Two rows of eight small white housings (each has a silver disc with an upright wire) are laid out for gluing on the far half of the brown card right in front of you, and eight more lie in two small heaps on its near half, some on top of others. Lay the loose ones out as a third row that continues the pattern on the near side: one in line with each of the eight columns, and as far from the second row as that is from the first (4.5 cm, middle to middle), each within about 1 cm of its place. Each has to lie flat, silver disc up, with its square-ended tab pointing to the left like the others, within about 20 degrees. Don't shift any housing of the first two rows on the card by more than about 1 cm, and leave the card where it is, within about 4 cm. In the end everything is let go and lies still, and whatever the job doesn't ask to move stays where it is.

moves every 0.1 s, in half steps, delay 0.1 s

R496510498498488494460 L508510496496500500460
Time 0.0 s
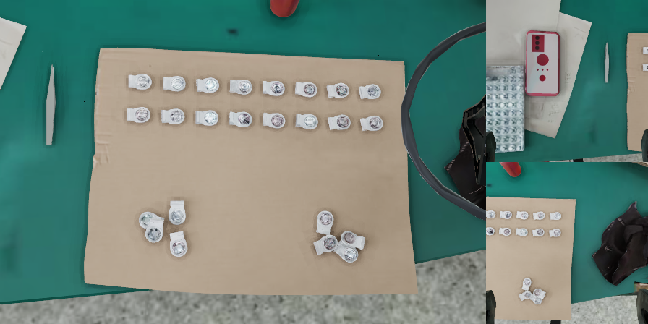C576 R569602283497588547600500505099 L429600280501588547600498503098

R494518494497476488460 L518518495492498500460
R487534485495464482460 L539536488490496497460
R481538481499454478469 L555546483488494497470
R483524483501462482480 L541532484492492500481
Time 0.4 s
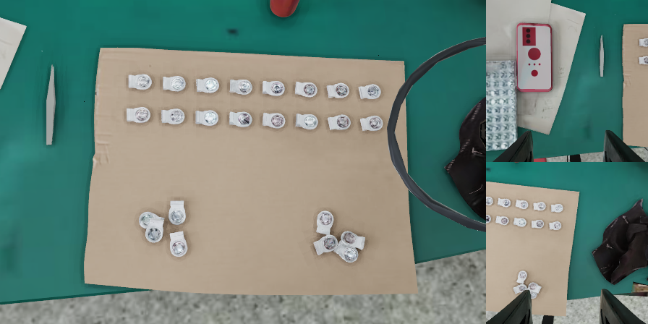C576 R568607282496590543599497515041 L434605280503591542600497501041

R483522481503462482495 L541522482498488500495
R479528481503460480500 L547524481498488502500
R481526481501466482500 L541520482498488502500
R481526479501462482500 L541524484498486500500
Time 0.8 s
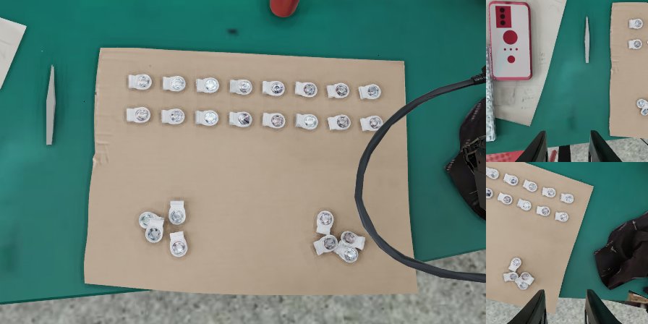C576 R565613279495591541594491533029 L444611277504593536600496500029

R483530481503460482500 L545530485498486500500
R485526481503466484500 L539524484498488500500
R483528481503462482500 L541526484498486500500
R479532481501458482500 L549530485498486500500
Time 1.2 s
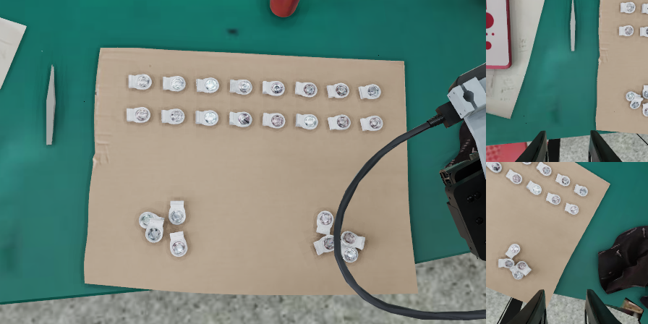C576 R562618276494592539586485549029 L452617275503595531600496502029

R483526483501464484500 L541526486498488500500
R483528483501464484500 L541526486496486500500
R481532481503460482500 L549532487496486502500
R483528483503466486500 L543532490496488502500
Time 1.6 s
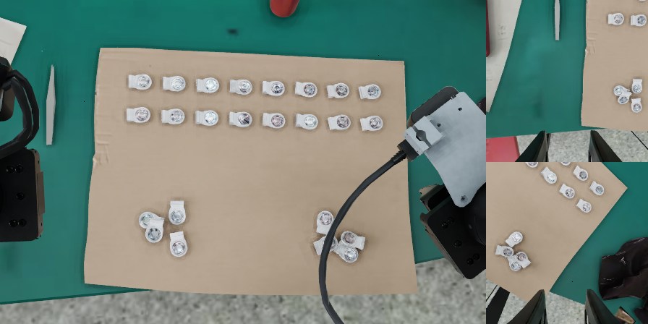C576 R558625273494593536573479565029 L462623271503596527600495504029

R485528483503462484500 L545538491494486502500
R483532481503460484500 L549540489494486502500
R483528483501464486500 L543534490494488502500
R483530483503462486500 L545536491494488502500
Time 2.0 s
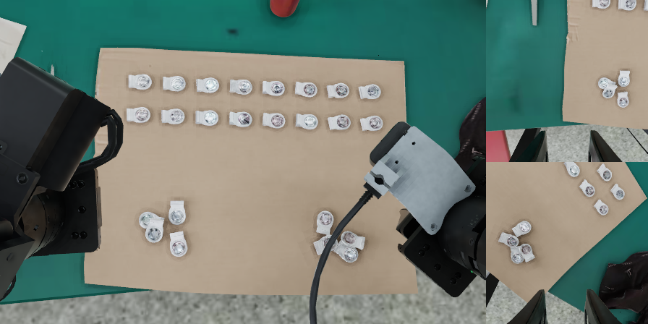C576 R556631270494594533559476578029 L471630269503597522600496506029

R481534483503460486500 L551540489494488500500
R485530483503464488500 L543536490494490502500
R483530483503462486500 L545538487492488502500
R481534483503458486500 L555540487492488500500
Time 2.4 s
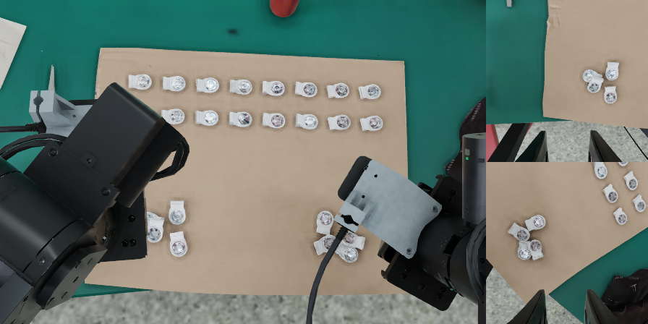C576 R553637267493594532543474586029 L479635267502598518600496509029

R483528483501464488500 L547536489494490500500
R483530483503464488500 L549540485492490500500
R481536483503460486500 L557542483492490500500
R485530483503466488500 L549536483492492500500
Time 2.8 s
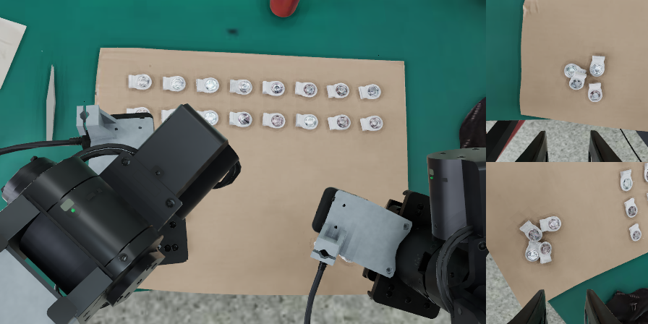C576 R550642265492595530527473593029 L486641266501599515599497511029

R487534485503462488500 L545542485490490499500
R487538487503456488500 L547544487490490497500
R487548485501448486500 L543554485486492497500
R489548489501446486500 L533556484484492499500
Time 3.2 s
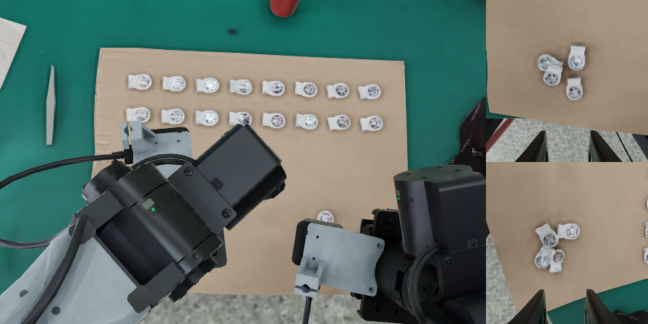C576 R547649262492596528507473596029 L494648264501599510599497513029

R492532494503458490500 L519538487488492499500
R490528495503458490500 L509534490490494499500
R488528499502460492500 L502532494492494498500
R488530499500462492500 L498534496490496499500
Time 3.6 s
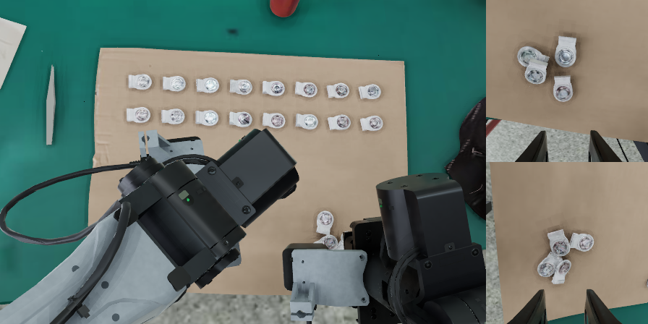C576 R546654262492596526486473595029 L497654263502600505599498516029

R490528499498468494500 L496530496492496500500
R488524499498474496500 L494526500494496500500
R486520499500480498500 L492522502494496500500
R486520497500482498500 L492522502
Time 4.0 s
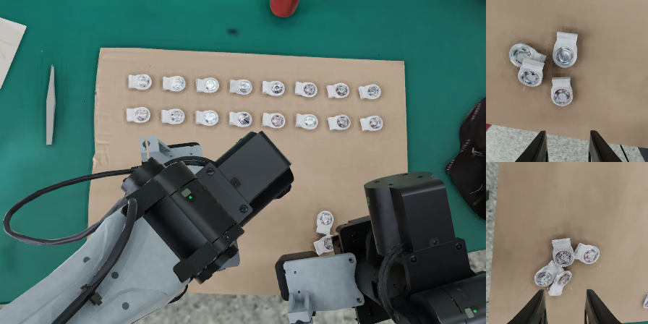C576 R544659262492596525472474592029 L497659262502600501599497517029

R488518497500486500500 L492524502
R490520497498486500500 L492524502
R490514497498488500500 L492518502
R490508497498490500500 L494512500
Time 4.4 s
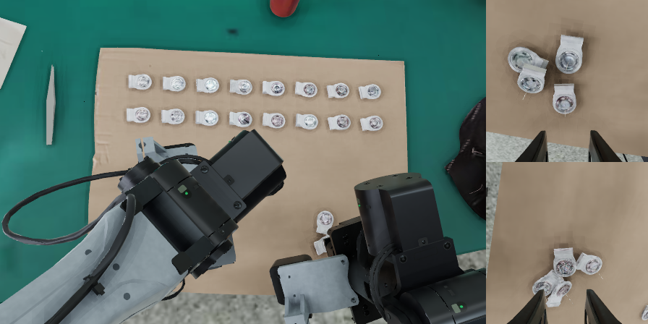C576 R544661262492597524468474591029 L496661262503600500598497518029

R490504497500492502500 L496508500
R492502500 L498506502
R492502500 L498506502
R494502500 L498506502
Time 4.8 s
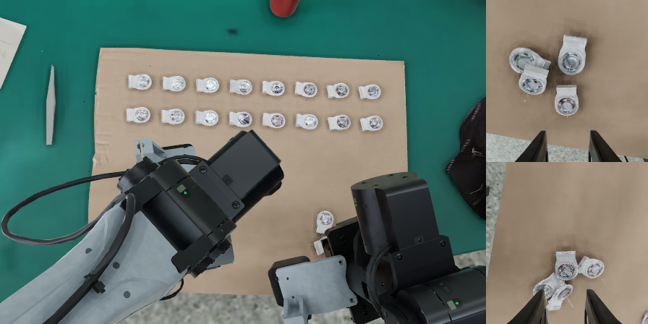C576 R543662262492597524466475591029 L496662262502600500598498518029

R494502500 L498506502
R492502498 L498506502
R492502498 L496504500
R494502500 L498504500
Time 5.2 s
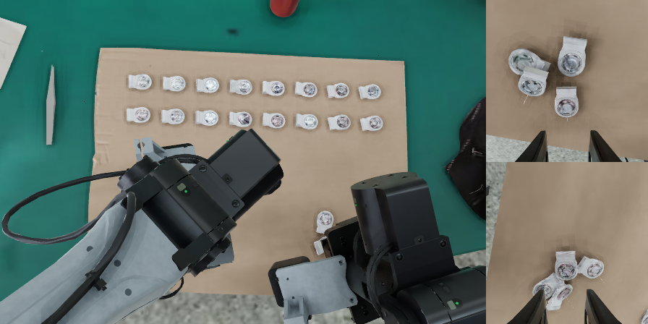C576 R543662262492597524465475590029 L496662262502600500598498518029

R494502500
R492502500
R492502498
R494502498
R494502500
R494502500
R492502498
R492502498
R494502500
R494502498
R494502498
R492502498
R492502500
R494502498
R494502498
R492502498
R490516501 L498514502
R486528503 L498526504
R486534499496494500500 L496530504
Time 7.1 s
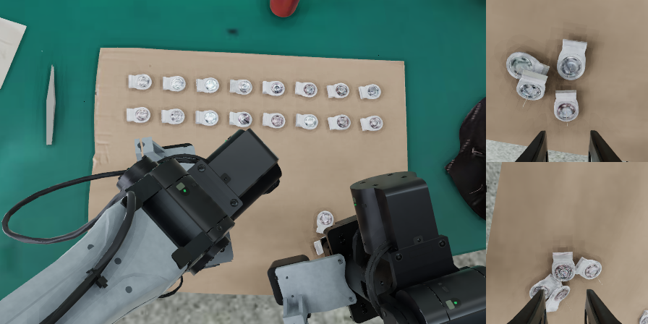C576 R543663263491596525465473590029 L496665263503600500598497518029

R488524495496496500500 L498520502498500502500
R492518500 L500514500
R494518502 L500514500
R494520500 L500516500
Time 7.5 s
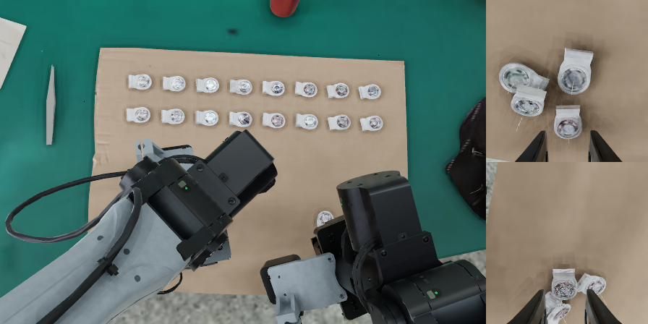C576 R542667264491597524463474589029 L496668263502600500598498518029

R494522500 L498518498
R494520502 L500518500
R496520500 L498516498
R496514498 L500510500
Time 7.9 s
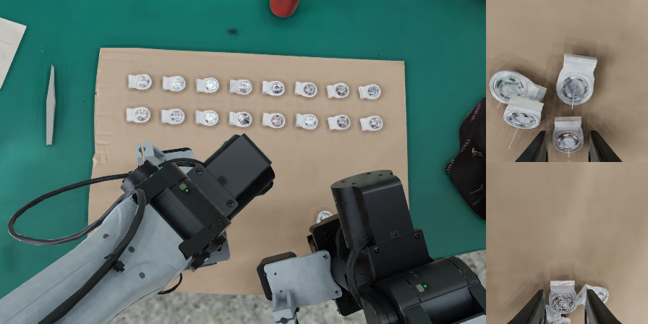C576 R541670264491597524463475590029 L496671263502600499598498518029

R498508498
R496504498
R496502498
R498502498
R498502498
R498502498
R498502498
R498502498
R498502500
hold
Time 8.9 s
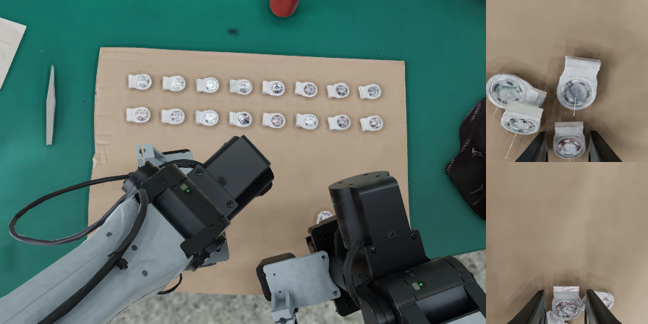C576 R541671264491597523463475590029 L495672263502600499598498518029

hold
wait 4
R498500498500500500484 L500498500500500500486
R498500498500500500484 L500498500500500500486
R500500500500500500492 L500498500500500500493
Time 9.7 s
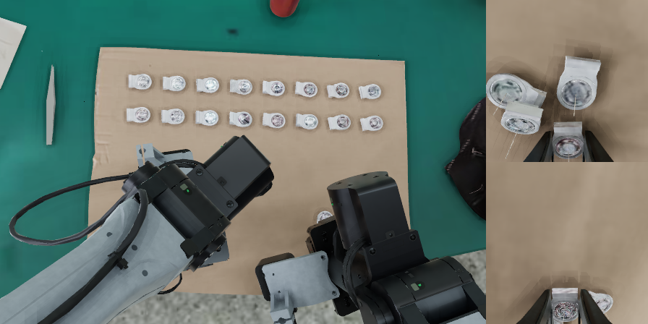C576 R541671264491597523463475590020 L495672263502600499598498518021

R500500500500500500494
R500500500500500500494
R500500500500500500494
R500500500500500500504 L500498500500500500506
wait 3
R502480500 L506478506500494500500
R502460502498502500500 L509458511500488500500
R500424506498506502500 L513424515502472496500
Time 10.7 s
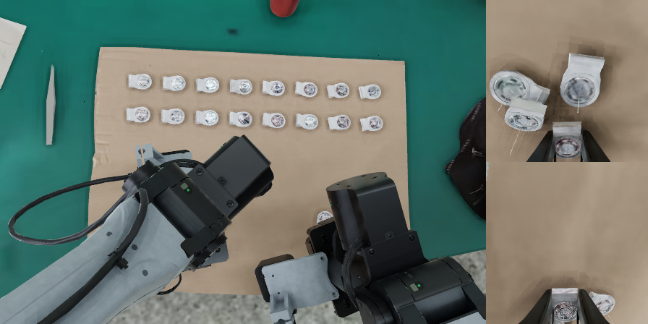C576 R542671261493598519463480591019 L495670263500600497598500519019

R495394520502510504500 L513404517504458494500
R486412541504514504500 L506424526506448494500
R481446553502514504500 L504448538510442493500
R474476561496516502500 L491470550508440494500
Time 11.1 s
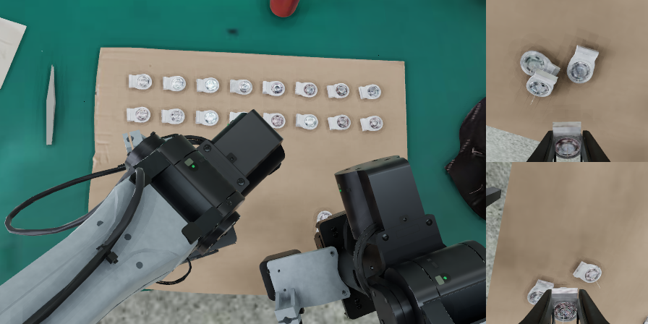C576 R540659265493598517468482593019 L495660266501600498593500538019

R470486564494516500500 L481480553506440496500
R468484574496516500500 L480486561504440496500
R467482580496516500500 L478494561502442500500
R467482582498516500500 L478498559500442500500
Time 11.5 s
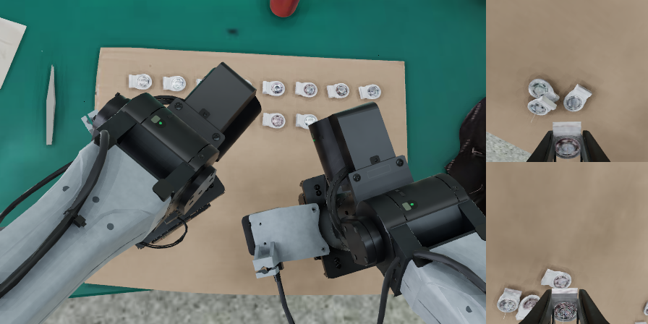C576 R536660274495599510474489596019 L491658275502600500578498563019

R467482580498516500500 L478496559500442500500
R467484576496516498500 L476494561502442500500
R467484578494516498500 L476496561502442500500
R470486574494516498500 L479496555502442500500
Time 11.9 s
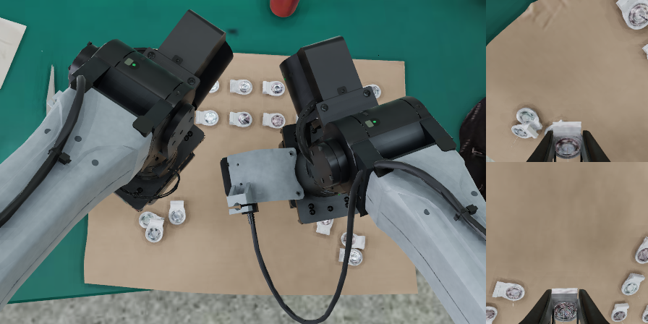C576 R530660285497600506481493598019 L486658284502600501557498582019

R474488569496516498500 L481496551500442500500
R479496553496514498500 L488504539500442500500
R484504541496514498500 L492512530500442500500
R490522525496514496500 L495530516500446500500
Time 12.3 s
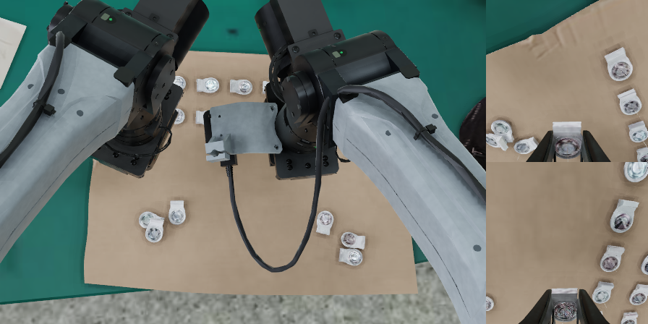C576 R527661293498600502488498599019 L482659290501600500533499594020

R493532518496512496500 L499538512502452500500
R495532510496510498500 L498542504500460500500
R497530510498508498500 L493546490494466504500
R498526504498506498500 L489544489494472504500
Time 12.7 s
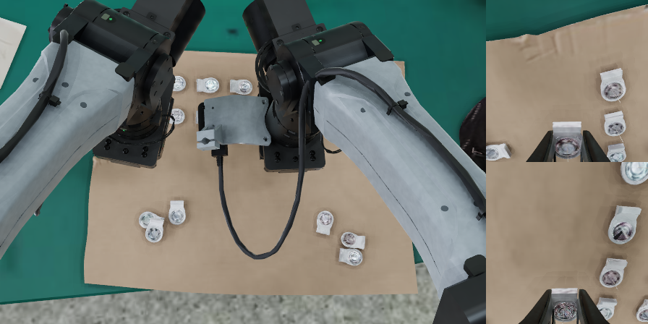C576 R526666295499600500494500600019 L482664292502600503515497599020

R498526496496504498500 L488538491496476502500
R498526492496504496500 L488532491496480502500
R498524494 L488530491496484504500
R500524494 L490530491496486504500
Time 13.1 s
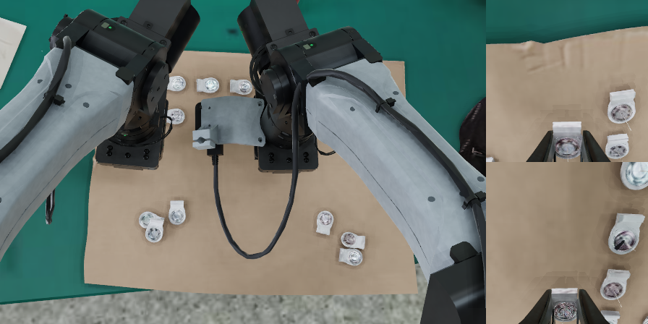C576 R525669295499600499496501600019 L481667292501600503507497600020

R502524494496502496500 L488532491496486504500
R502520494496502496500 L489528489494486504500
R502514498 L491522489496490504500
R504510498 L493516490496492502500
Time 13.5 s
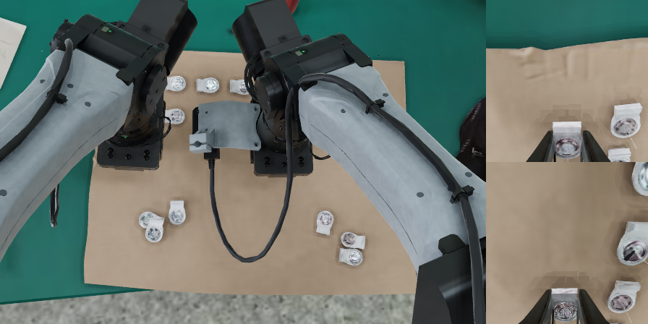C576 R525671294500600498497502600019 L481670292501600503503497600020

R504508500 L495514490496494502500
R504508500 L494512492496494502500
R504506500 L494512492496494502500
R504506500 L494512492496494502500
R504506500 L494512492496494502500
R504506500 L496512492496494502500
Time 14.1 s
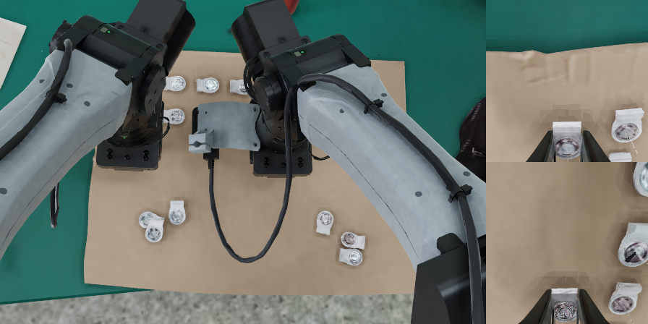C576 R525671294500600498497502600019 L480670292501600503502497600020

R504506500 L496512492
R504506500 L498508494
L498506494
L498506494
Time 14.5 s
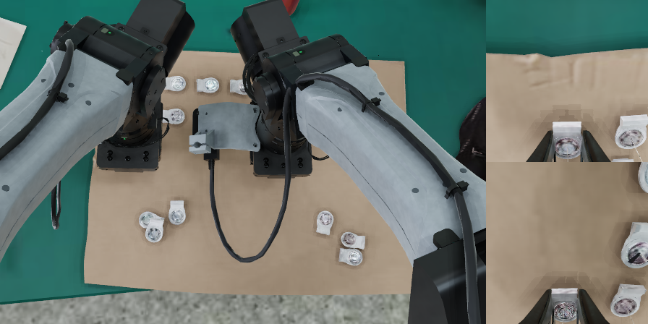C576 R525672294501600498497502600019 L480671292500600502500498600020

L498506494
L498504496
L500504496
L500504496
L500504496
L500504496
L498504496
L500504496
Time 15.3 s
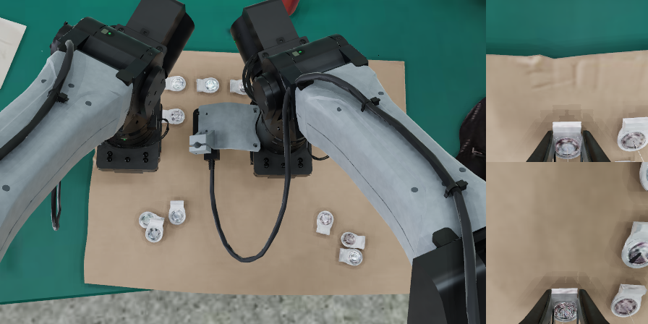C576 R525672294501600498497502600019 L480671291500600501500499600020

L500502498
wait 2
R500502500 L504506500
R500504498 L506510500
R500504498500500500514 L506508498500502500518
R500504498498500500513 L504506496500502500518
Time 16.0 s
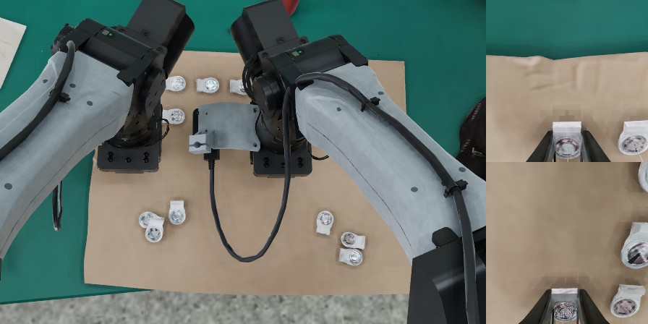C576 R525672294501600498497502600021 L480672292500600501499499600023

R500504496498500500508 L504502498500502500510
R500504496 L504500498
L504500498
L504500498
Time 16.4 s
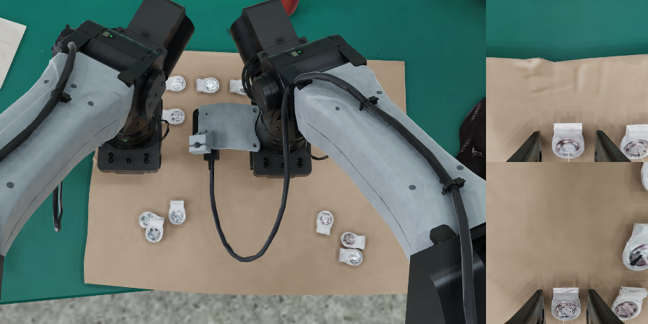C576 R525673294501600497497503600031 L480672291500600501499499600037

R498480504 L508480504502508500500
R496460508496502502500 L510460509504512500500
R493424512496506504500 L511422511512528501500
R491396521498510508500 L515388517520542499500
R502414508495512510495 L518392493528552500500
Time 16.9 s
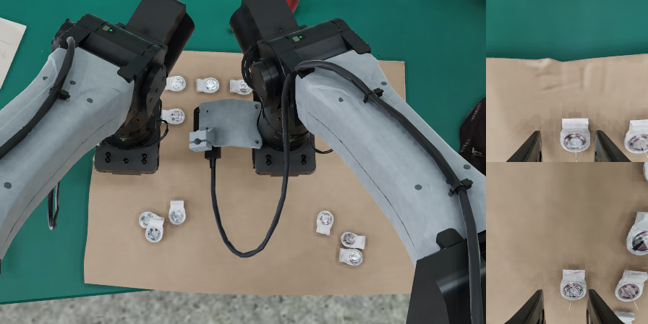C576 R526665292504599491498509600031 L479668290499600498506502600037

R514440499497514512495 L528404472534560500500
R529464482495514512500 L528436440530558504500
R536468474497512512500 L523466423524552507500
R536470464497510510500 L516480429519542509500
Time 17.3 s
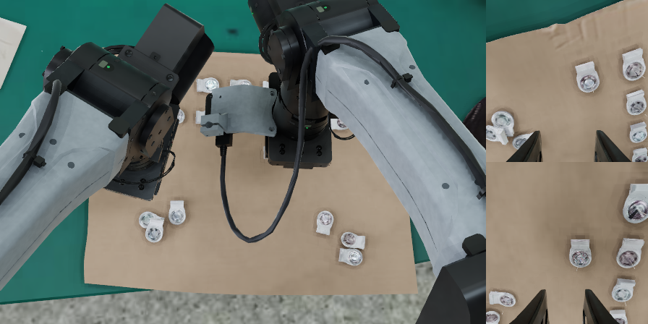C576 R531661290502599486504514599027 L484659282501599511532490594037

R539474458495508510500 L514478431519540509500
R541478456495506510500 L516476431522540507500
R536480460495506510500 L516476437522538507500
R543480454493506510500 L513478449523542509500
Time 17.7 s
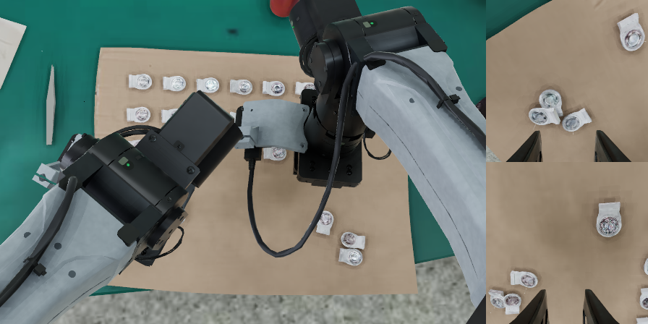C576 R538660284500598481509519598027 L488658269500599516550486585037

R549482449491508510500 L511480457525546512500
R557482443491508510500 L503482476521572517500
R557482443493508510500 L498480494517598523500
R551482447493506510500 L498480508512618529500
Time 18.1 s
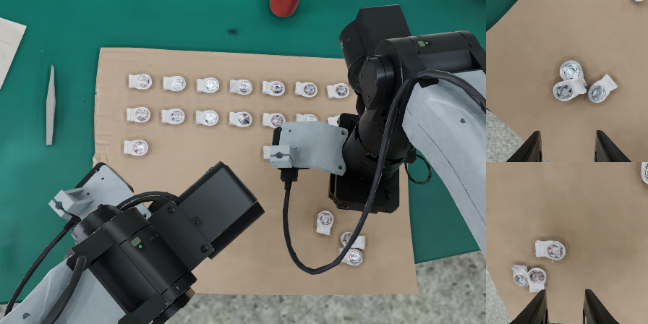C576 R548659275498597474516526595027 L489658263500597522573485567037

R545484453493506510500 L500482506510628533500
R528486468496502508500 L502482506509600525500
R518486475496502508500 L502482504508606527500
R513486479494504506500 L502482504508614529500
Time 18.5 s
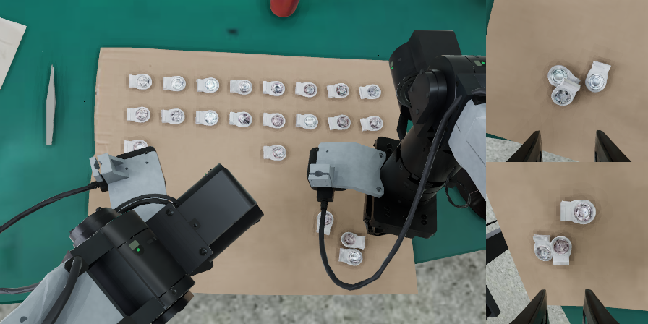C576 R555659269496595469519531593027 L490658264500598522596494526037

R507498486492508506500 L502492508512606527500
R498508494492510506500 L499500510519590523500
R494510496494508506500 L498498508517562517500
R492512498494508506500 L496496508515542513500
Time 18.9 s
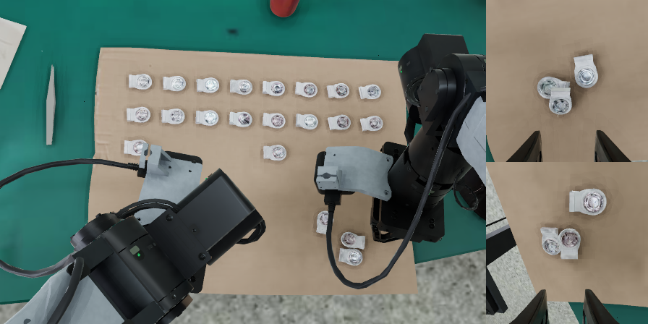C576 R556660267495593464520536591027 L490660264500597524597505478037

R490512501498508506500 L499494512514528507500
R490516501498508506500 L499496510514522507500
R488516499496506504500 L499496510512518505500
R488516499496506504500 L499498512512518505500
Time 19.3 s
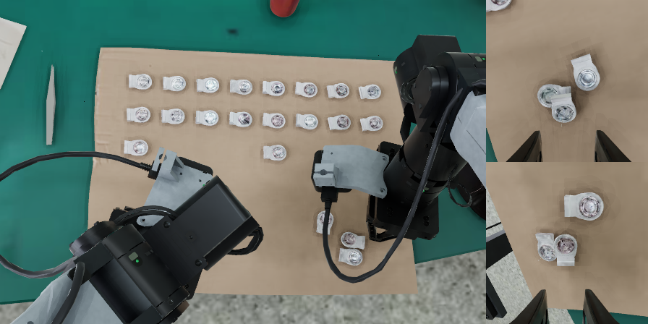C576 R556662268494593463522537590027 L490662265500596527595509469037

R488516501496506504500 L499500512512516505500
R488512499498506506500 L497498510510514505500
R488506497498506506500 L498494508508510504500
R490502495500504506500 L500490506508508504500
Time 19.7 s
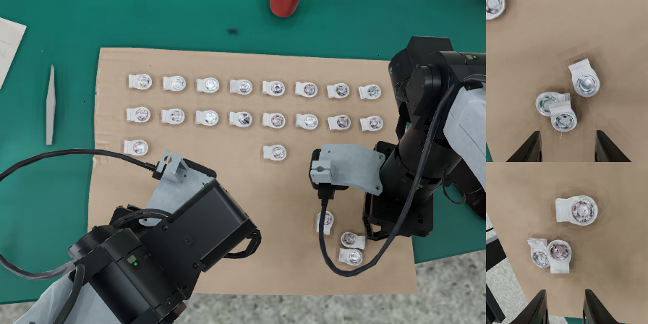C576 R556664269493592462523538589027 L491663266501596528593510465037

R490500495500504504500 L500488506508506502500
R490500497 L500490506508506502500
R490498497 L500490506506506502500
R490498497 L500488506506506502500
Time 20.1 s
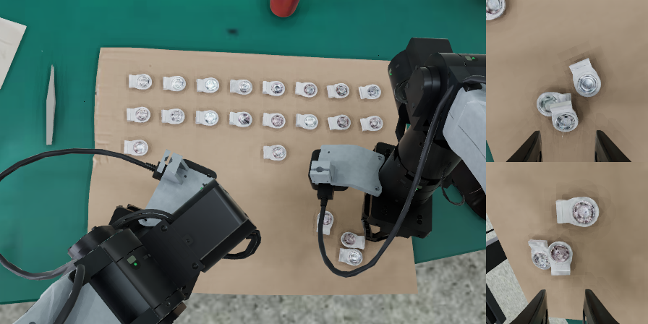C576 R556664268493592462524538589027 L490663266500596529593510465037

R490498497 L502488506508506502500
R490498497 L502488506508506502500
R490498497 L500488506506506502500
R492498500 L502488506506506502500
R494498500 L502488506506506502500
R496498500 L502488506506506502500
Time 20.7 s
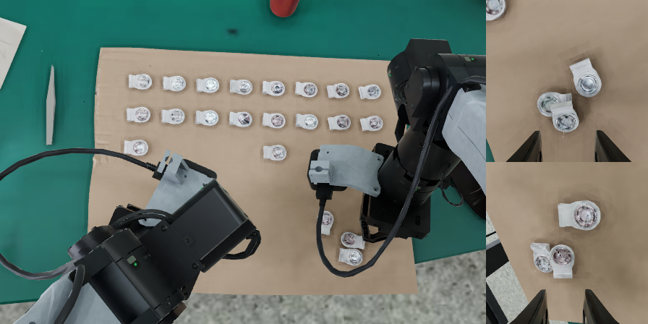C576 R555664268492592462524539589027 L490663266500596529593510464037

L502488506506506502500
L502488506506506502500
L502488506506504502500
L502488506506504502500
L502488506506504500500
L502490506506504500500
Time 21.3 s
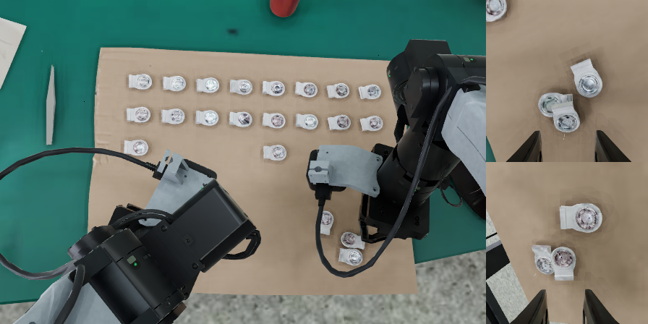C576 R554664268491592462524539589027 L490663266500596529593511464037

L502490504506504500500
L502490504506504500500
L502490504506504500500
L502490504506504500500
L502490504506504500500
L502490504506504500500
L504490504
L502490502
L502492502
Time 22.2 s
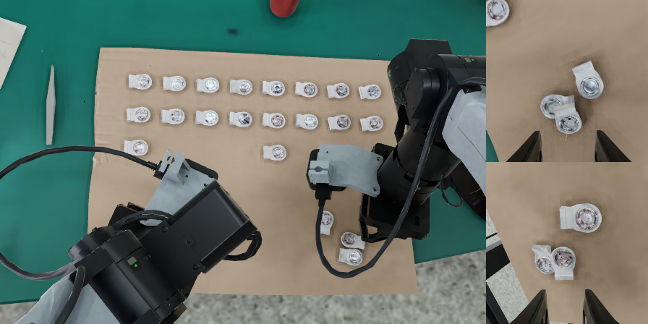C576 R554664268491592462524539589027 L490663266499595531592512463037

L502494500
L502494500
L502494500
R498508496502496500500 L502502500
R496514492506494500500 L502508500
R497516488506492498500 L500514500502500500500
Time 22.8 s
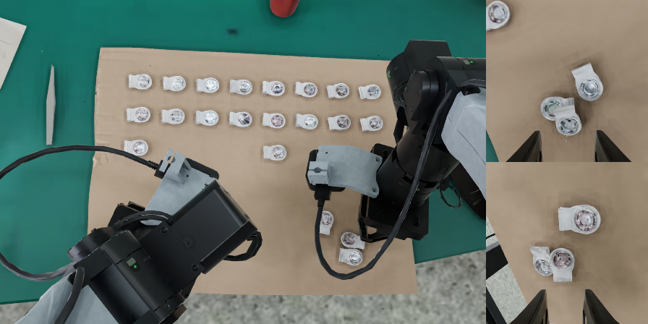C576 R554665268491593463524538590027 L490663267500595532592512463037

R498508492504494498500 L498510500
R500508494 L498512500
R502512494 L498516498
R502516492 L496520498
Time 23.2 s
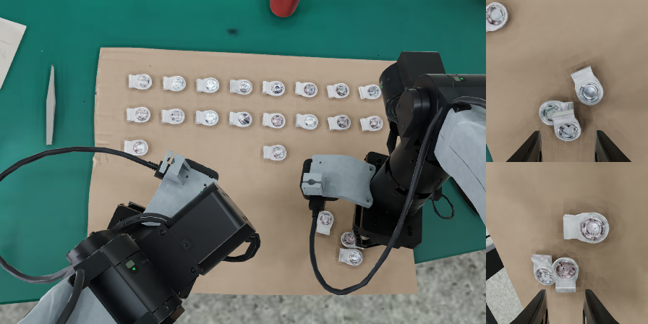C576 R553667266492594466522535591027 L491664267501594533592512463037

R502514492 L494522498
R504508496 L496518498
R504504498 L494514498
R504502500 L496512498
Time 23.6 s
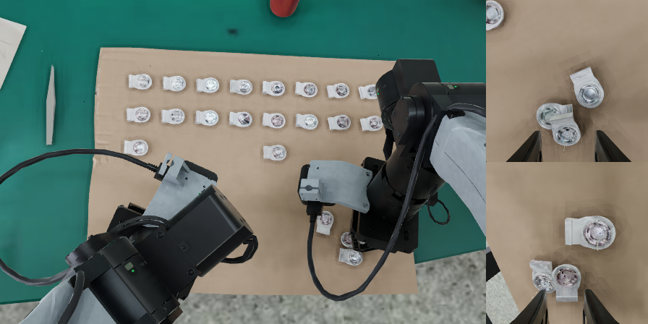C576 R553669266492594466522535591027 L490666267501594533592512463037

R504502500 L496512498
R504502500 L496512498
R504502500 L496512498
R504502500 L496512498
R504502500 L496510498
R504502500 L496508498
L498504500
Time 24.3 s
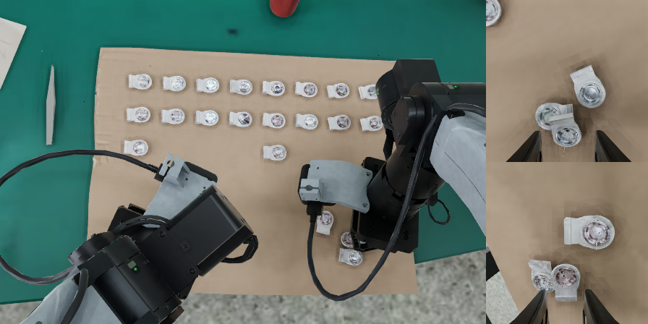C576 R553669266492594466522535591027 L490667267500594533592513463037

L498504500
hold
L498504500
hold
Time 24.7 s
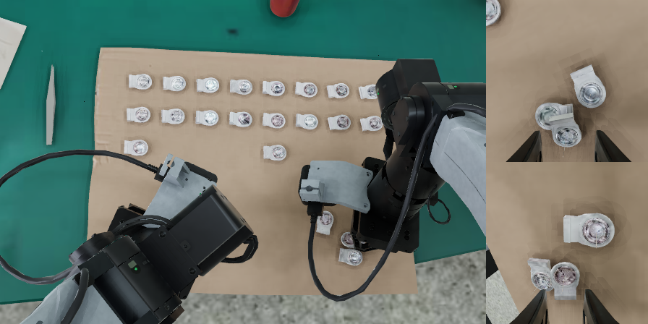C576 R554669266493594466521535591027 L490667267500595533592513463037

hold
hold
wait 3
R498508498 L498502500
R498514494 L498506500
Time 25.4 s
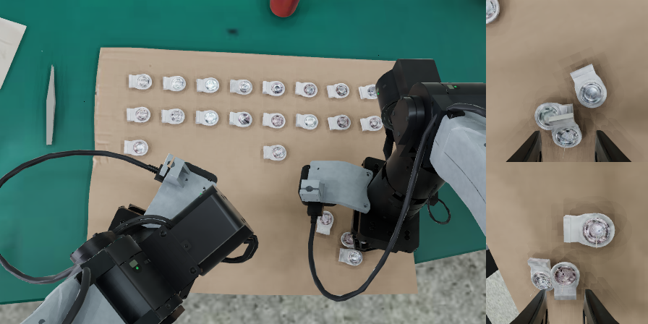C576 R554669266493594466521535591027 L490667267500595532592513463037

R499516490498498498500 L496508498
R499514488 L498508498
R498510492 L496512498
R498506494 L498514500
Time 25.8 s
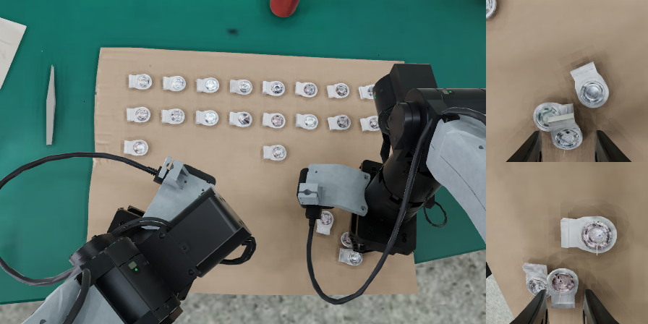C576 R554671265494594466521535592027 L490669267500595533592513463037

R498504494 L496510500
R496502494 L498506500
R496502494
R496502494
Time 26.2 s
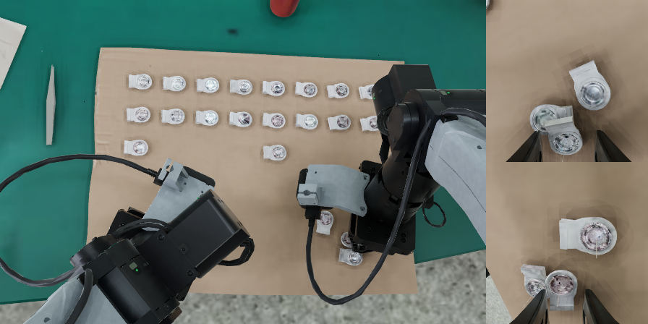C576 R554671265494594466520534592027 L490670266500595532592513462037

R498502494
R498502496
R498502496
R498502496
R498502496
R498502496
R498502496
R498502496
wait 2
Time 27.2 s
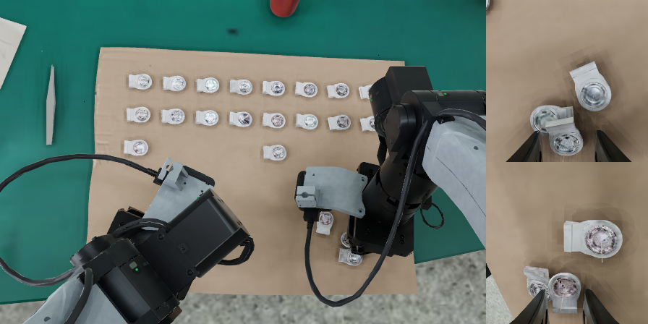C576 R553672265494594465520535592027 L490670267500595532592513462037

hold
hold
R500500500500502500486 L500500500500498500478
R500498500500502500486 L500500500500498500478
R500498500500502500493 L500498500500498500490
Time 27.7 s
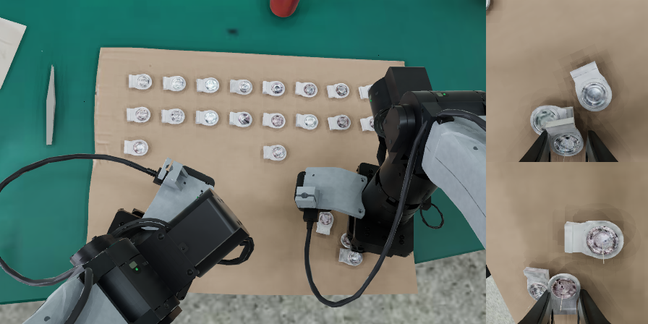C576 R553672265494594465520535591020 L490670267500595532592513462023

R500500500500500500494 L500498500500498500495
R500498500500500500494 L500498500500498498495
R500498500500500500504 L500498500500498498495
L500498500500498500505
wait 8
L502496500
L504496502
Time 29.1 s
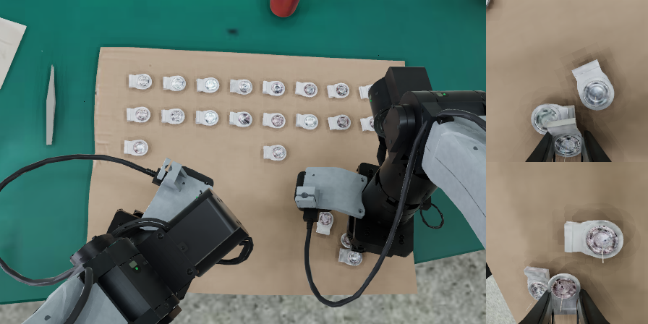C576 R553672265494594465520535591019 L489670266499595532592513463020

L504496502
L504496502
L504496502
L504496502
L504496502
L504496502
L504496504
L504496504
L504496504
L504496504
L504496504
L504496504
L504496504
L504496502
hold
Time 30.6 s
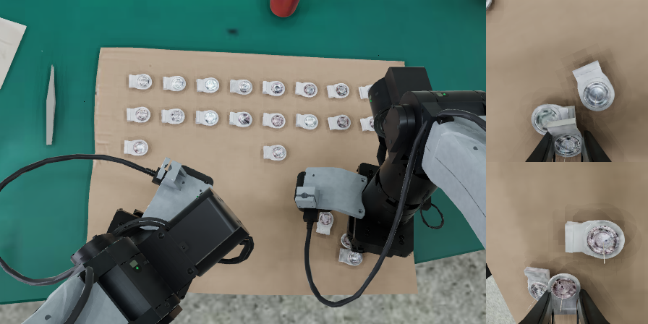C576 R553672265494594465520535591019 L489670267499595532592513463020

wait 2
R501480514502506498500 L506480504500496498500
R502460528502512496500 L514460507500492496500
R502432536508526492500 L517430509499480490500
R502416534513538487500 L516410507499468484500
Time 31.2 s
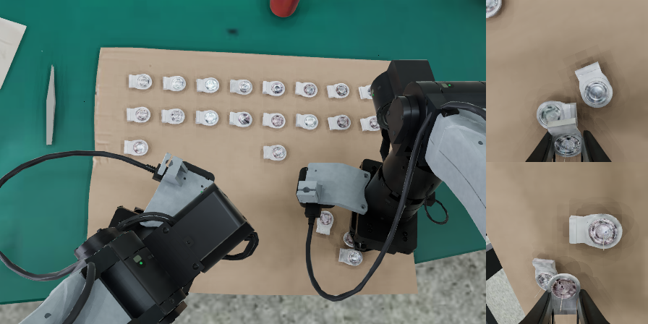C576 R553666266494593464524536590019 L490665267497595530593514467020

R502438530513546485500 L517432513499460478500
R500464538517552483500 L521458517500458474500
R498488540513554483500 L521484517495456476500
R498494542511556483500 L519496519491454479500
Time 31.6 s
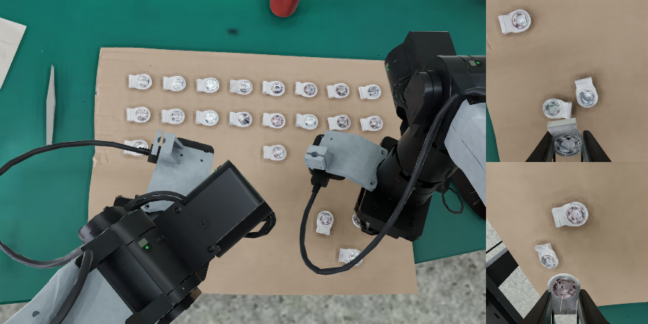C576 R554659269494595469544530585019 L492657270498595530598507482020

R495496550511556483500 L519504521487454481500
R495500552511556485500 L519504523487454481500
R495504552509556484500 L521502523489454481500
R495504550509558486500 L521502521489454483500
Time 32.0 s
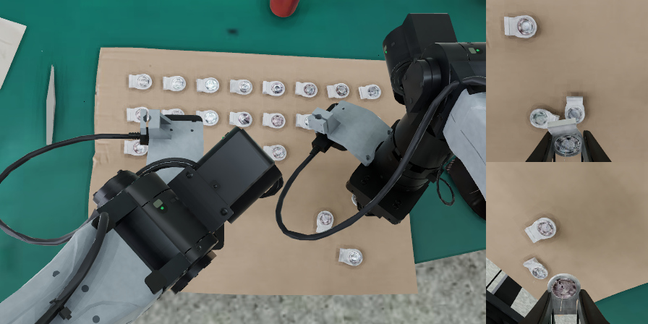C576 R553658275495597475567521571019 L494656274499596527600499505020

R495504552509558486500 L521504521489454483500
R495504552509558486500 L521504523489452483500
R495504552509558488500 L519502523489452483500
R495504552511558489500 L519502523489452485500
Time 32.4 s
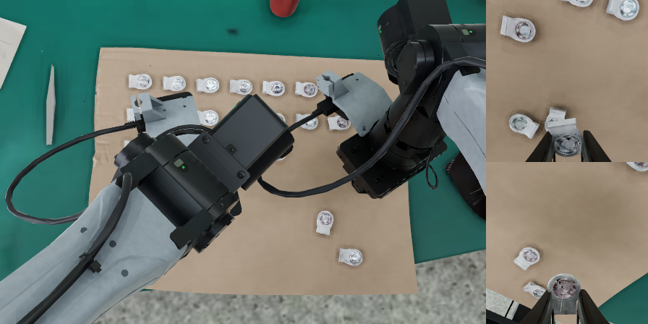C576 R552658281495598481586513549019 L497657279499598522595494531020

R495502552511558489500 L519502523489452485500
R495502552511558491500 L521504523489452485500
R495504548511558491500 L521504523489452485500
R498504542511558491500 L521504523489452487500
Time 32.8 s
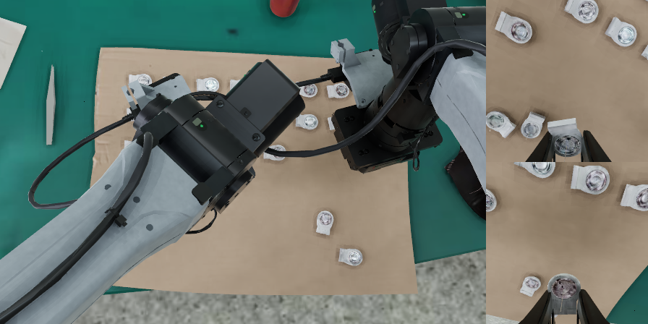C576 R551657287496599487597507524019 L499657284499598518585491552020

R498514534510558493500 L519506523489452487500
R500524530510558493500 L519506525489452487500
R501522518504590492500 L519506523487452489500
R504522502496622492500 L519504523487452489500
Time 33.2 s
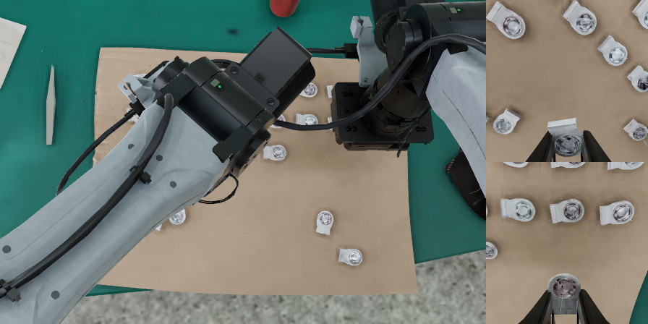C576 R550658292496600495600504499019 L501657288499599514572491569020

R504520496494648492500 L519506521489452489500
R504520496494662492500 L517506517489450489500
R504520494494668492500 L513516511488450491500
R504520494494670492500 L510528507488450491500
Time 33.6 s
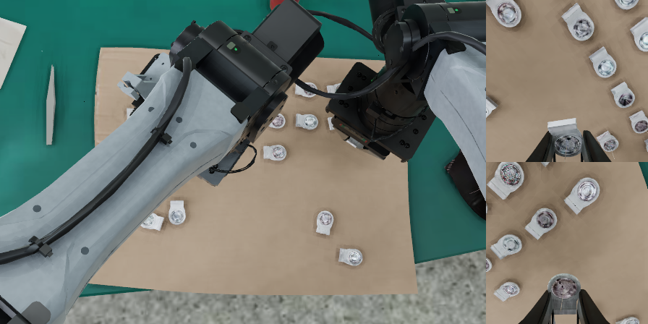C576 R549658291497600496571500429019 L504657292500599510551492585020

R502538494496634494500 L504546500486454493500
R502552496498596494500 L500552500488460493500
R503558490498564496500 L500552498490468495500
R503554488498544496500 L496550492488474495500
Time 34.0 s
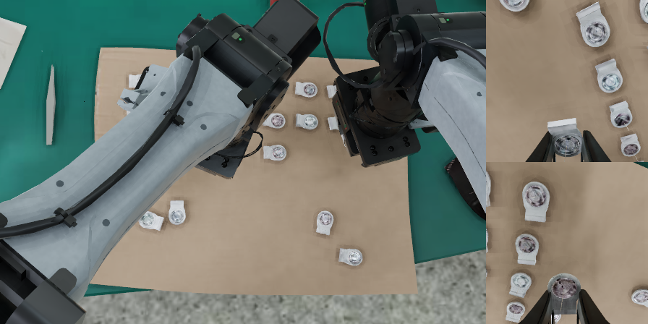C576 R547663292497600500522500402019 L505662293500600508533493594020

R505540488496528496500 L491544485488482499500
R503534488496520496500 L489542485488486499500
R503532490496514496500 L489540487490488499500
R501536488496512496500 L487540487488490499500
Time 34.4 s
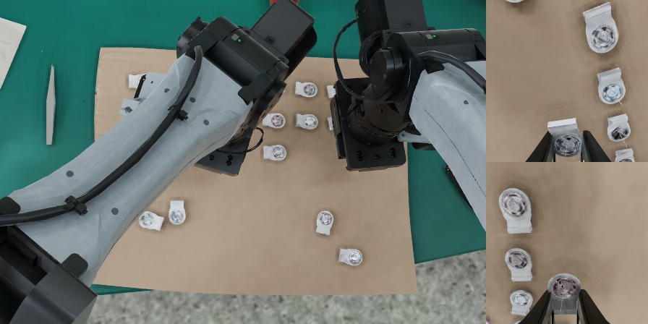C576 R546666291497600500511501401019 L505665293500600507527493596020

R503536488496512496500 L485542485488490499500
R503536488496512496500 L487542487488490499500
R503536488496512496500 L487542487488490499500
R503532490496510496500 L489538485488492499500
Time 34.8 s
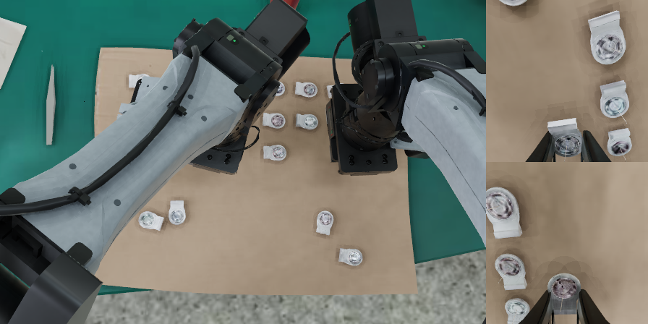C576 R545669291497600501506501400019 L504668294500600506522494597020

R505526488496506496500 L489532483490494499500
R507520490496504494500 L491526483490496499500
R509518490496502494500 L491524483490498499500
R508516492496502496500 L493522484490498499500
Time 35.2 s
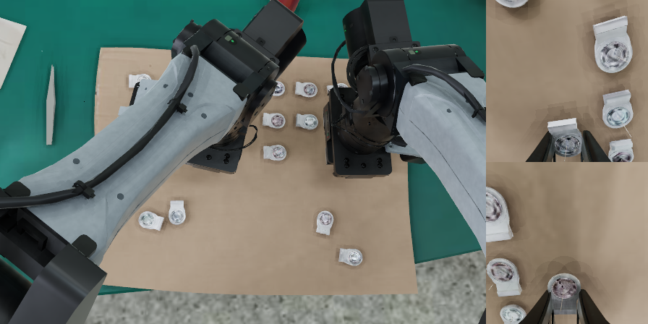C576 R545670290497600501504501400019 L504670294500600505520495598020

R508516492 L493522484490498499500
R508516492 L493522484490498499500
R508516492 L493522486492498500500
R508516492 L493522486492500500500
R506516494 L493520486492500500500
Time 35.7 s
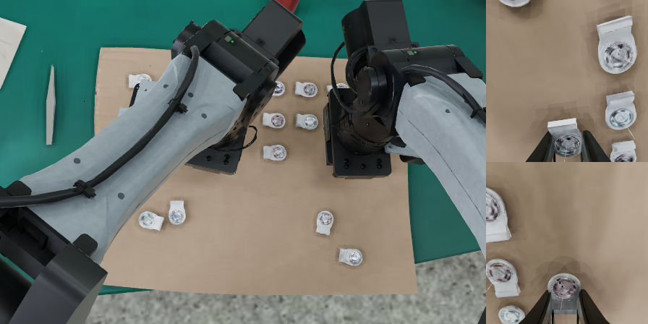C576 R545671290498600501504501400019 L503670293500600504520496598020

R506510496 L493516488494500500500
R504506498 L493516490494500500500
R504502500 L495514490494500500500
R504502500 L494514492
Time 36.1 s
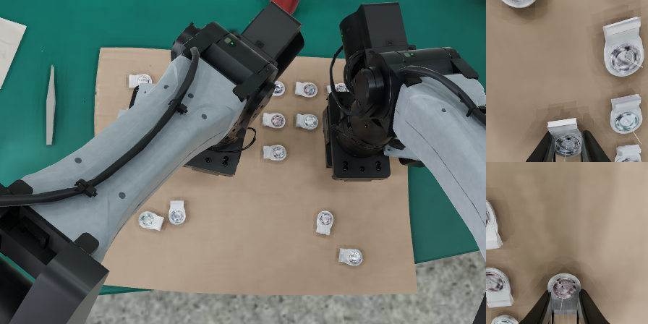C576 R545672289499600500503500400019 L503671293500600504520497598020

L494514492
R504502500 L495514490
L495514490
L494514492
L494514492
L494514492
L495514490
L495514490
L494512492
L496510494
L496510494
L496510494
L496510494
L496510494
L496512492
L499516490
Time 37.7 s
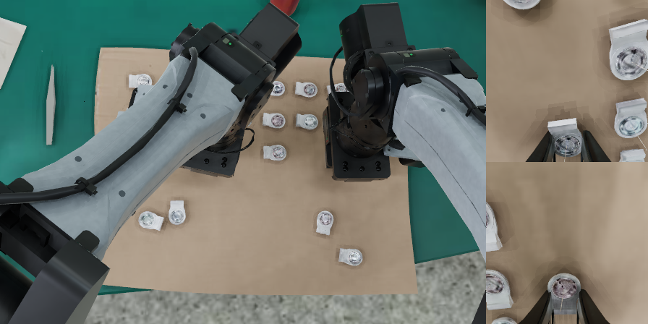C576 R545672289499600500503500400019 L503672292500600502520498598020

R500500500500500500517 L500512492498500500516
R500500500500500500517 L500508494498500500516
R500500500500500500511 L500504496498500500510
L500504494
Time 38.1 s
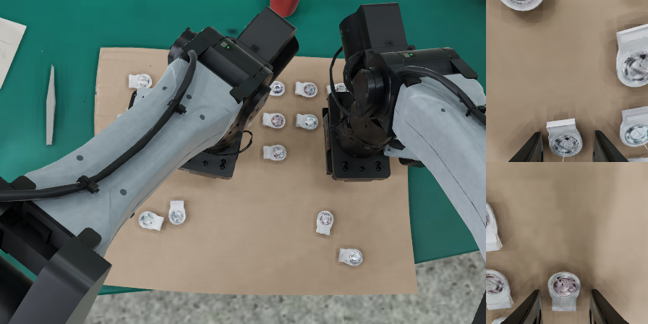C576 R545672289499600500503500400035 L503673292500600502519498598035

L500504494
L502502494
R498480506 L504484498
R497460512500502500500 L510464505
R497424514502506500500 L510426507500504500500
R497394522508508500500 L515392513506504494500
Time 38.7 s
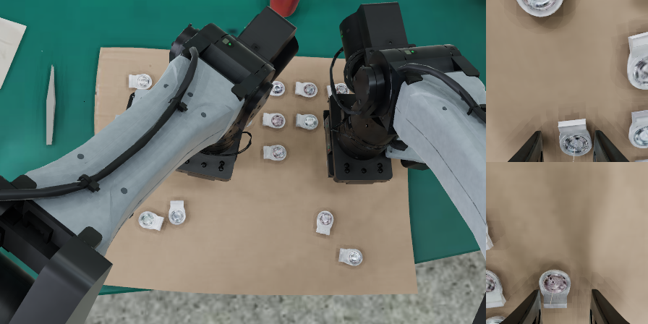C576 R546670288499600496503496400036 L502671291498600498519502598035

R502408494512510501500 L500406492508506492500
R508428468516510501500 L486424469510508493500
R506452466514508501500 L486442467508508492500
R509474444506508500500 L480454461508508492500
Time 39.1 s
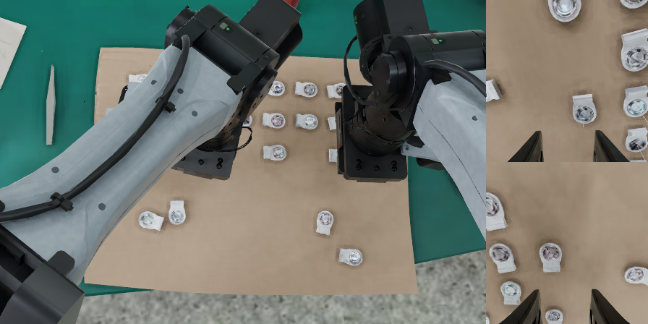C576 R546659284500600499499499400036 L499661287498600498520502598035

R512484431504506500500 L475468450508508494500
R515484419504508500500 L466472436506508496500
R509480448508506502500 L481466457508508494500
R509482448506506500500 L481466457508508494500
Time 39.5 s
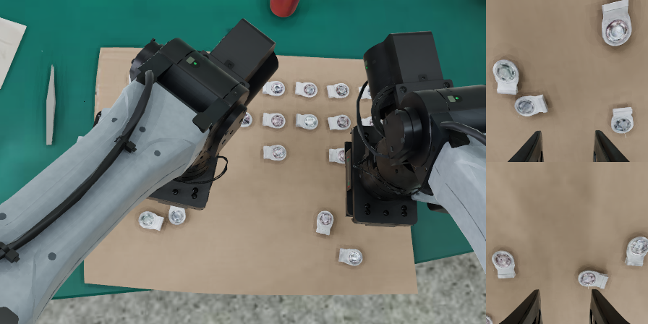C576 R548659273500600498496498400036 L493660279498600497520503598035

R512488435504506500500 L479474451508510494500
R514486425504508500500 L471476440506510496500
R511484449506506500500 L484472461508510494500
R510488459506508500500 L488474467508510494500
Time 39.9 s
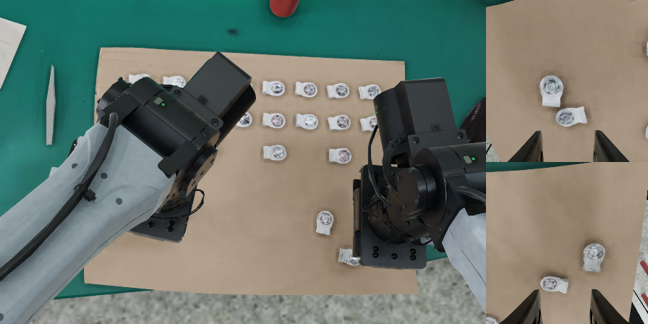C576 R549658263500600499494499400036 L489660272498600498522503598035

R510492459502508500500 L490478467508510494500
R510492463502508502500 L492480471506510494500
R503500482504510502500 L499488488508510494500
R498510494504510500500 L504500500508510494500
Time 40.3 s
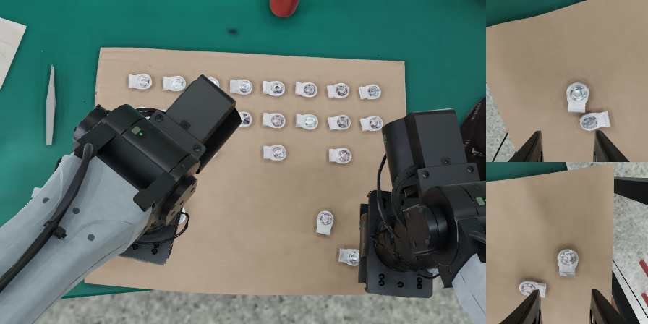C576 R551658257500600499491499400036 L486659267498600498523502597035

R496510496502510500500 L502500500506510496500
R494508500502508502500 L502500500504510496500
R494510502 L502500504504508496500
R492512502 L502504504504508498500
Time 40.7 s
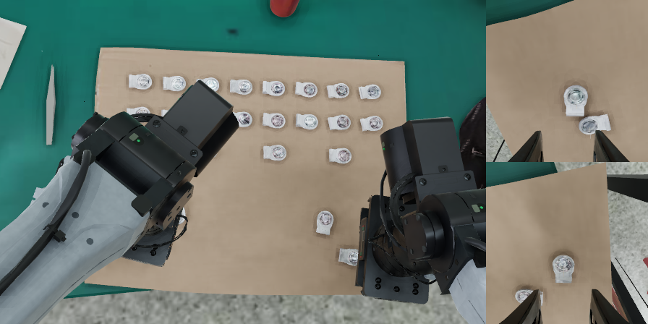C576 R551661257500600499486499401036 L486661268500600500526500597035

R490514501 L500506504502506498500
R490514501 L498510504502506500500
R490514501502502500500 L498514504502506500500
R490508499 L496510502
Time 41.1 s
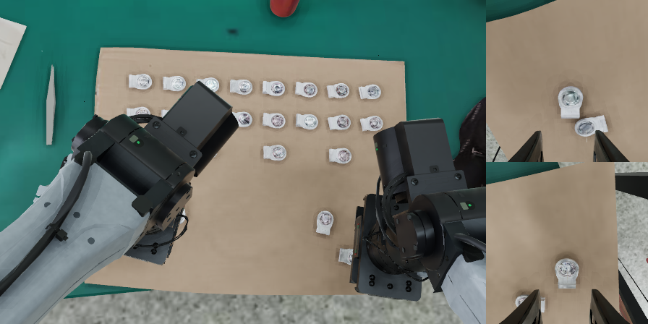C576 R550663257500600500486500401036 L487663268501600501527499596035

R494502498 L496504500
hold
hold
hold
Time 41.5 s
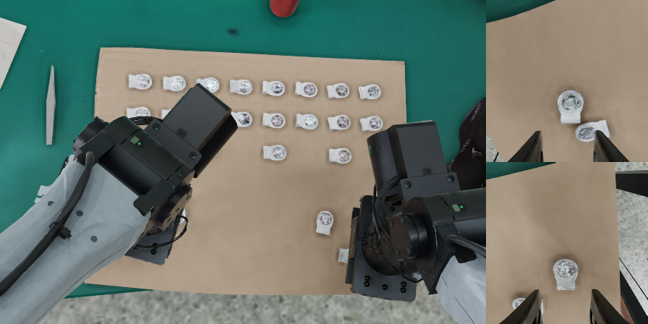C576 R549664257500600499485499401036 L487664268500600501527499596035

hold
hold
hold
L498498502
L498496502
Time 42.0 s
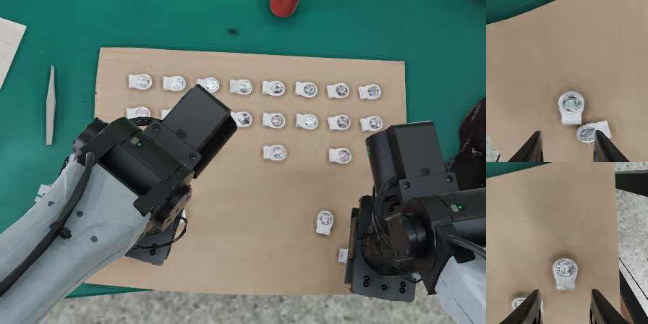C576 R549664257500600499485499401036 L486664268500600501529499596035

L498496502
L500496502
L500496502
L500496502
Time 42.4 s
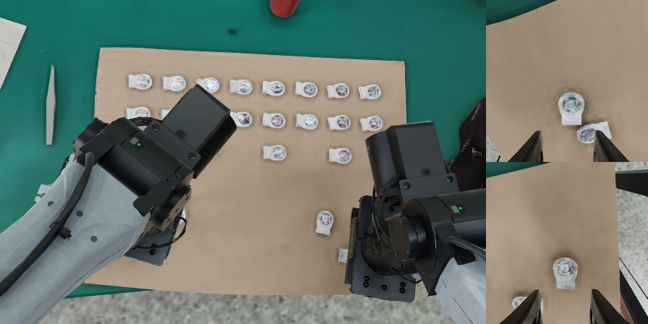C576 R549664257500600500485500401036 L486664268500600501529499596035

L500496502
L500496502
L500496502
L500496502
L500496502
L500496502
L500496502
L500496502
L500496502
L500496502
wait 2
R498514500 L500510502
R496524502 L502520504
R494528498 L498528500498498500500
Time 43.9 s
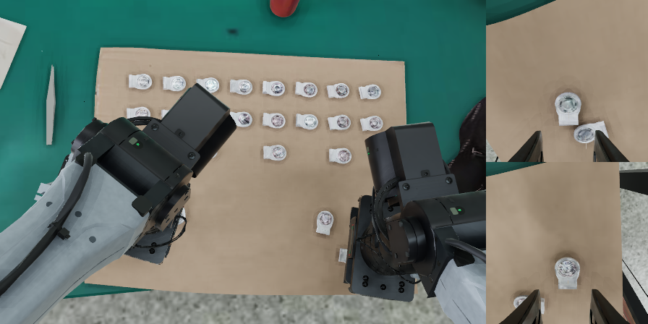C576 R549665258500600502485502401036 L487664269502600503529497596035

R496520496 L494526496
R500520496494500500500 L494528494494498504500
R500520498 L496532494494498504500
R500524496 L496536492494500504500
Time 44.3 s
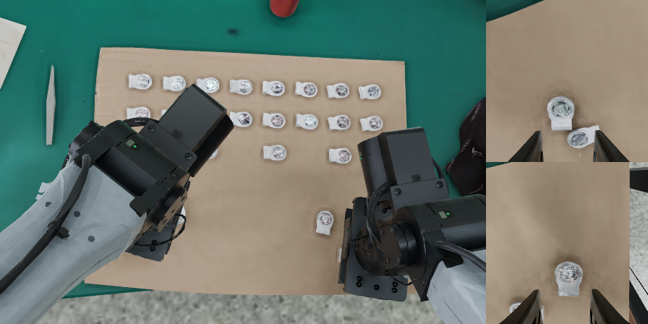C576 R548668258499600502485502401036 L487666270503600504528495596035

R500524494 L495540490492500504500
R500524496 L493542490492500506500
R500520496 L493538490492500506500
R500514496 L495532488492500506500
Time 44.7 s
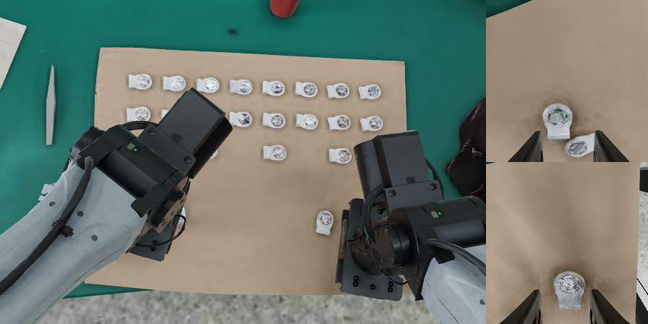C576 R548671258499600502485502401036 L487669270503600505528495596035

R500510496 L495526490492500506500
R500508496 L495524490492500506500
R500506496 L495524490492500504500
R500506496 L497522490494500504500
R500506496 L495522490494500504500
R500506496 L497522490492500504500
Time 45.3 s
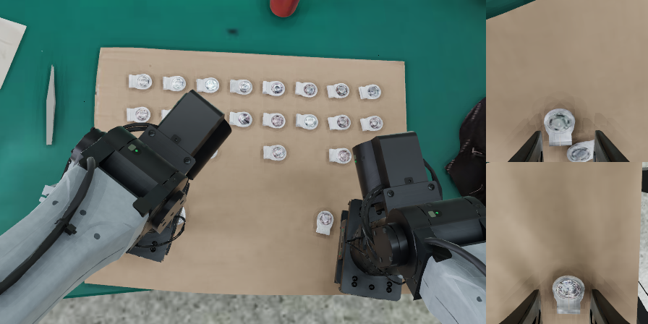C576 R548671258500600502485502401036 L487669270502600504528495596035

R500506496 L497520490492500504500
R500506496 L496520492494500504500
R500506496 L496520492494500504500
R500506498 L496520492494500504500
L496520492494500504500
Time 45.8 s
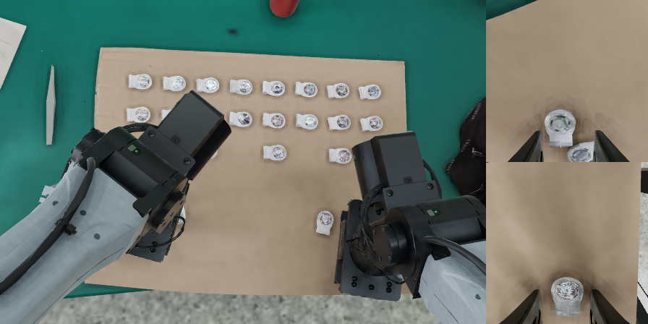C576 R548672257500600500485500401036 L487669270502600504528495596035

L496520492494500504500
L497518490494500504500
L498512494494500504500
L500506496
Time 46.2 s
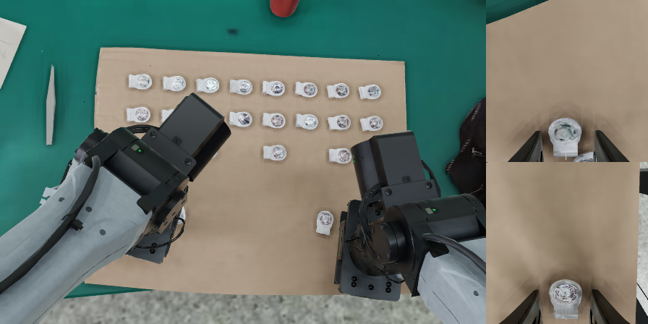C576 R548672257500600500485500401036 L486671269501600502528498596035

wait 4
L504498502
L504498502
L504498502
L504496502
L504496502
R500498500500500500478 L504496502502500498478
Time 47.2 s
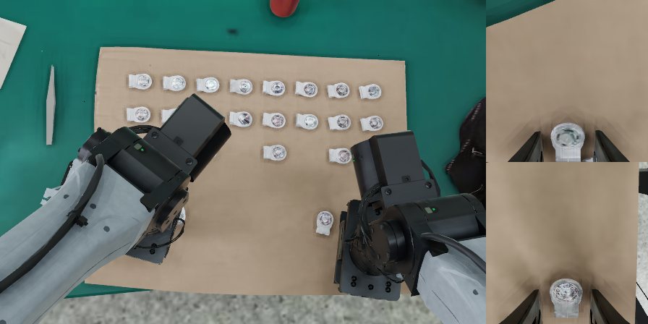C576 R548672257500600500485500401036 L486672269500600501528499596035

R500498500500500500478 L504496502502500498478
R500498500500500500489 L504496502500500498489
R500498500500500500495 L502496500500500498495
R500498500500500500495 L504496502500500498495
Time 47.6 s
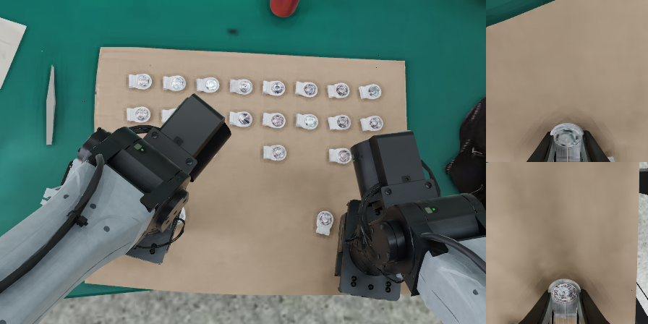C576 R548672257500600500485500401019 L486672269500600501528499596019

R500498500500500500495 L504496502500500498495
R498478506500500500505 L508476506500506498505
R497458512 L511456511502512498500
R497426522504498502500 L515424515502528496500
R496404528510496503500 L519402519506542494500
R498426534512494503500 L529420526508552492500
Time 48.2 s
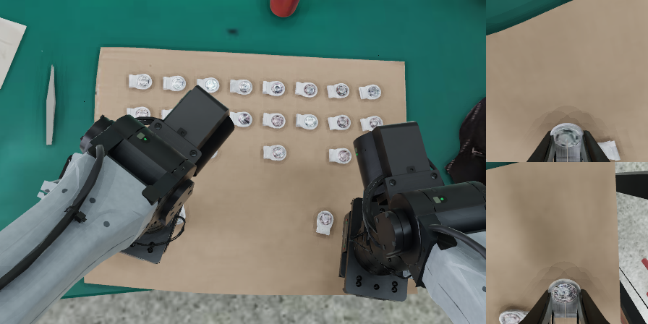C576 R548664256501600495486495401019 L485665269497600497536504593019

R500456540512494503500 L538444532511558489500
R508480541506494502500 L546466537509560490500
R513488543504494502500 L552480537504564494500
R513490547504492502500 L558490535500564498500
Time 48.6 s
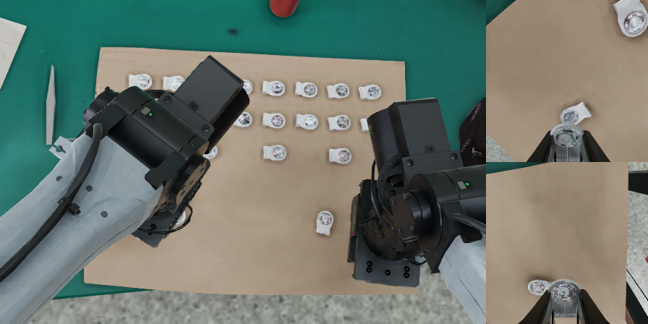C576 R549660262500600498487498401019 L491659275501600501559499581019

R513490551504492502500 L560492536500564498500
R513490553504492502500 L562490536502564496500
R513490555506492502500 L562488536502564496500
R513490555506492502500 L560488536502564496500
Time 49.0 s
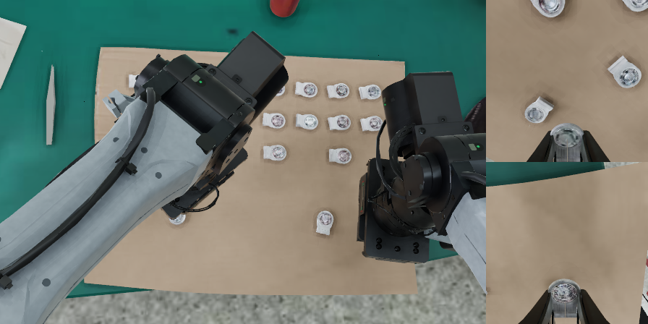C576 R552660267500600497490497401019 L499660282501600499580500560019

R513490555506492502500 L562488538502564496500
R515490555506492502500 L560490536502566496500
R515490555506492500500 L562490534502566496500
R515490557506492500500 L556490529502566498500
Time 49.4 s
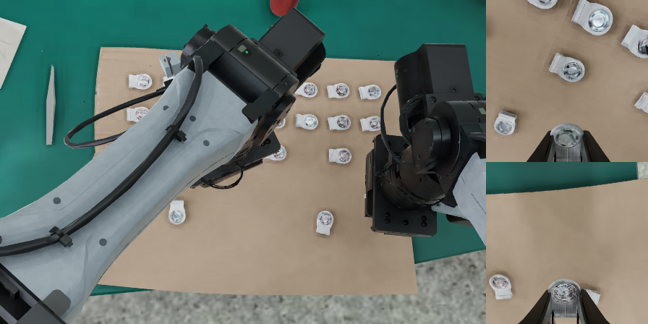C576 R554660274500600497493497400019 L508660288501600499594499535019

R515492555506492500500 L552490527502564496500
R517492555506494500500 L543498521502564496500
R517492555506494500500 L535508516502564496500
R519492555506494500500 L524506507500596498500
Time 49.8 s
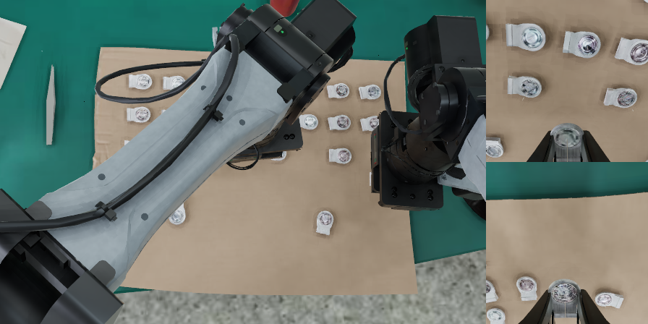C576 R556660281500600498495498400019 L514661292502600498600498506019

R519492553504492500500 L518498503500628498500
R517492549504492500500 L516490501500652496500
R515492543504492500500 L516488499502666496500
R512498533504494500500 L516490499502672496500
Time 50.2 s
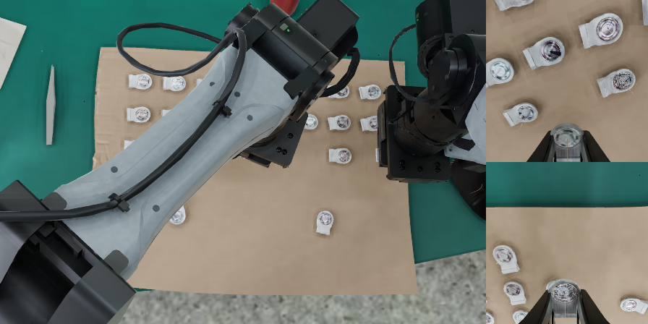C576 R558660287499600499498499400019 L516662293501600496589498455019

R510506527504494500500 L514490499500674496500
R507524518502494500500 L512510499500640498500
R505534516 L512524503502602496500
R502540506 L508536500500568498500
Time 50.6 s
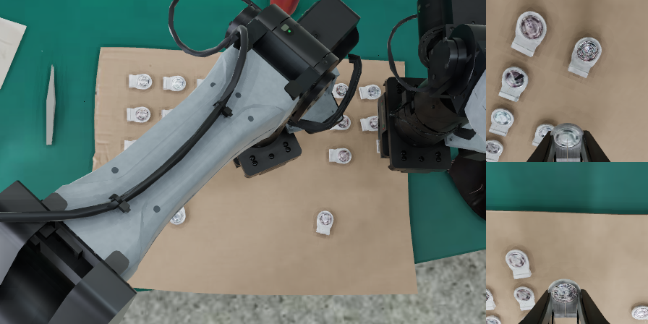C576 R558662291499600500500500400019 L517662292500600496536496407019

R502540494 L500540492498548502500
R499536490 L500536494498534502500
R498530492496496502500 L498530496498526502500
R496528492 L498528496498520502500
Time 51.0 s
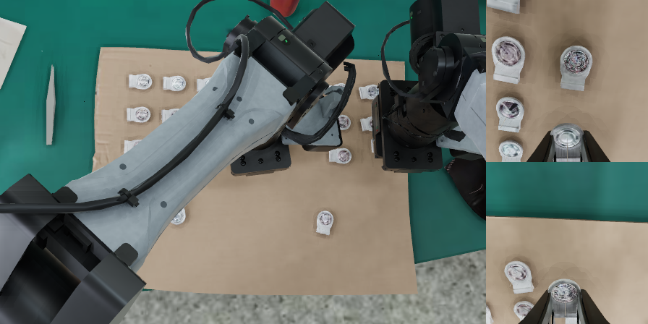C576 R558667291499600501501501400019 L518668292500600497512497401019

R494526492 L498526496498518502500
R492526492 L498526498498516502500
R492526492 L496526498498514502500
R494522492 L498522496498512500500
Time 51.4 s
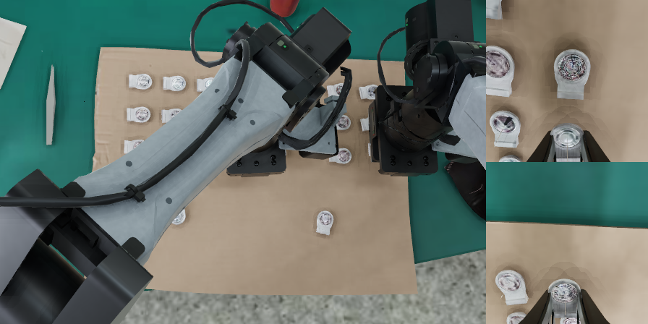C576 R558670291499600501501501400019 L518671292499600497505497400019

R494516492 L498516496496508500500
R494512494 L498510496498506500500
R494510496 L498508498
R494510496 L498506498
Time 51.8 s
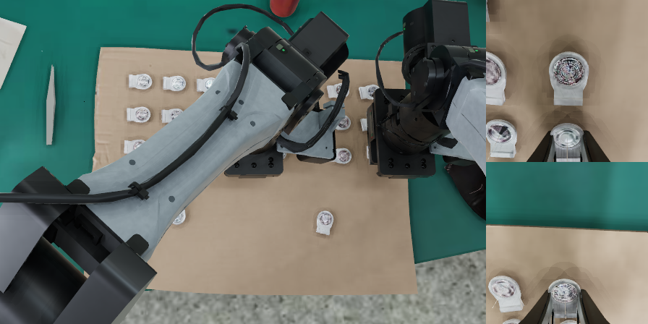C576 R558671290499600500501500400019 L518672292499600497503497400019

R494508496 L498506498
R494508496 L498506498
R494510496 L498506498
R494508496 L500504498
R494508496 L500504498
R494510496 L500504498
R494510496 L500504498
R494508496
R494508496 L498504498
R494508496
R494510496
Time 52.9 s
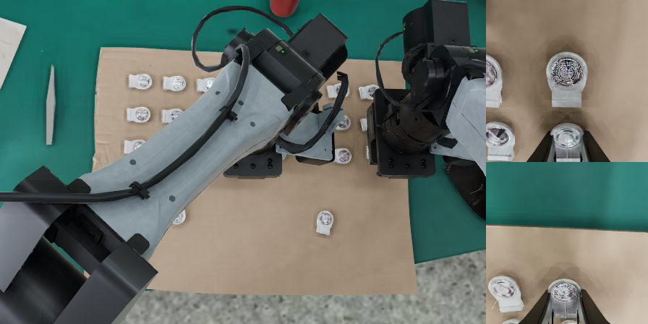C576 R558671290499600500501500400019 L517673292499600496502496400019

R494508496
R494508496
R494506496
R494506498
R494506498
R494506498
R494506498
R494506498
R496506498
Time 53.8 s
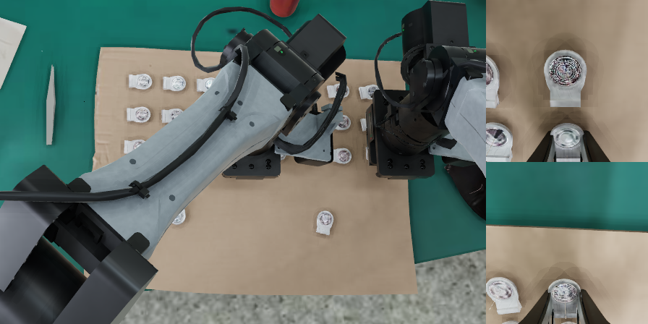C576 R558672290499600500501500400019 L517673292499600496501496400019

R498504498
hold
hold
hold
R500500500500500500517 L502498500498500500518
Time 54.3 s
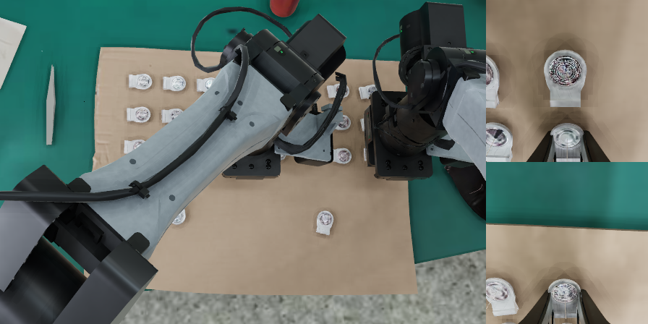C576 R558672290499600499502499400019 L517673292499600496501496400019

R500500500500500500517 L502498500498500500518
R500500500500500500510 L502498500500500500511
L504498502
hold
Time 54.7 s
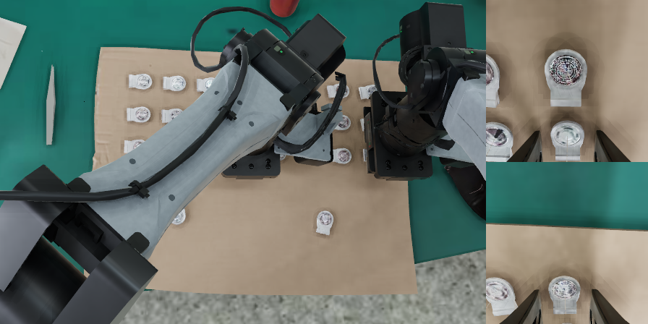C576 R558672290499600499502499400035 L517673292499600496501496400036

hold
R500480506500494500500 L506478504500494500500
R499460512500488500500 L510458509500488500500
R499424516504474500500 L513424513502474498500
R498394526510462501500 L515400515504458496500
R493412516512454501500 L506420502506448496500
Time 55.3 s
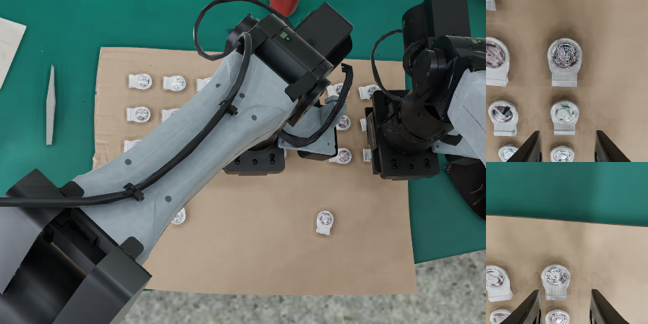C576 R558666288499600493511493401035 L517664291496600494509494401036

R488434507516448501500 L498452494506442494500
R479456485514446501500 L480470473504440496500
R474468466510446501500 L469468456504438496500
R473476452508446500500 L467460454508438494500
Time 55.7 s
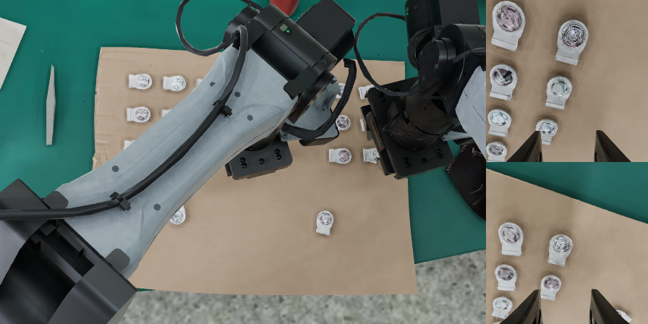C576 R555660286498600497536497407035 L513663288496600492534494406036

R473478450506448500500 L467460454508438492500
R473480452506448500500 L467466452508438494500
R473482454508448500500 L465472450506438494500
R473482452508448500500 L467474450506438496500
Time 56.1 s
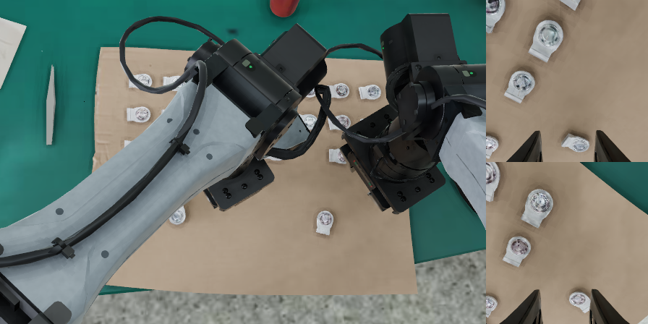C576 R551660277499600496559497419035 L506661280498600494559496419036

R473482452508448500500 L467474450506438496500
R474484458508448500500 L471474454506438494500
R478486463506448500500 L472476458506438494500
R484486471506448500500 L484478469506438494500
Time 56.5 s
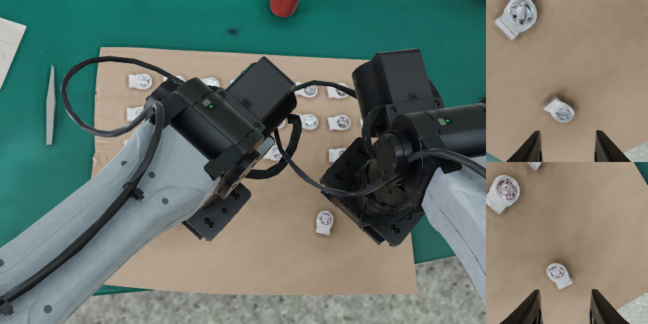C576 R547659269499600497578499438035 L499660273499600494579498439036

R489486479506448500500 L491480475506438496500
R493496490506448500500 L499492490506438496500
R494508496504450500500 L500502498506440496500
R496506502504462500500 L502498500504454496500
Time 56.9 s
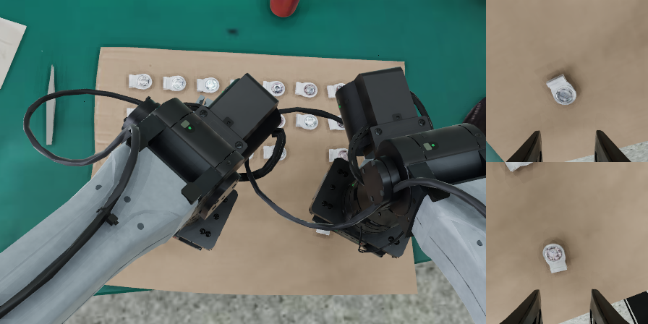C576 R545660266499600497591500459035 L496661271500600496593499464036

R496506504504474500500 L502500500504466496500
R496508504504482500500 L504502502504476496500
R496512502502486500500 L502504504502482496500
R496514502500488500500 L500506504502484498500
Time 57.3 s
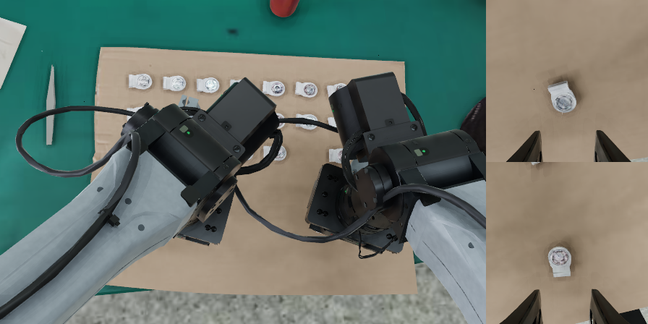C576 R544662267498600498595501469035 L496662272501600497597499475036

R496514502500488500500 L500510504502484498500
R496514502500488500500 L498514504500484500500
R496508500502492500500 L498510502500488500500
L498506502500490500500
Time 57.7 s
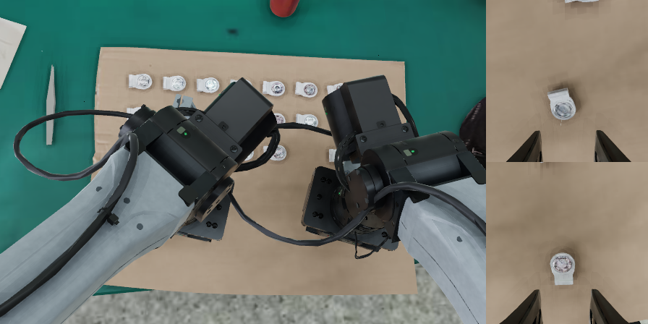C576 R544665267498600498597501475035 L496663273502600498598498480036

L498504498500492500500
R500496502 L498504498500494500500
R500496502
R500496502
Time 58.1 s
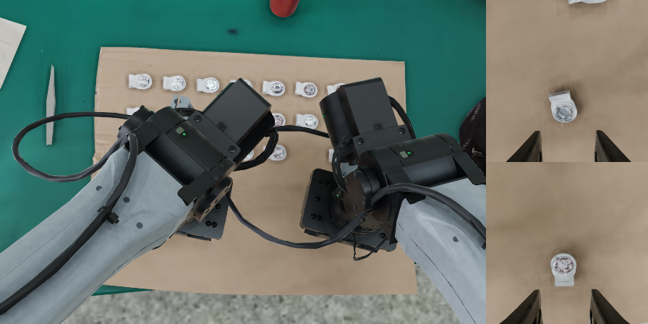C576 R544665267498600498597501476035 L496664272502600498598498481036

hold
R500496502
hold
hold
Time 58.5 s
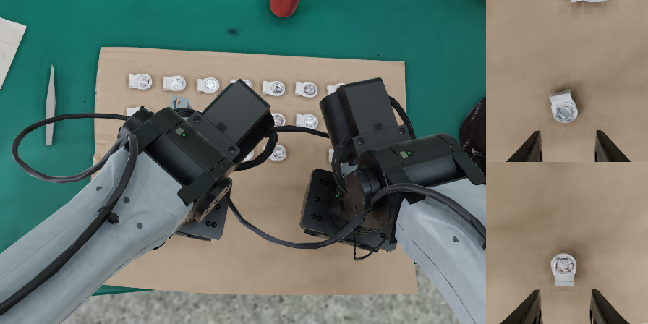C576 R544665267498600498597501476035 L496664272502600498598498482036

hold
hold
hold
hold
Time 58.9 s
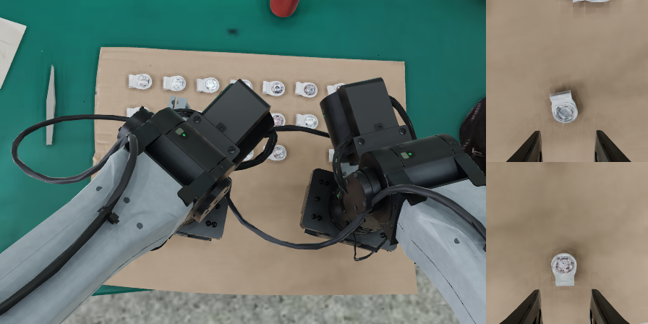C576 R544665267498600498597501476035 L496664272502600498599498483036

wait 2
R500512500500498498500 L498512502
R498524500500496498500 L498522502
R500530496 L496526500498502502500
R502524494496496498500 L496520498
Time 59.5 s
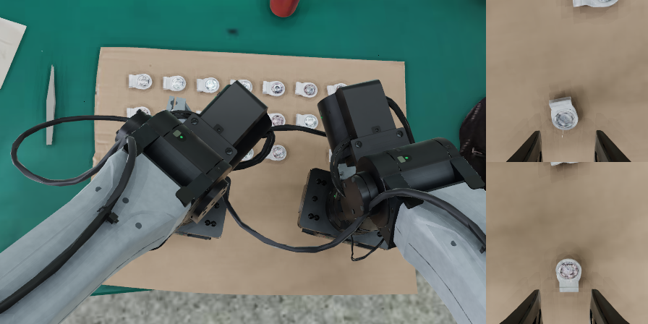C576 R543666268497600501597503477035 L496666273503600499599497484036

R504522494494498498500 L496520498
R504524494494498498500 L496522498
R504528494492500498500 L498526498
R504530492492500498500 L498528496
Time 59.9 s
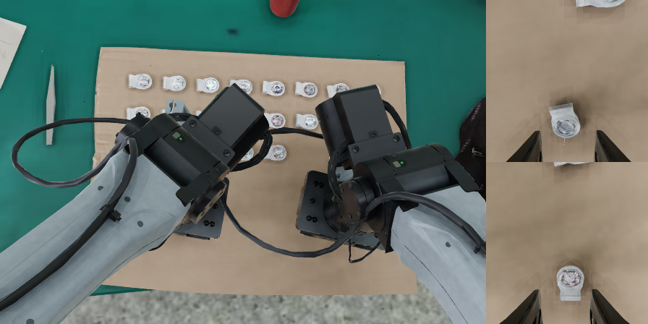C576 R543668268497600502598503478035 L496668273503600499599497484036

R504530492492500498500 L496528496
R504526492494500498500 L496522496
R504520492494500498500 L498514496
R504516492492500498500 L498510498
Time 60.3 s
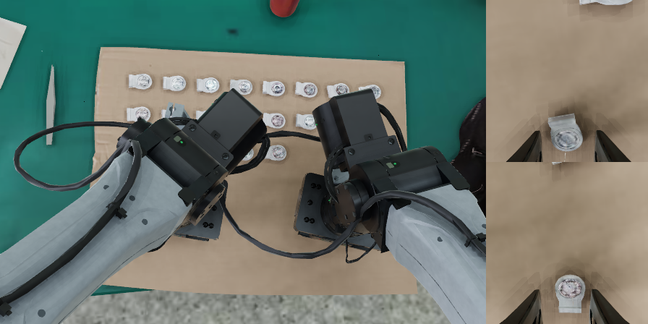C576 R543671268497600501598503479035 L496671273503600499599497484036

R504512494492500498500 L498508498
R504512494494500498500 L498508498
R502510494494500498500 L498508498
R502510494494500498500 L498508498
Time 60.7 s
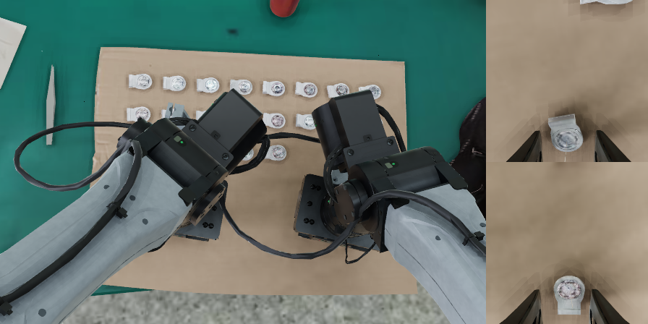C576 R543671268497600501598503479035 L496671273502600499599497484036

R504510494494502498500 L498508498
R504510496 L500508498
R504510494494500498500 L500504500
R504510494494500498500
R502510494
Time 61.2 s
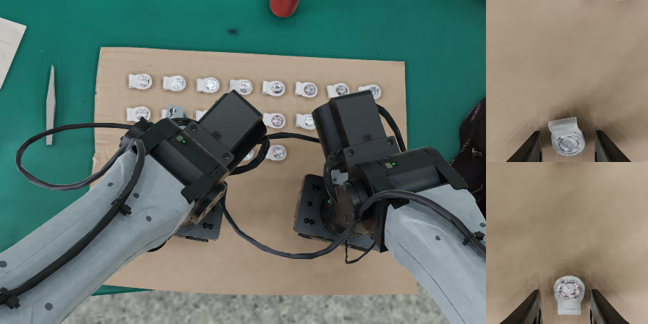C576 R543671268497600501598503479035 L495672273502600498599498484036

R502510494494502498500
R504510494494502498500
R504510494494502498500
R502510494494502498500
R504510494494502498500
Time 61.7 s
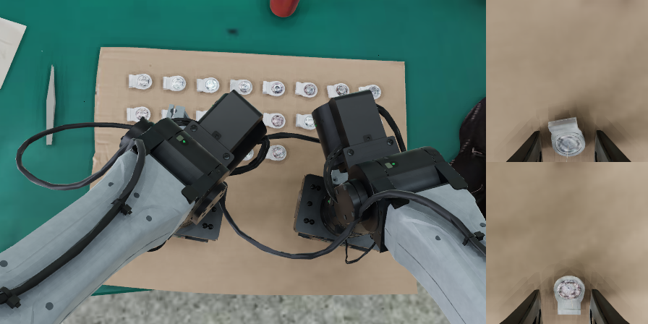C576 R543671268497600501598503479035 L495672272501600498599498483036

R504510494494502498500
R502510496
R504510496
R504510494494502498500
R504510494494502498500
R502510494
R504510494494502498500
R504510494494502498500
R502510496494502498500
R504514494494502498500
R506516492494504498500
R504516492494504498500
R504514492494504498500
R504512494494504498479 L502498500500500500478
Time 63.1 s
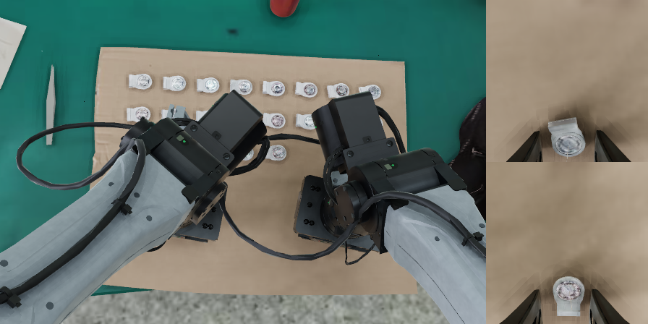C576 R543672268497600501598503479035 L495672272501600498598498483036

R504512492494504498479 L502500500500500500478
R504512494494504498489 L502500502500500498489
R504512494494504498495 L500500500500500500495
R504512494494504498495 L500500500500500500495
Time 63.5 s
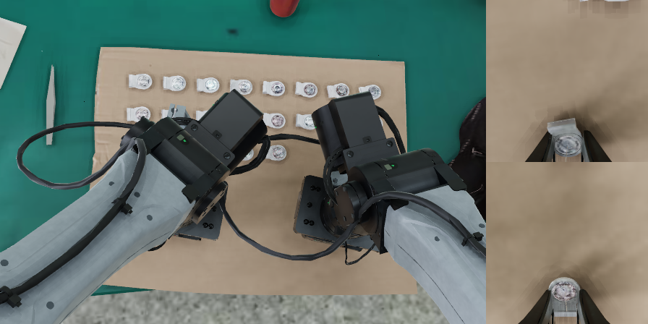C576 R543672268497600501598503479019 L496672273502600498598498483020

R504512494494504498495 L500500500500500500495
R504512494494504498505 L500500500500500500505
R504510494494504498500
R504510494496502498500
R504510494
R504510494496502498500
R504510494494502498500
R504510494494502498500
R504510494
R502490500496508498500 L504480504500496500500
R502470506496512498500 L508460508500490500500
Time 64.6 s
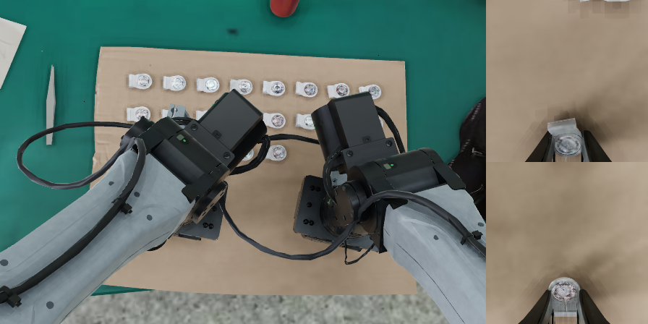C576 R543672268498600501598503479019 L496672273502600498598498483020

R499434510496526498500 L509428511502472498500
R497402522504536500500 L508408508504458498500
R494416540512544501500 L505428514506446496500
R491442548514548501500 L507452522508442494500
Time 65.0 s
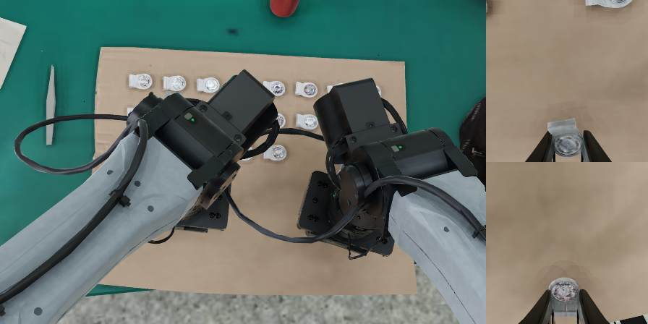C576 R543663267499600495594499466019 L496662274500600496600500496020

R493466550510550501500 L502472528506438494500
R495478550506550500500 L498480530504438496500
R495486552504550500500 L498488532504438498500
R495486554504552500500 L498498530500438500500
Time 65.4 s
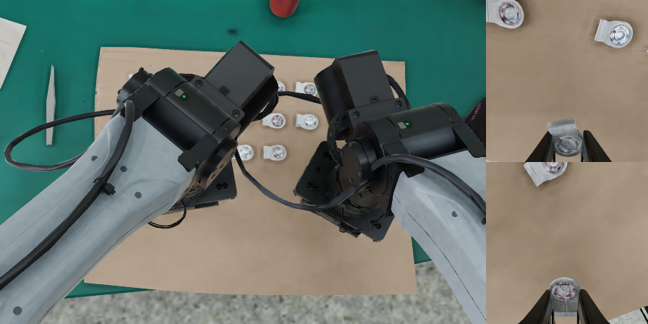C576 R541661272499600497584499446019 L496658279503600500597497524020

R495484556506552500500 L496502530498438502500
R497482558506554500500 L496502532500436502500
R499482556506554500500 L496500532500436500500
R499484558504554500500 L496498530500438500500
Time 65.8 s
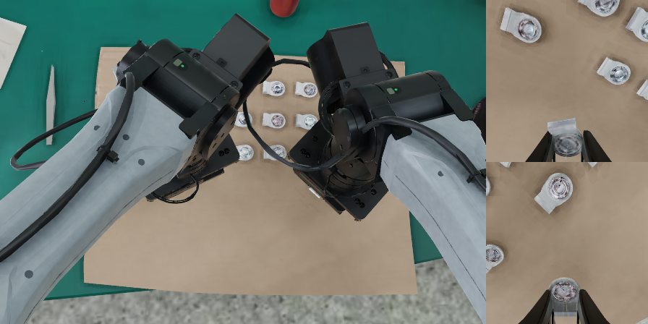C576 R539661278499600498571499430019 L496658284503600500588497548020

R499486556504554500500 L494498530500438502500
R499486556504554500500 L496500530500438502500
R501486550504554500500 L496500528500438502500
R501484546504554500500 L494502526500436502500
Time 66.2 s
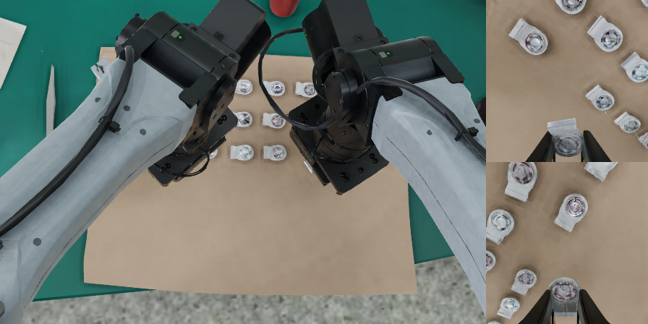C576 R537661286499600499550499413019 L495658290503600501569497573020

R504492538504554500500 L495508520500436502500
R504500532504554500500 L495516514500436502500
R505518522502550500500 L496534506498442502500
R503528520504542500500 L496544504500450502500
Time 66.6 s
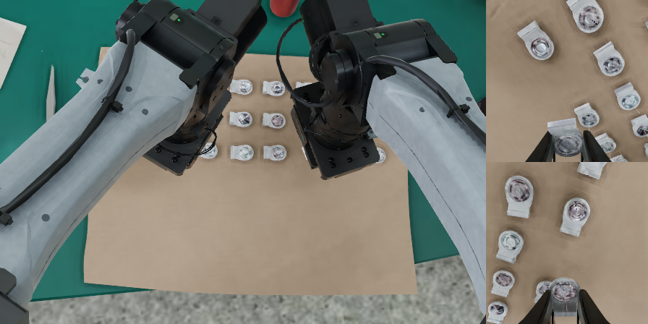C576 R536663289499600498528499404019 L494660292502600502545498589020

R503532512502536500500 L492550498498458502500
R506534498498530498500 L485552487494464504500
R506530494496524498500 L483546485492472506500
R504524494496518498500 L483540487494476504500
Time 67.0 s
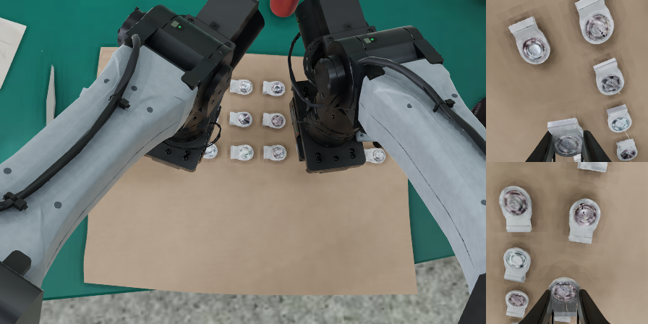C576 R535667291499600501515501401019 L495665293503600503531496595020

R502520494498514498500 L485536487494482504500
R502520496498512498500 L485534487494484504500
R502518496498512498500 L485534487494484504500
R500518496498512498500 L485536485494484504500
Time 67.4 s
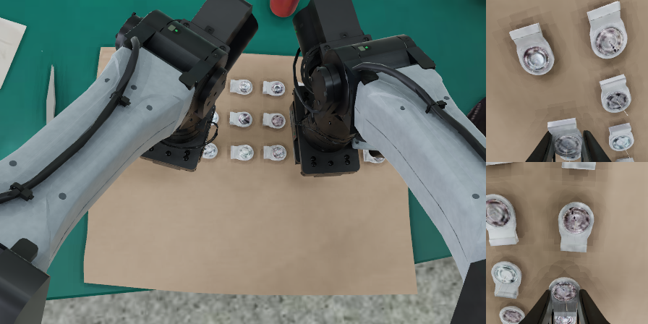C576 R535671290499600500507500400019 L494668294502600504524496597020

R500516494498510498500 L485532485494486504500
R500510496498506498500 L487526483494490504500
R500506496 L489520483494492504500
L489518483494494504500
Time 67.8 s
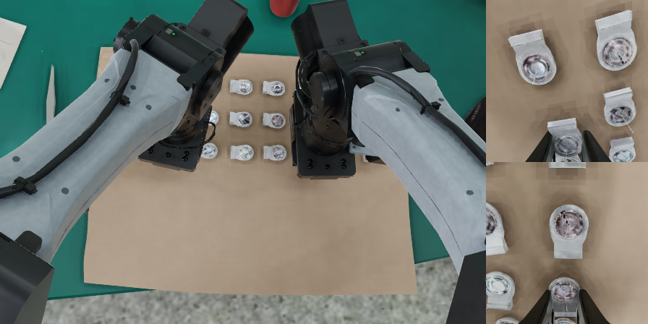C576 R535672290499600500504500400019 L493670294502600503521496598020

L489518483494494504500
L489518485494496504500
L489518485494496504500
L489518483494496504500
L491518483494496504500
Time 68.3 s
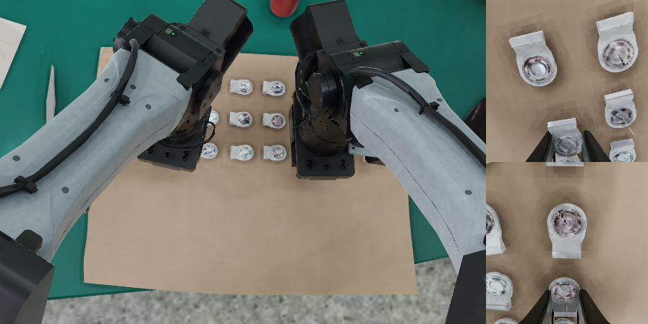C576 R535672289499600500503500400019 L493670294502600503520496598020

L491516483496496504500
L491518483496496504500
L491518483494496504500
L491516483494496504500
L491514485496496504500
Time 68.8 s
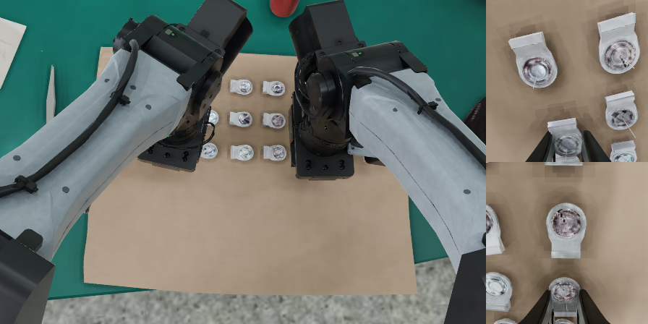C576 R535672289499600500503500400019 L493670294502600503520496598020

L491514485496496504500
L491514485496496504500
L491514483496496504500
L491514483496496504500
L491514483496496504500
L491514485496496504500
L491514485496496504500
L493510488496496504500
L495510490
L495510490
L494510492
L494510492
L495514490498490502500
L495516488498482502500
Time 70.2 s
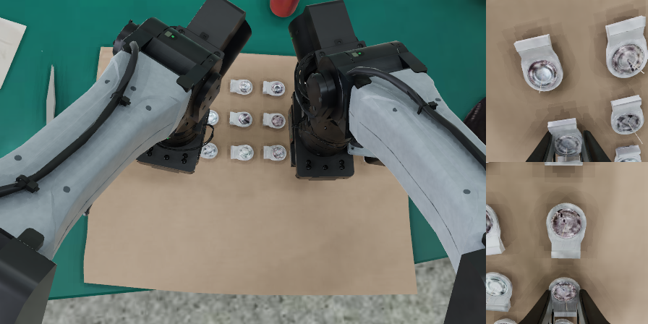C576 R535672289499600500503500400019 L493671293502600503519497598020

R500500502500500500514 L493516486496484504514
R500500502500500500514 L495510488496488502514
R498498502500500502509 L495508490498494502509
R496492504 L495510490
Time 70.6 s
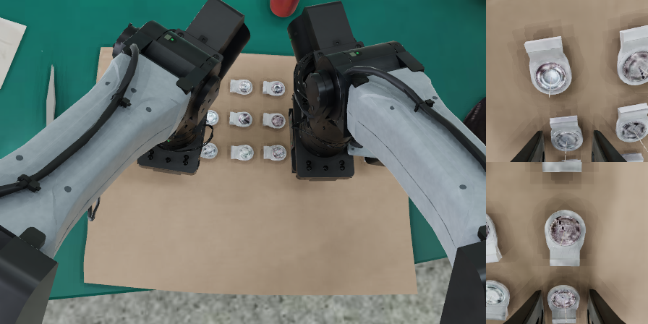C576 R536673289501600499503499400032 L492672293501600502513498599033

R494492504 L495508490
R494492504 L497508490
R491472510 L500486496
R491452516 L502466500
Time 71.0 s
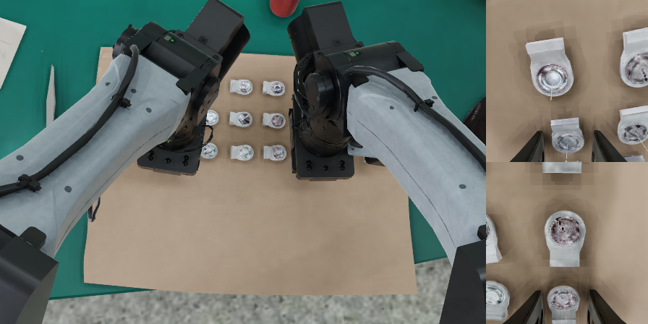C576 R536673289502600498503498400033 L492672292501600502513498599033

R491416521506500506500 L502430504
R492388526510500507500 L505400510
R517398513512500507540 L482406499506498496540
R540410504517500509540 L458418492508498494540
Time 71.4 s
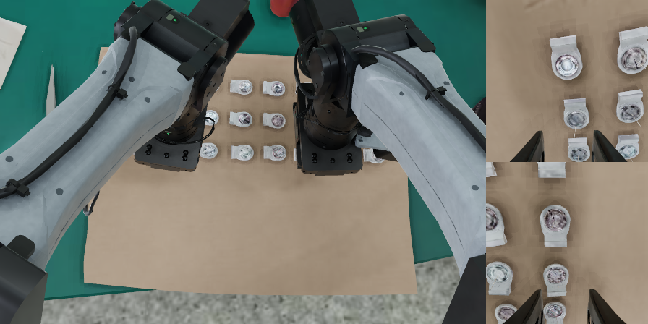C576 R537663288503600493503493400053 L491663291499600498513502599054

R562426494516500509540 L437430480508498496540
R573438484514496507527 L424444467506500498526
R576450472508494506516 L422458459502504500515
R550464475506492506500 L444470469
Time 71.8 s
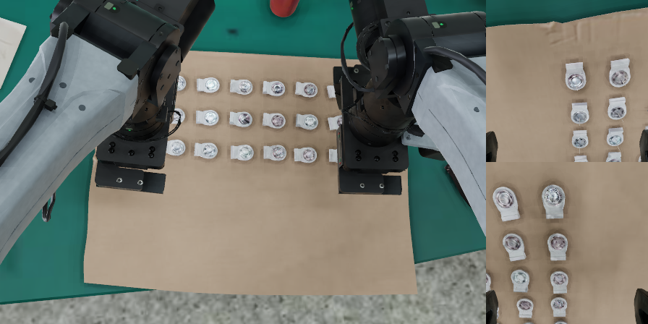C576 R549655287502600497500497400098 L480654288500600501509499600098

R549464477506492506500 L444470469502506500500
R556464473506492506500 L438470464502506500500
R570458468508494506500 L422464457
R549464477510492507500 L444468469504506498500
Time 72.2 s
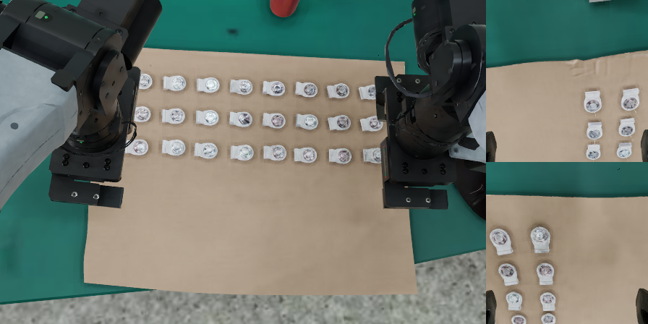C576 R559652283501600497499497400098 L470651284500600500509500600098

R548464475508490504500 L446468467504506500500
R552464471506490504500 L442472463502506500500
R558462471508492504500 L434470460
R541466480510492505500 L452474471502506500500
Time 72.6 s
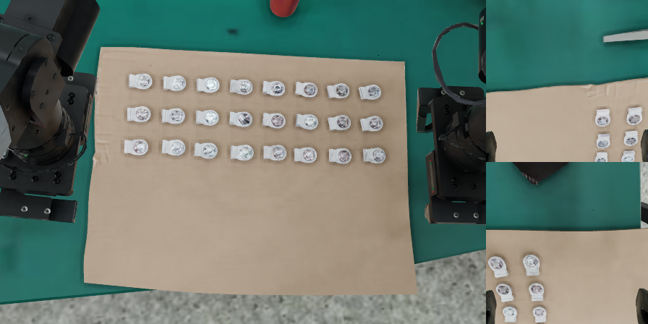C576 R569649279501600496500496400098 L461647280501600501508499600098

R533458484510492505500 L460470472502508500500
R535452484510492505500 L460466470500508500500
R528442494512494503500 L469458474502506500500
R516434507518492501500 L485454483504506500500
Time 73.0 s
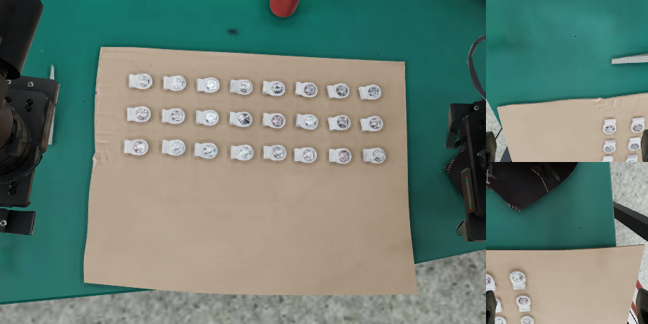C576 R575646274499600493501493400098 L454643276501600499509501600098

R503450512518494501500 L496470496506506500500
R499468512518496501500 L498482506508504498500
R499476510514498501500 L498488504508504498500
R498476508514498503500 L498486502508504498500
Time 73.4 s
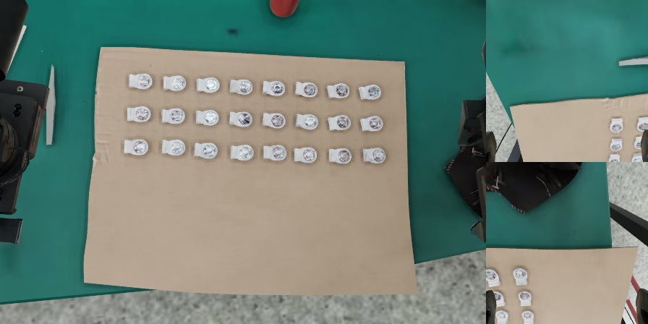C576 R576644275500600494503494400098 L454641275501600498510502599098

R498476508514498503500 L498486500506502500500
R498476506514498503500 L498486500506502500500
R498476508514498503500 L498488500506502500500
R498476508514498503500 L498486502508502498500
R498476508514498503500 L498488500506502500500
R498476508514498503500 L498486500506502500500
R498476508514498503500 L498488500506502500500
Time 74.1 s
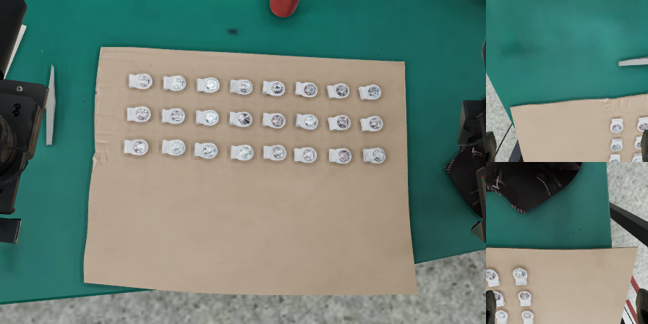C576 R576643275500600495503495400098 L454641275501600498511502599098

R498480506512500503500 L500486500506502498500
R498486506508500502500 L498486500506502498500
R496492506 L498488500506502500500
R496494508 L500486500508502500500
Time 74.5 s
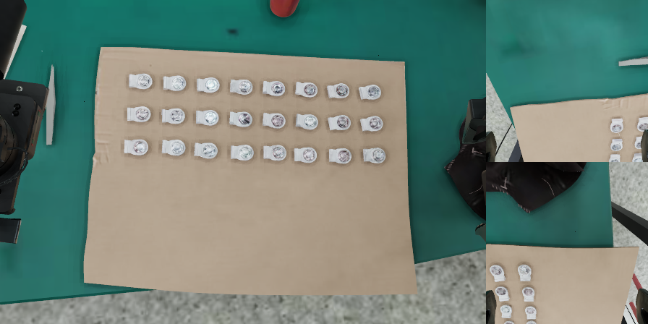C576 R576642275500600498503498400098 L454641276501600498511502599098

R496494508 L500486500506502500500
R496494506 L500488500506502500500
R496494508 L500488500506502500500
R496494506 L500488500506502500500
R496494506 L500486500506502500500
R498494508 L500486500506502500500
R496494508 L500488500506502500500
R496494508 L500488500508502500500
R496494508 L500488500506502500500
R496494508 L500488500506502500500
R496494506 L500490500
R498496506 L498490500
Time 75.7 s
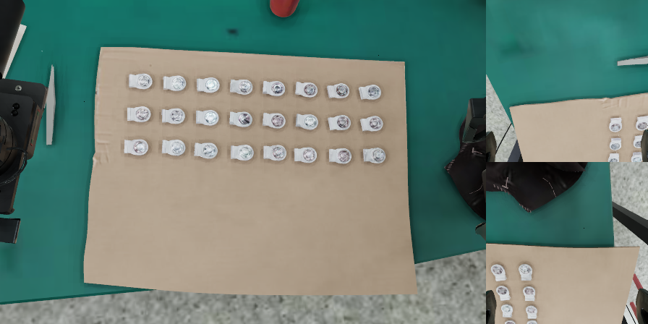C576 R576641275500600499503499400098 L454641276501600499511501599098

R498498504 L500490500
R498498504 L500490500
L500490500
L500490500
L500490500
L498490500
L498494500
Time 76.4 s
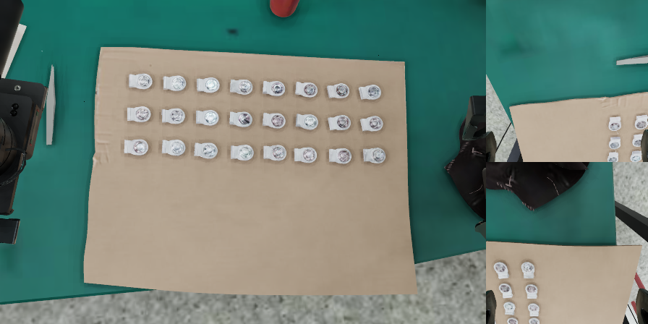C576 R576641276499600499503499400098 L454640276501600500511500599098

hold
hold
hold
hold
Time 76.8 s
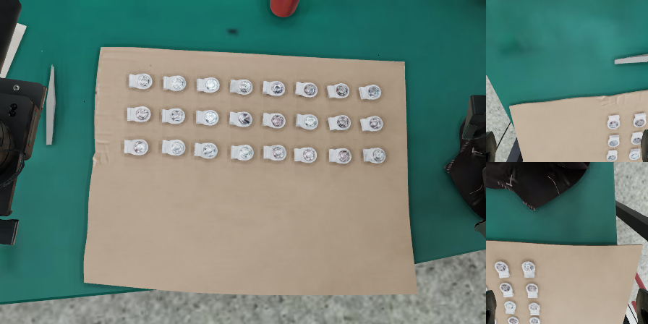C576 R576641276499600500503500400098 L454640276501600501511499599098

hold
hold
hold
hold
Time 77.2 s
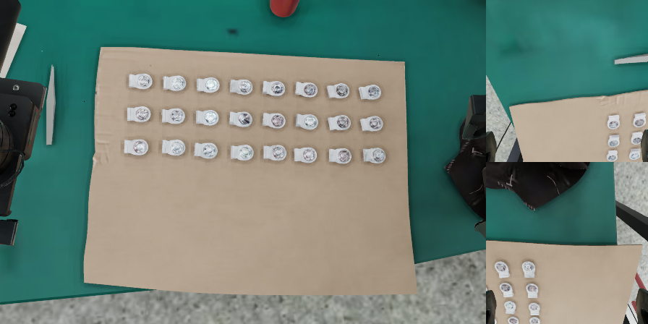C576 R576641276499600500503500400098 L454640276501600501511499599098

done
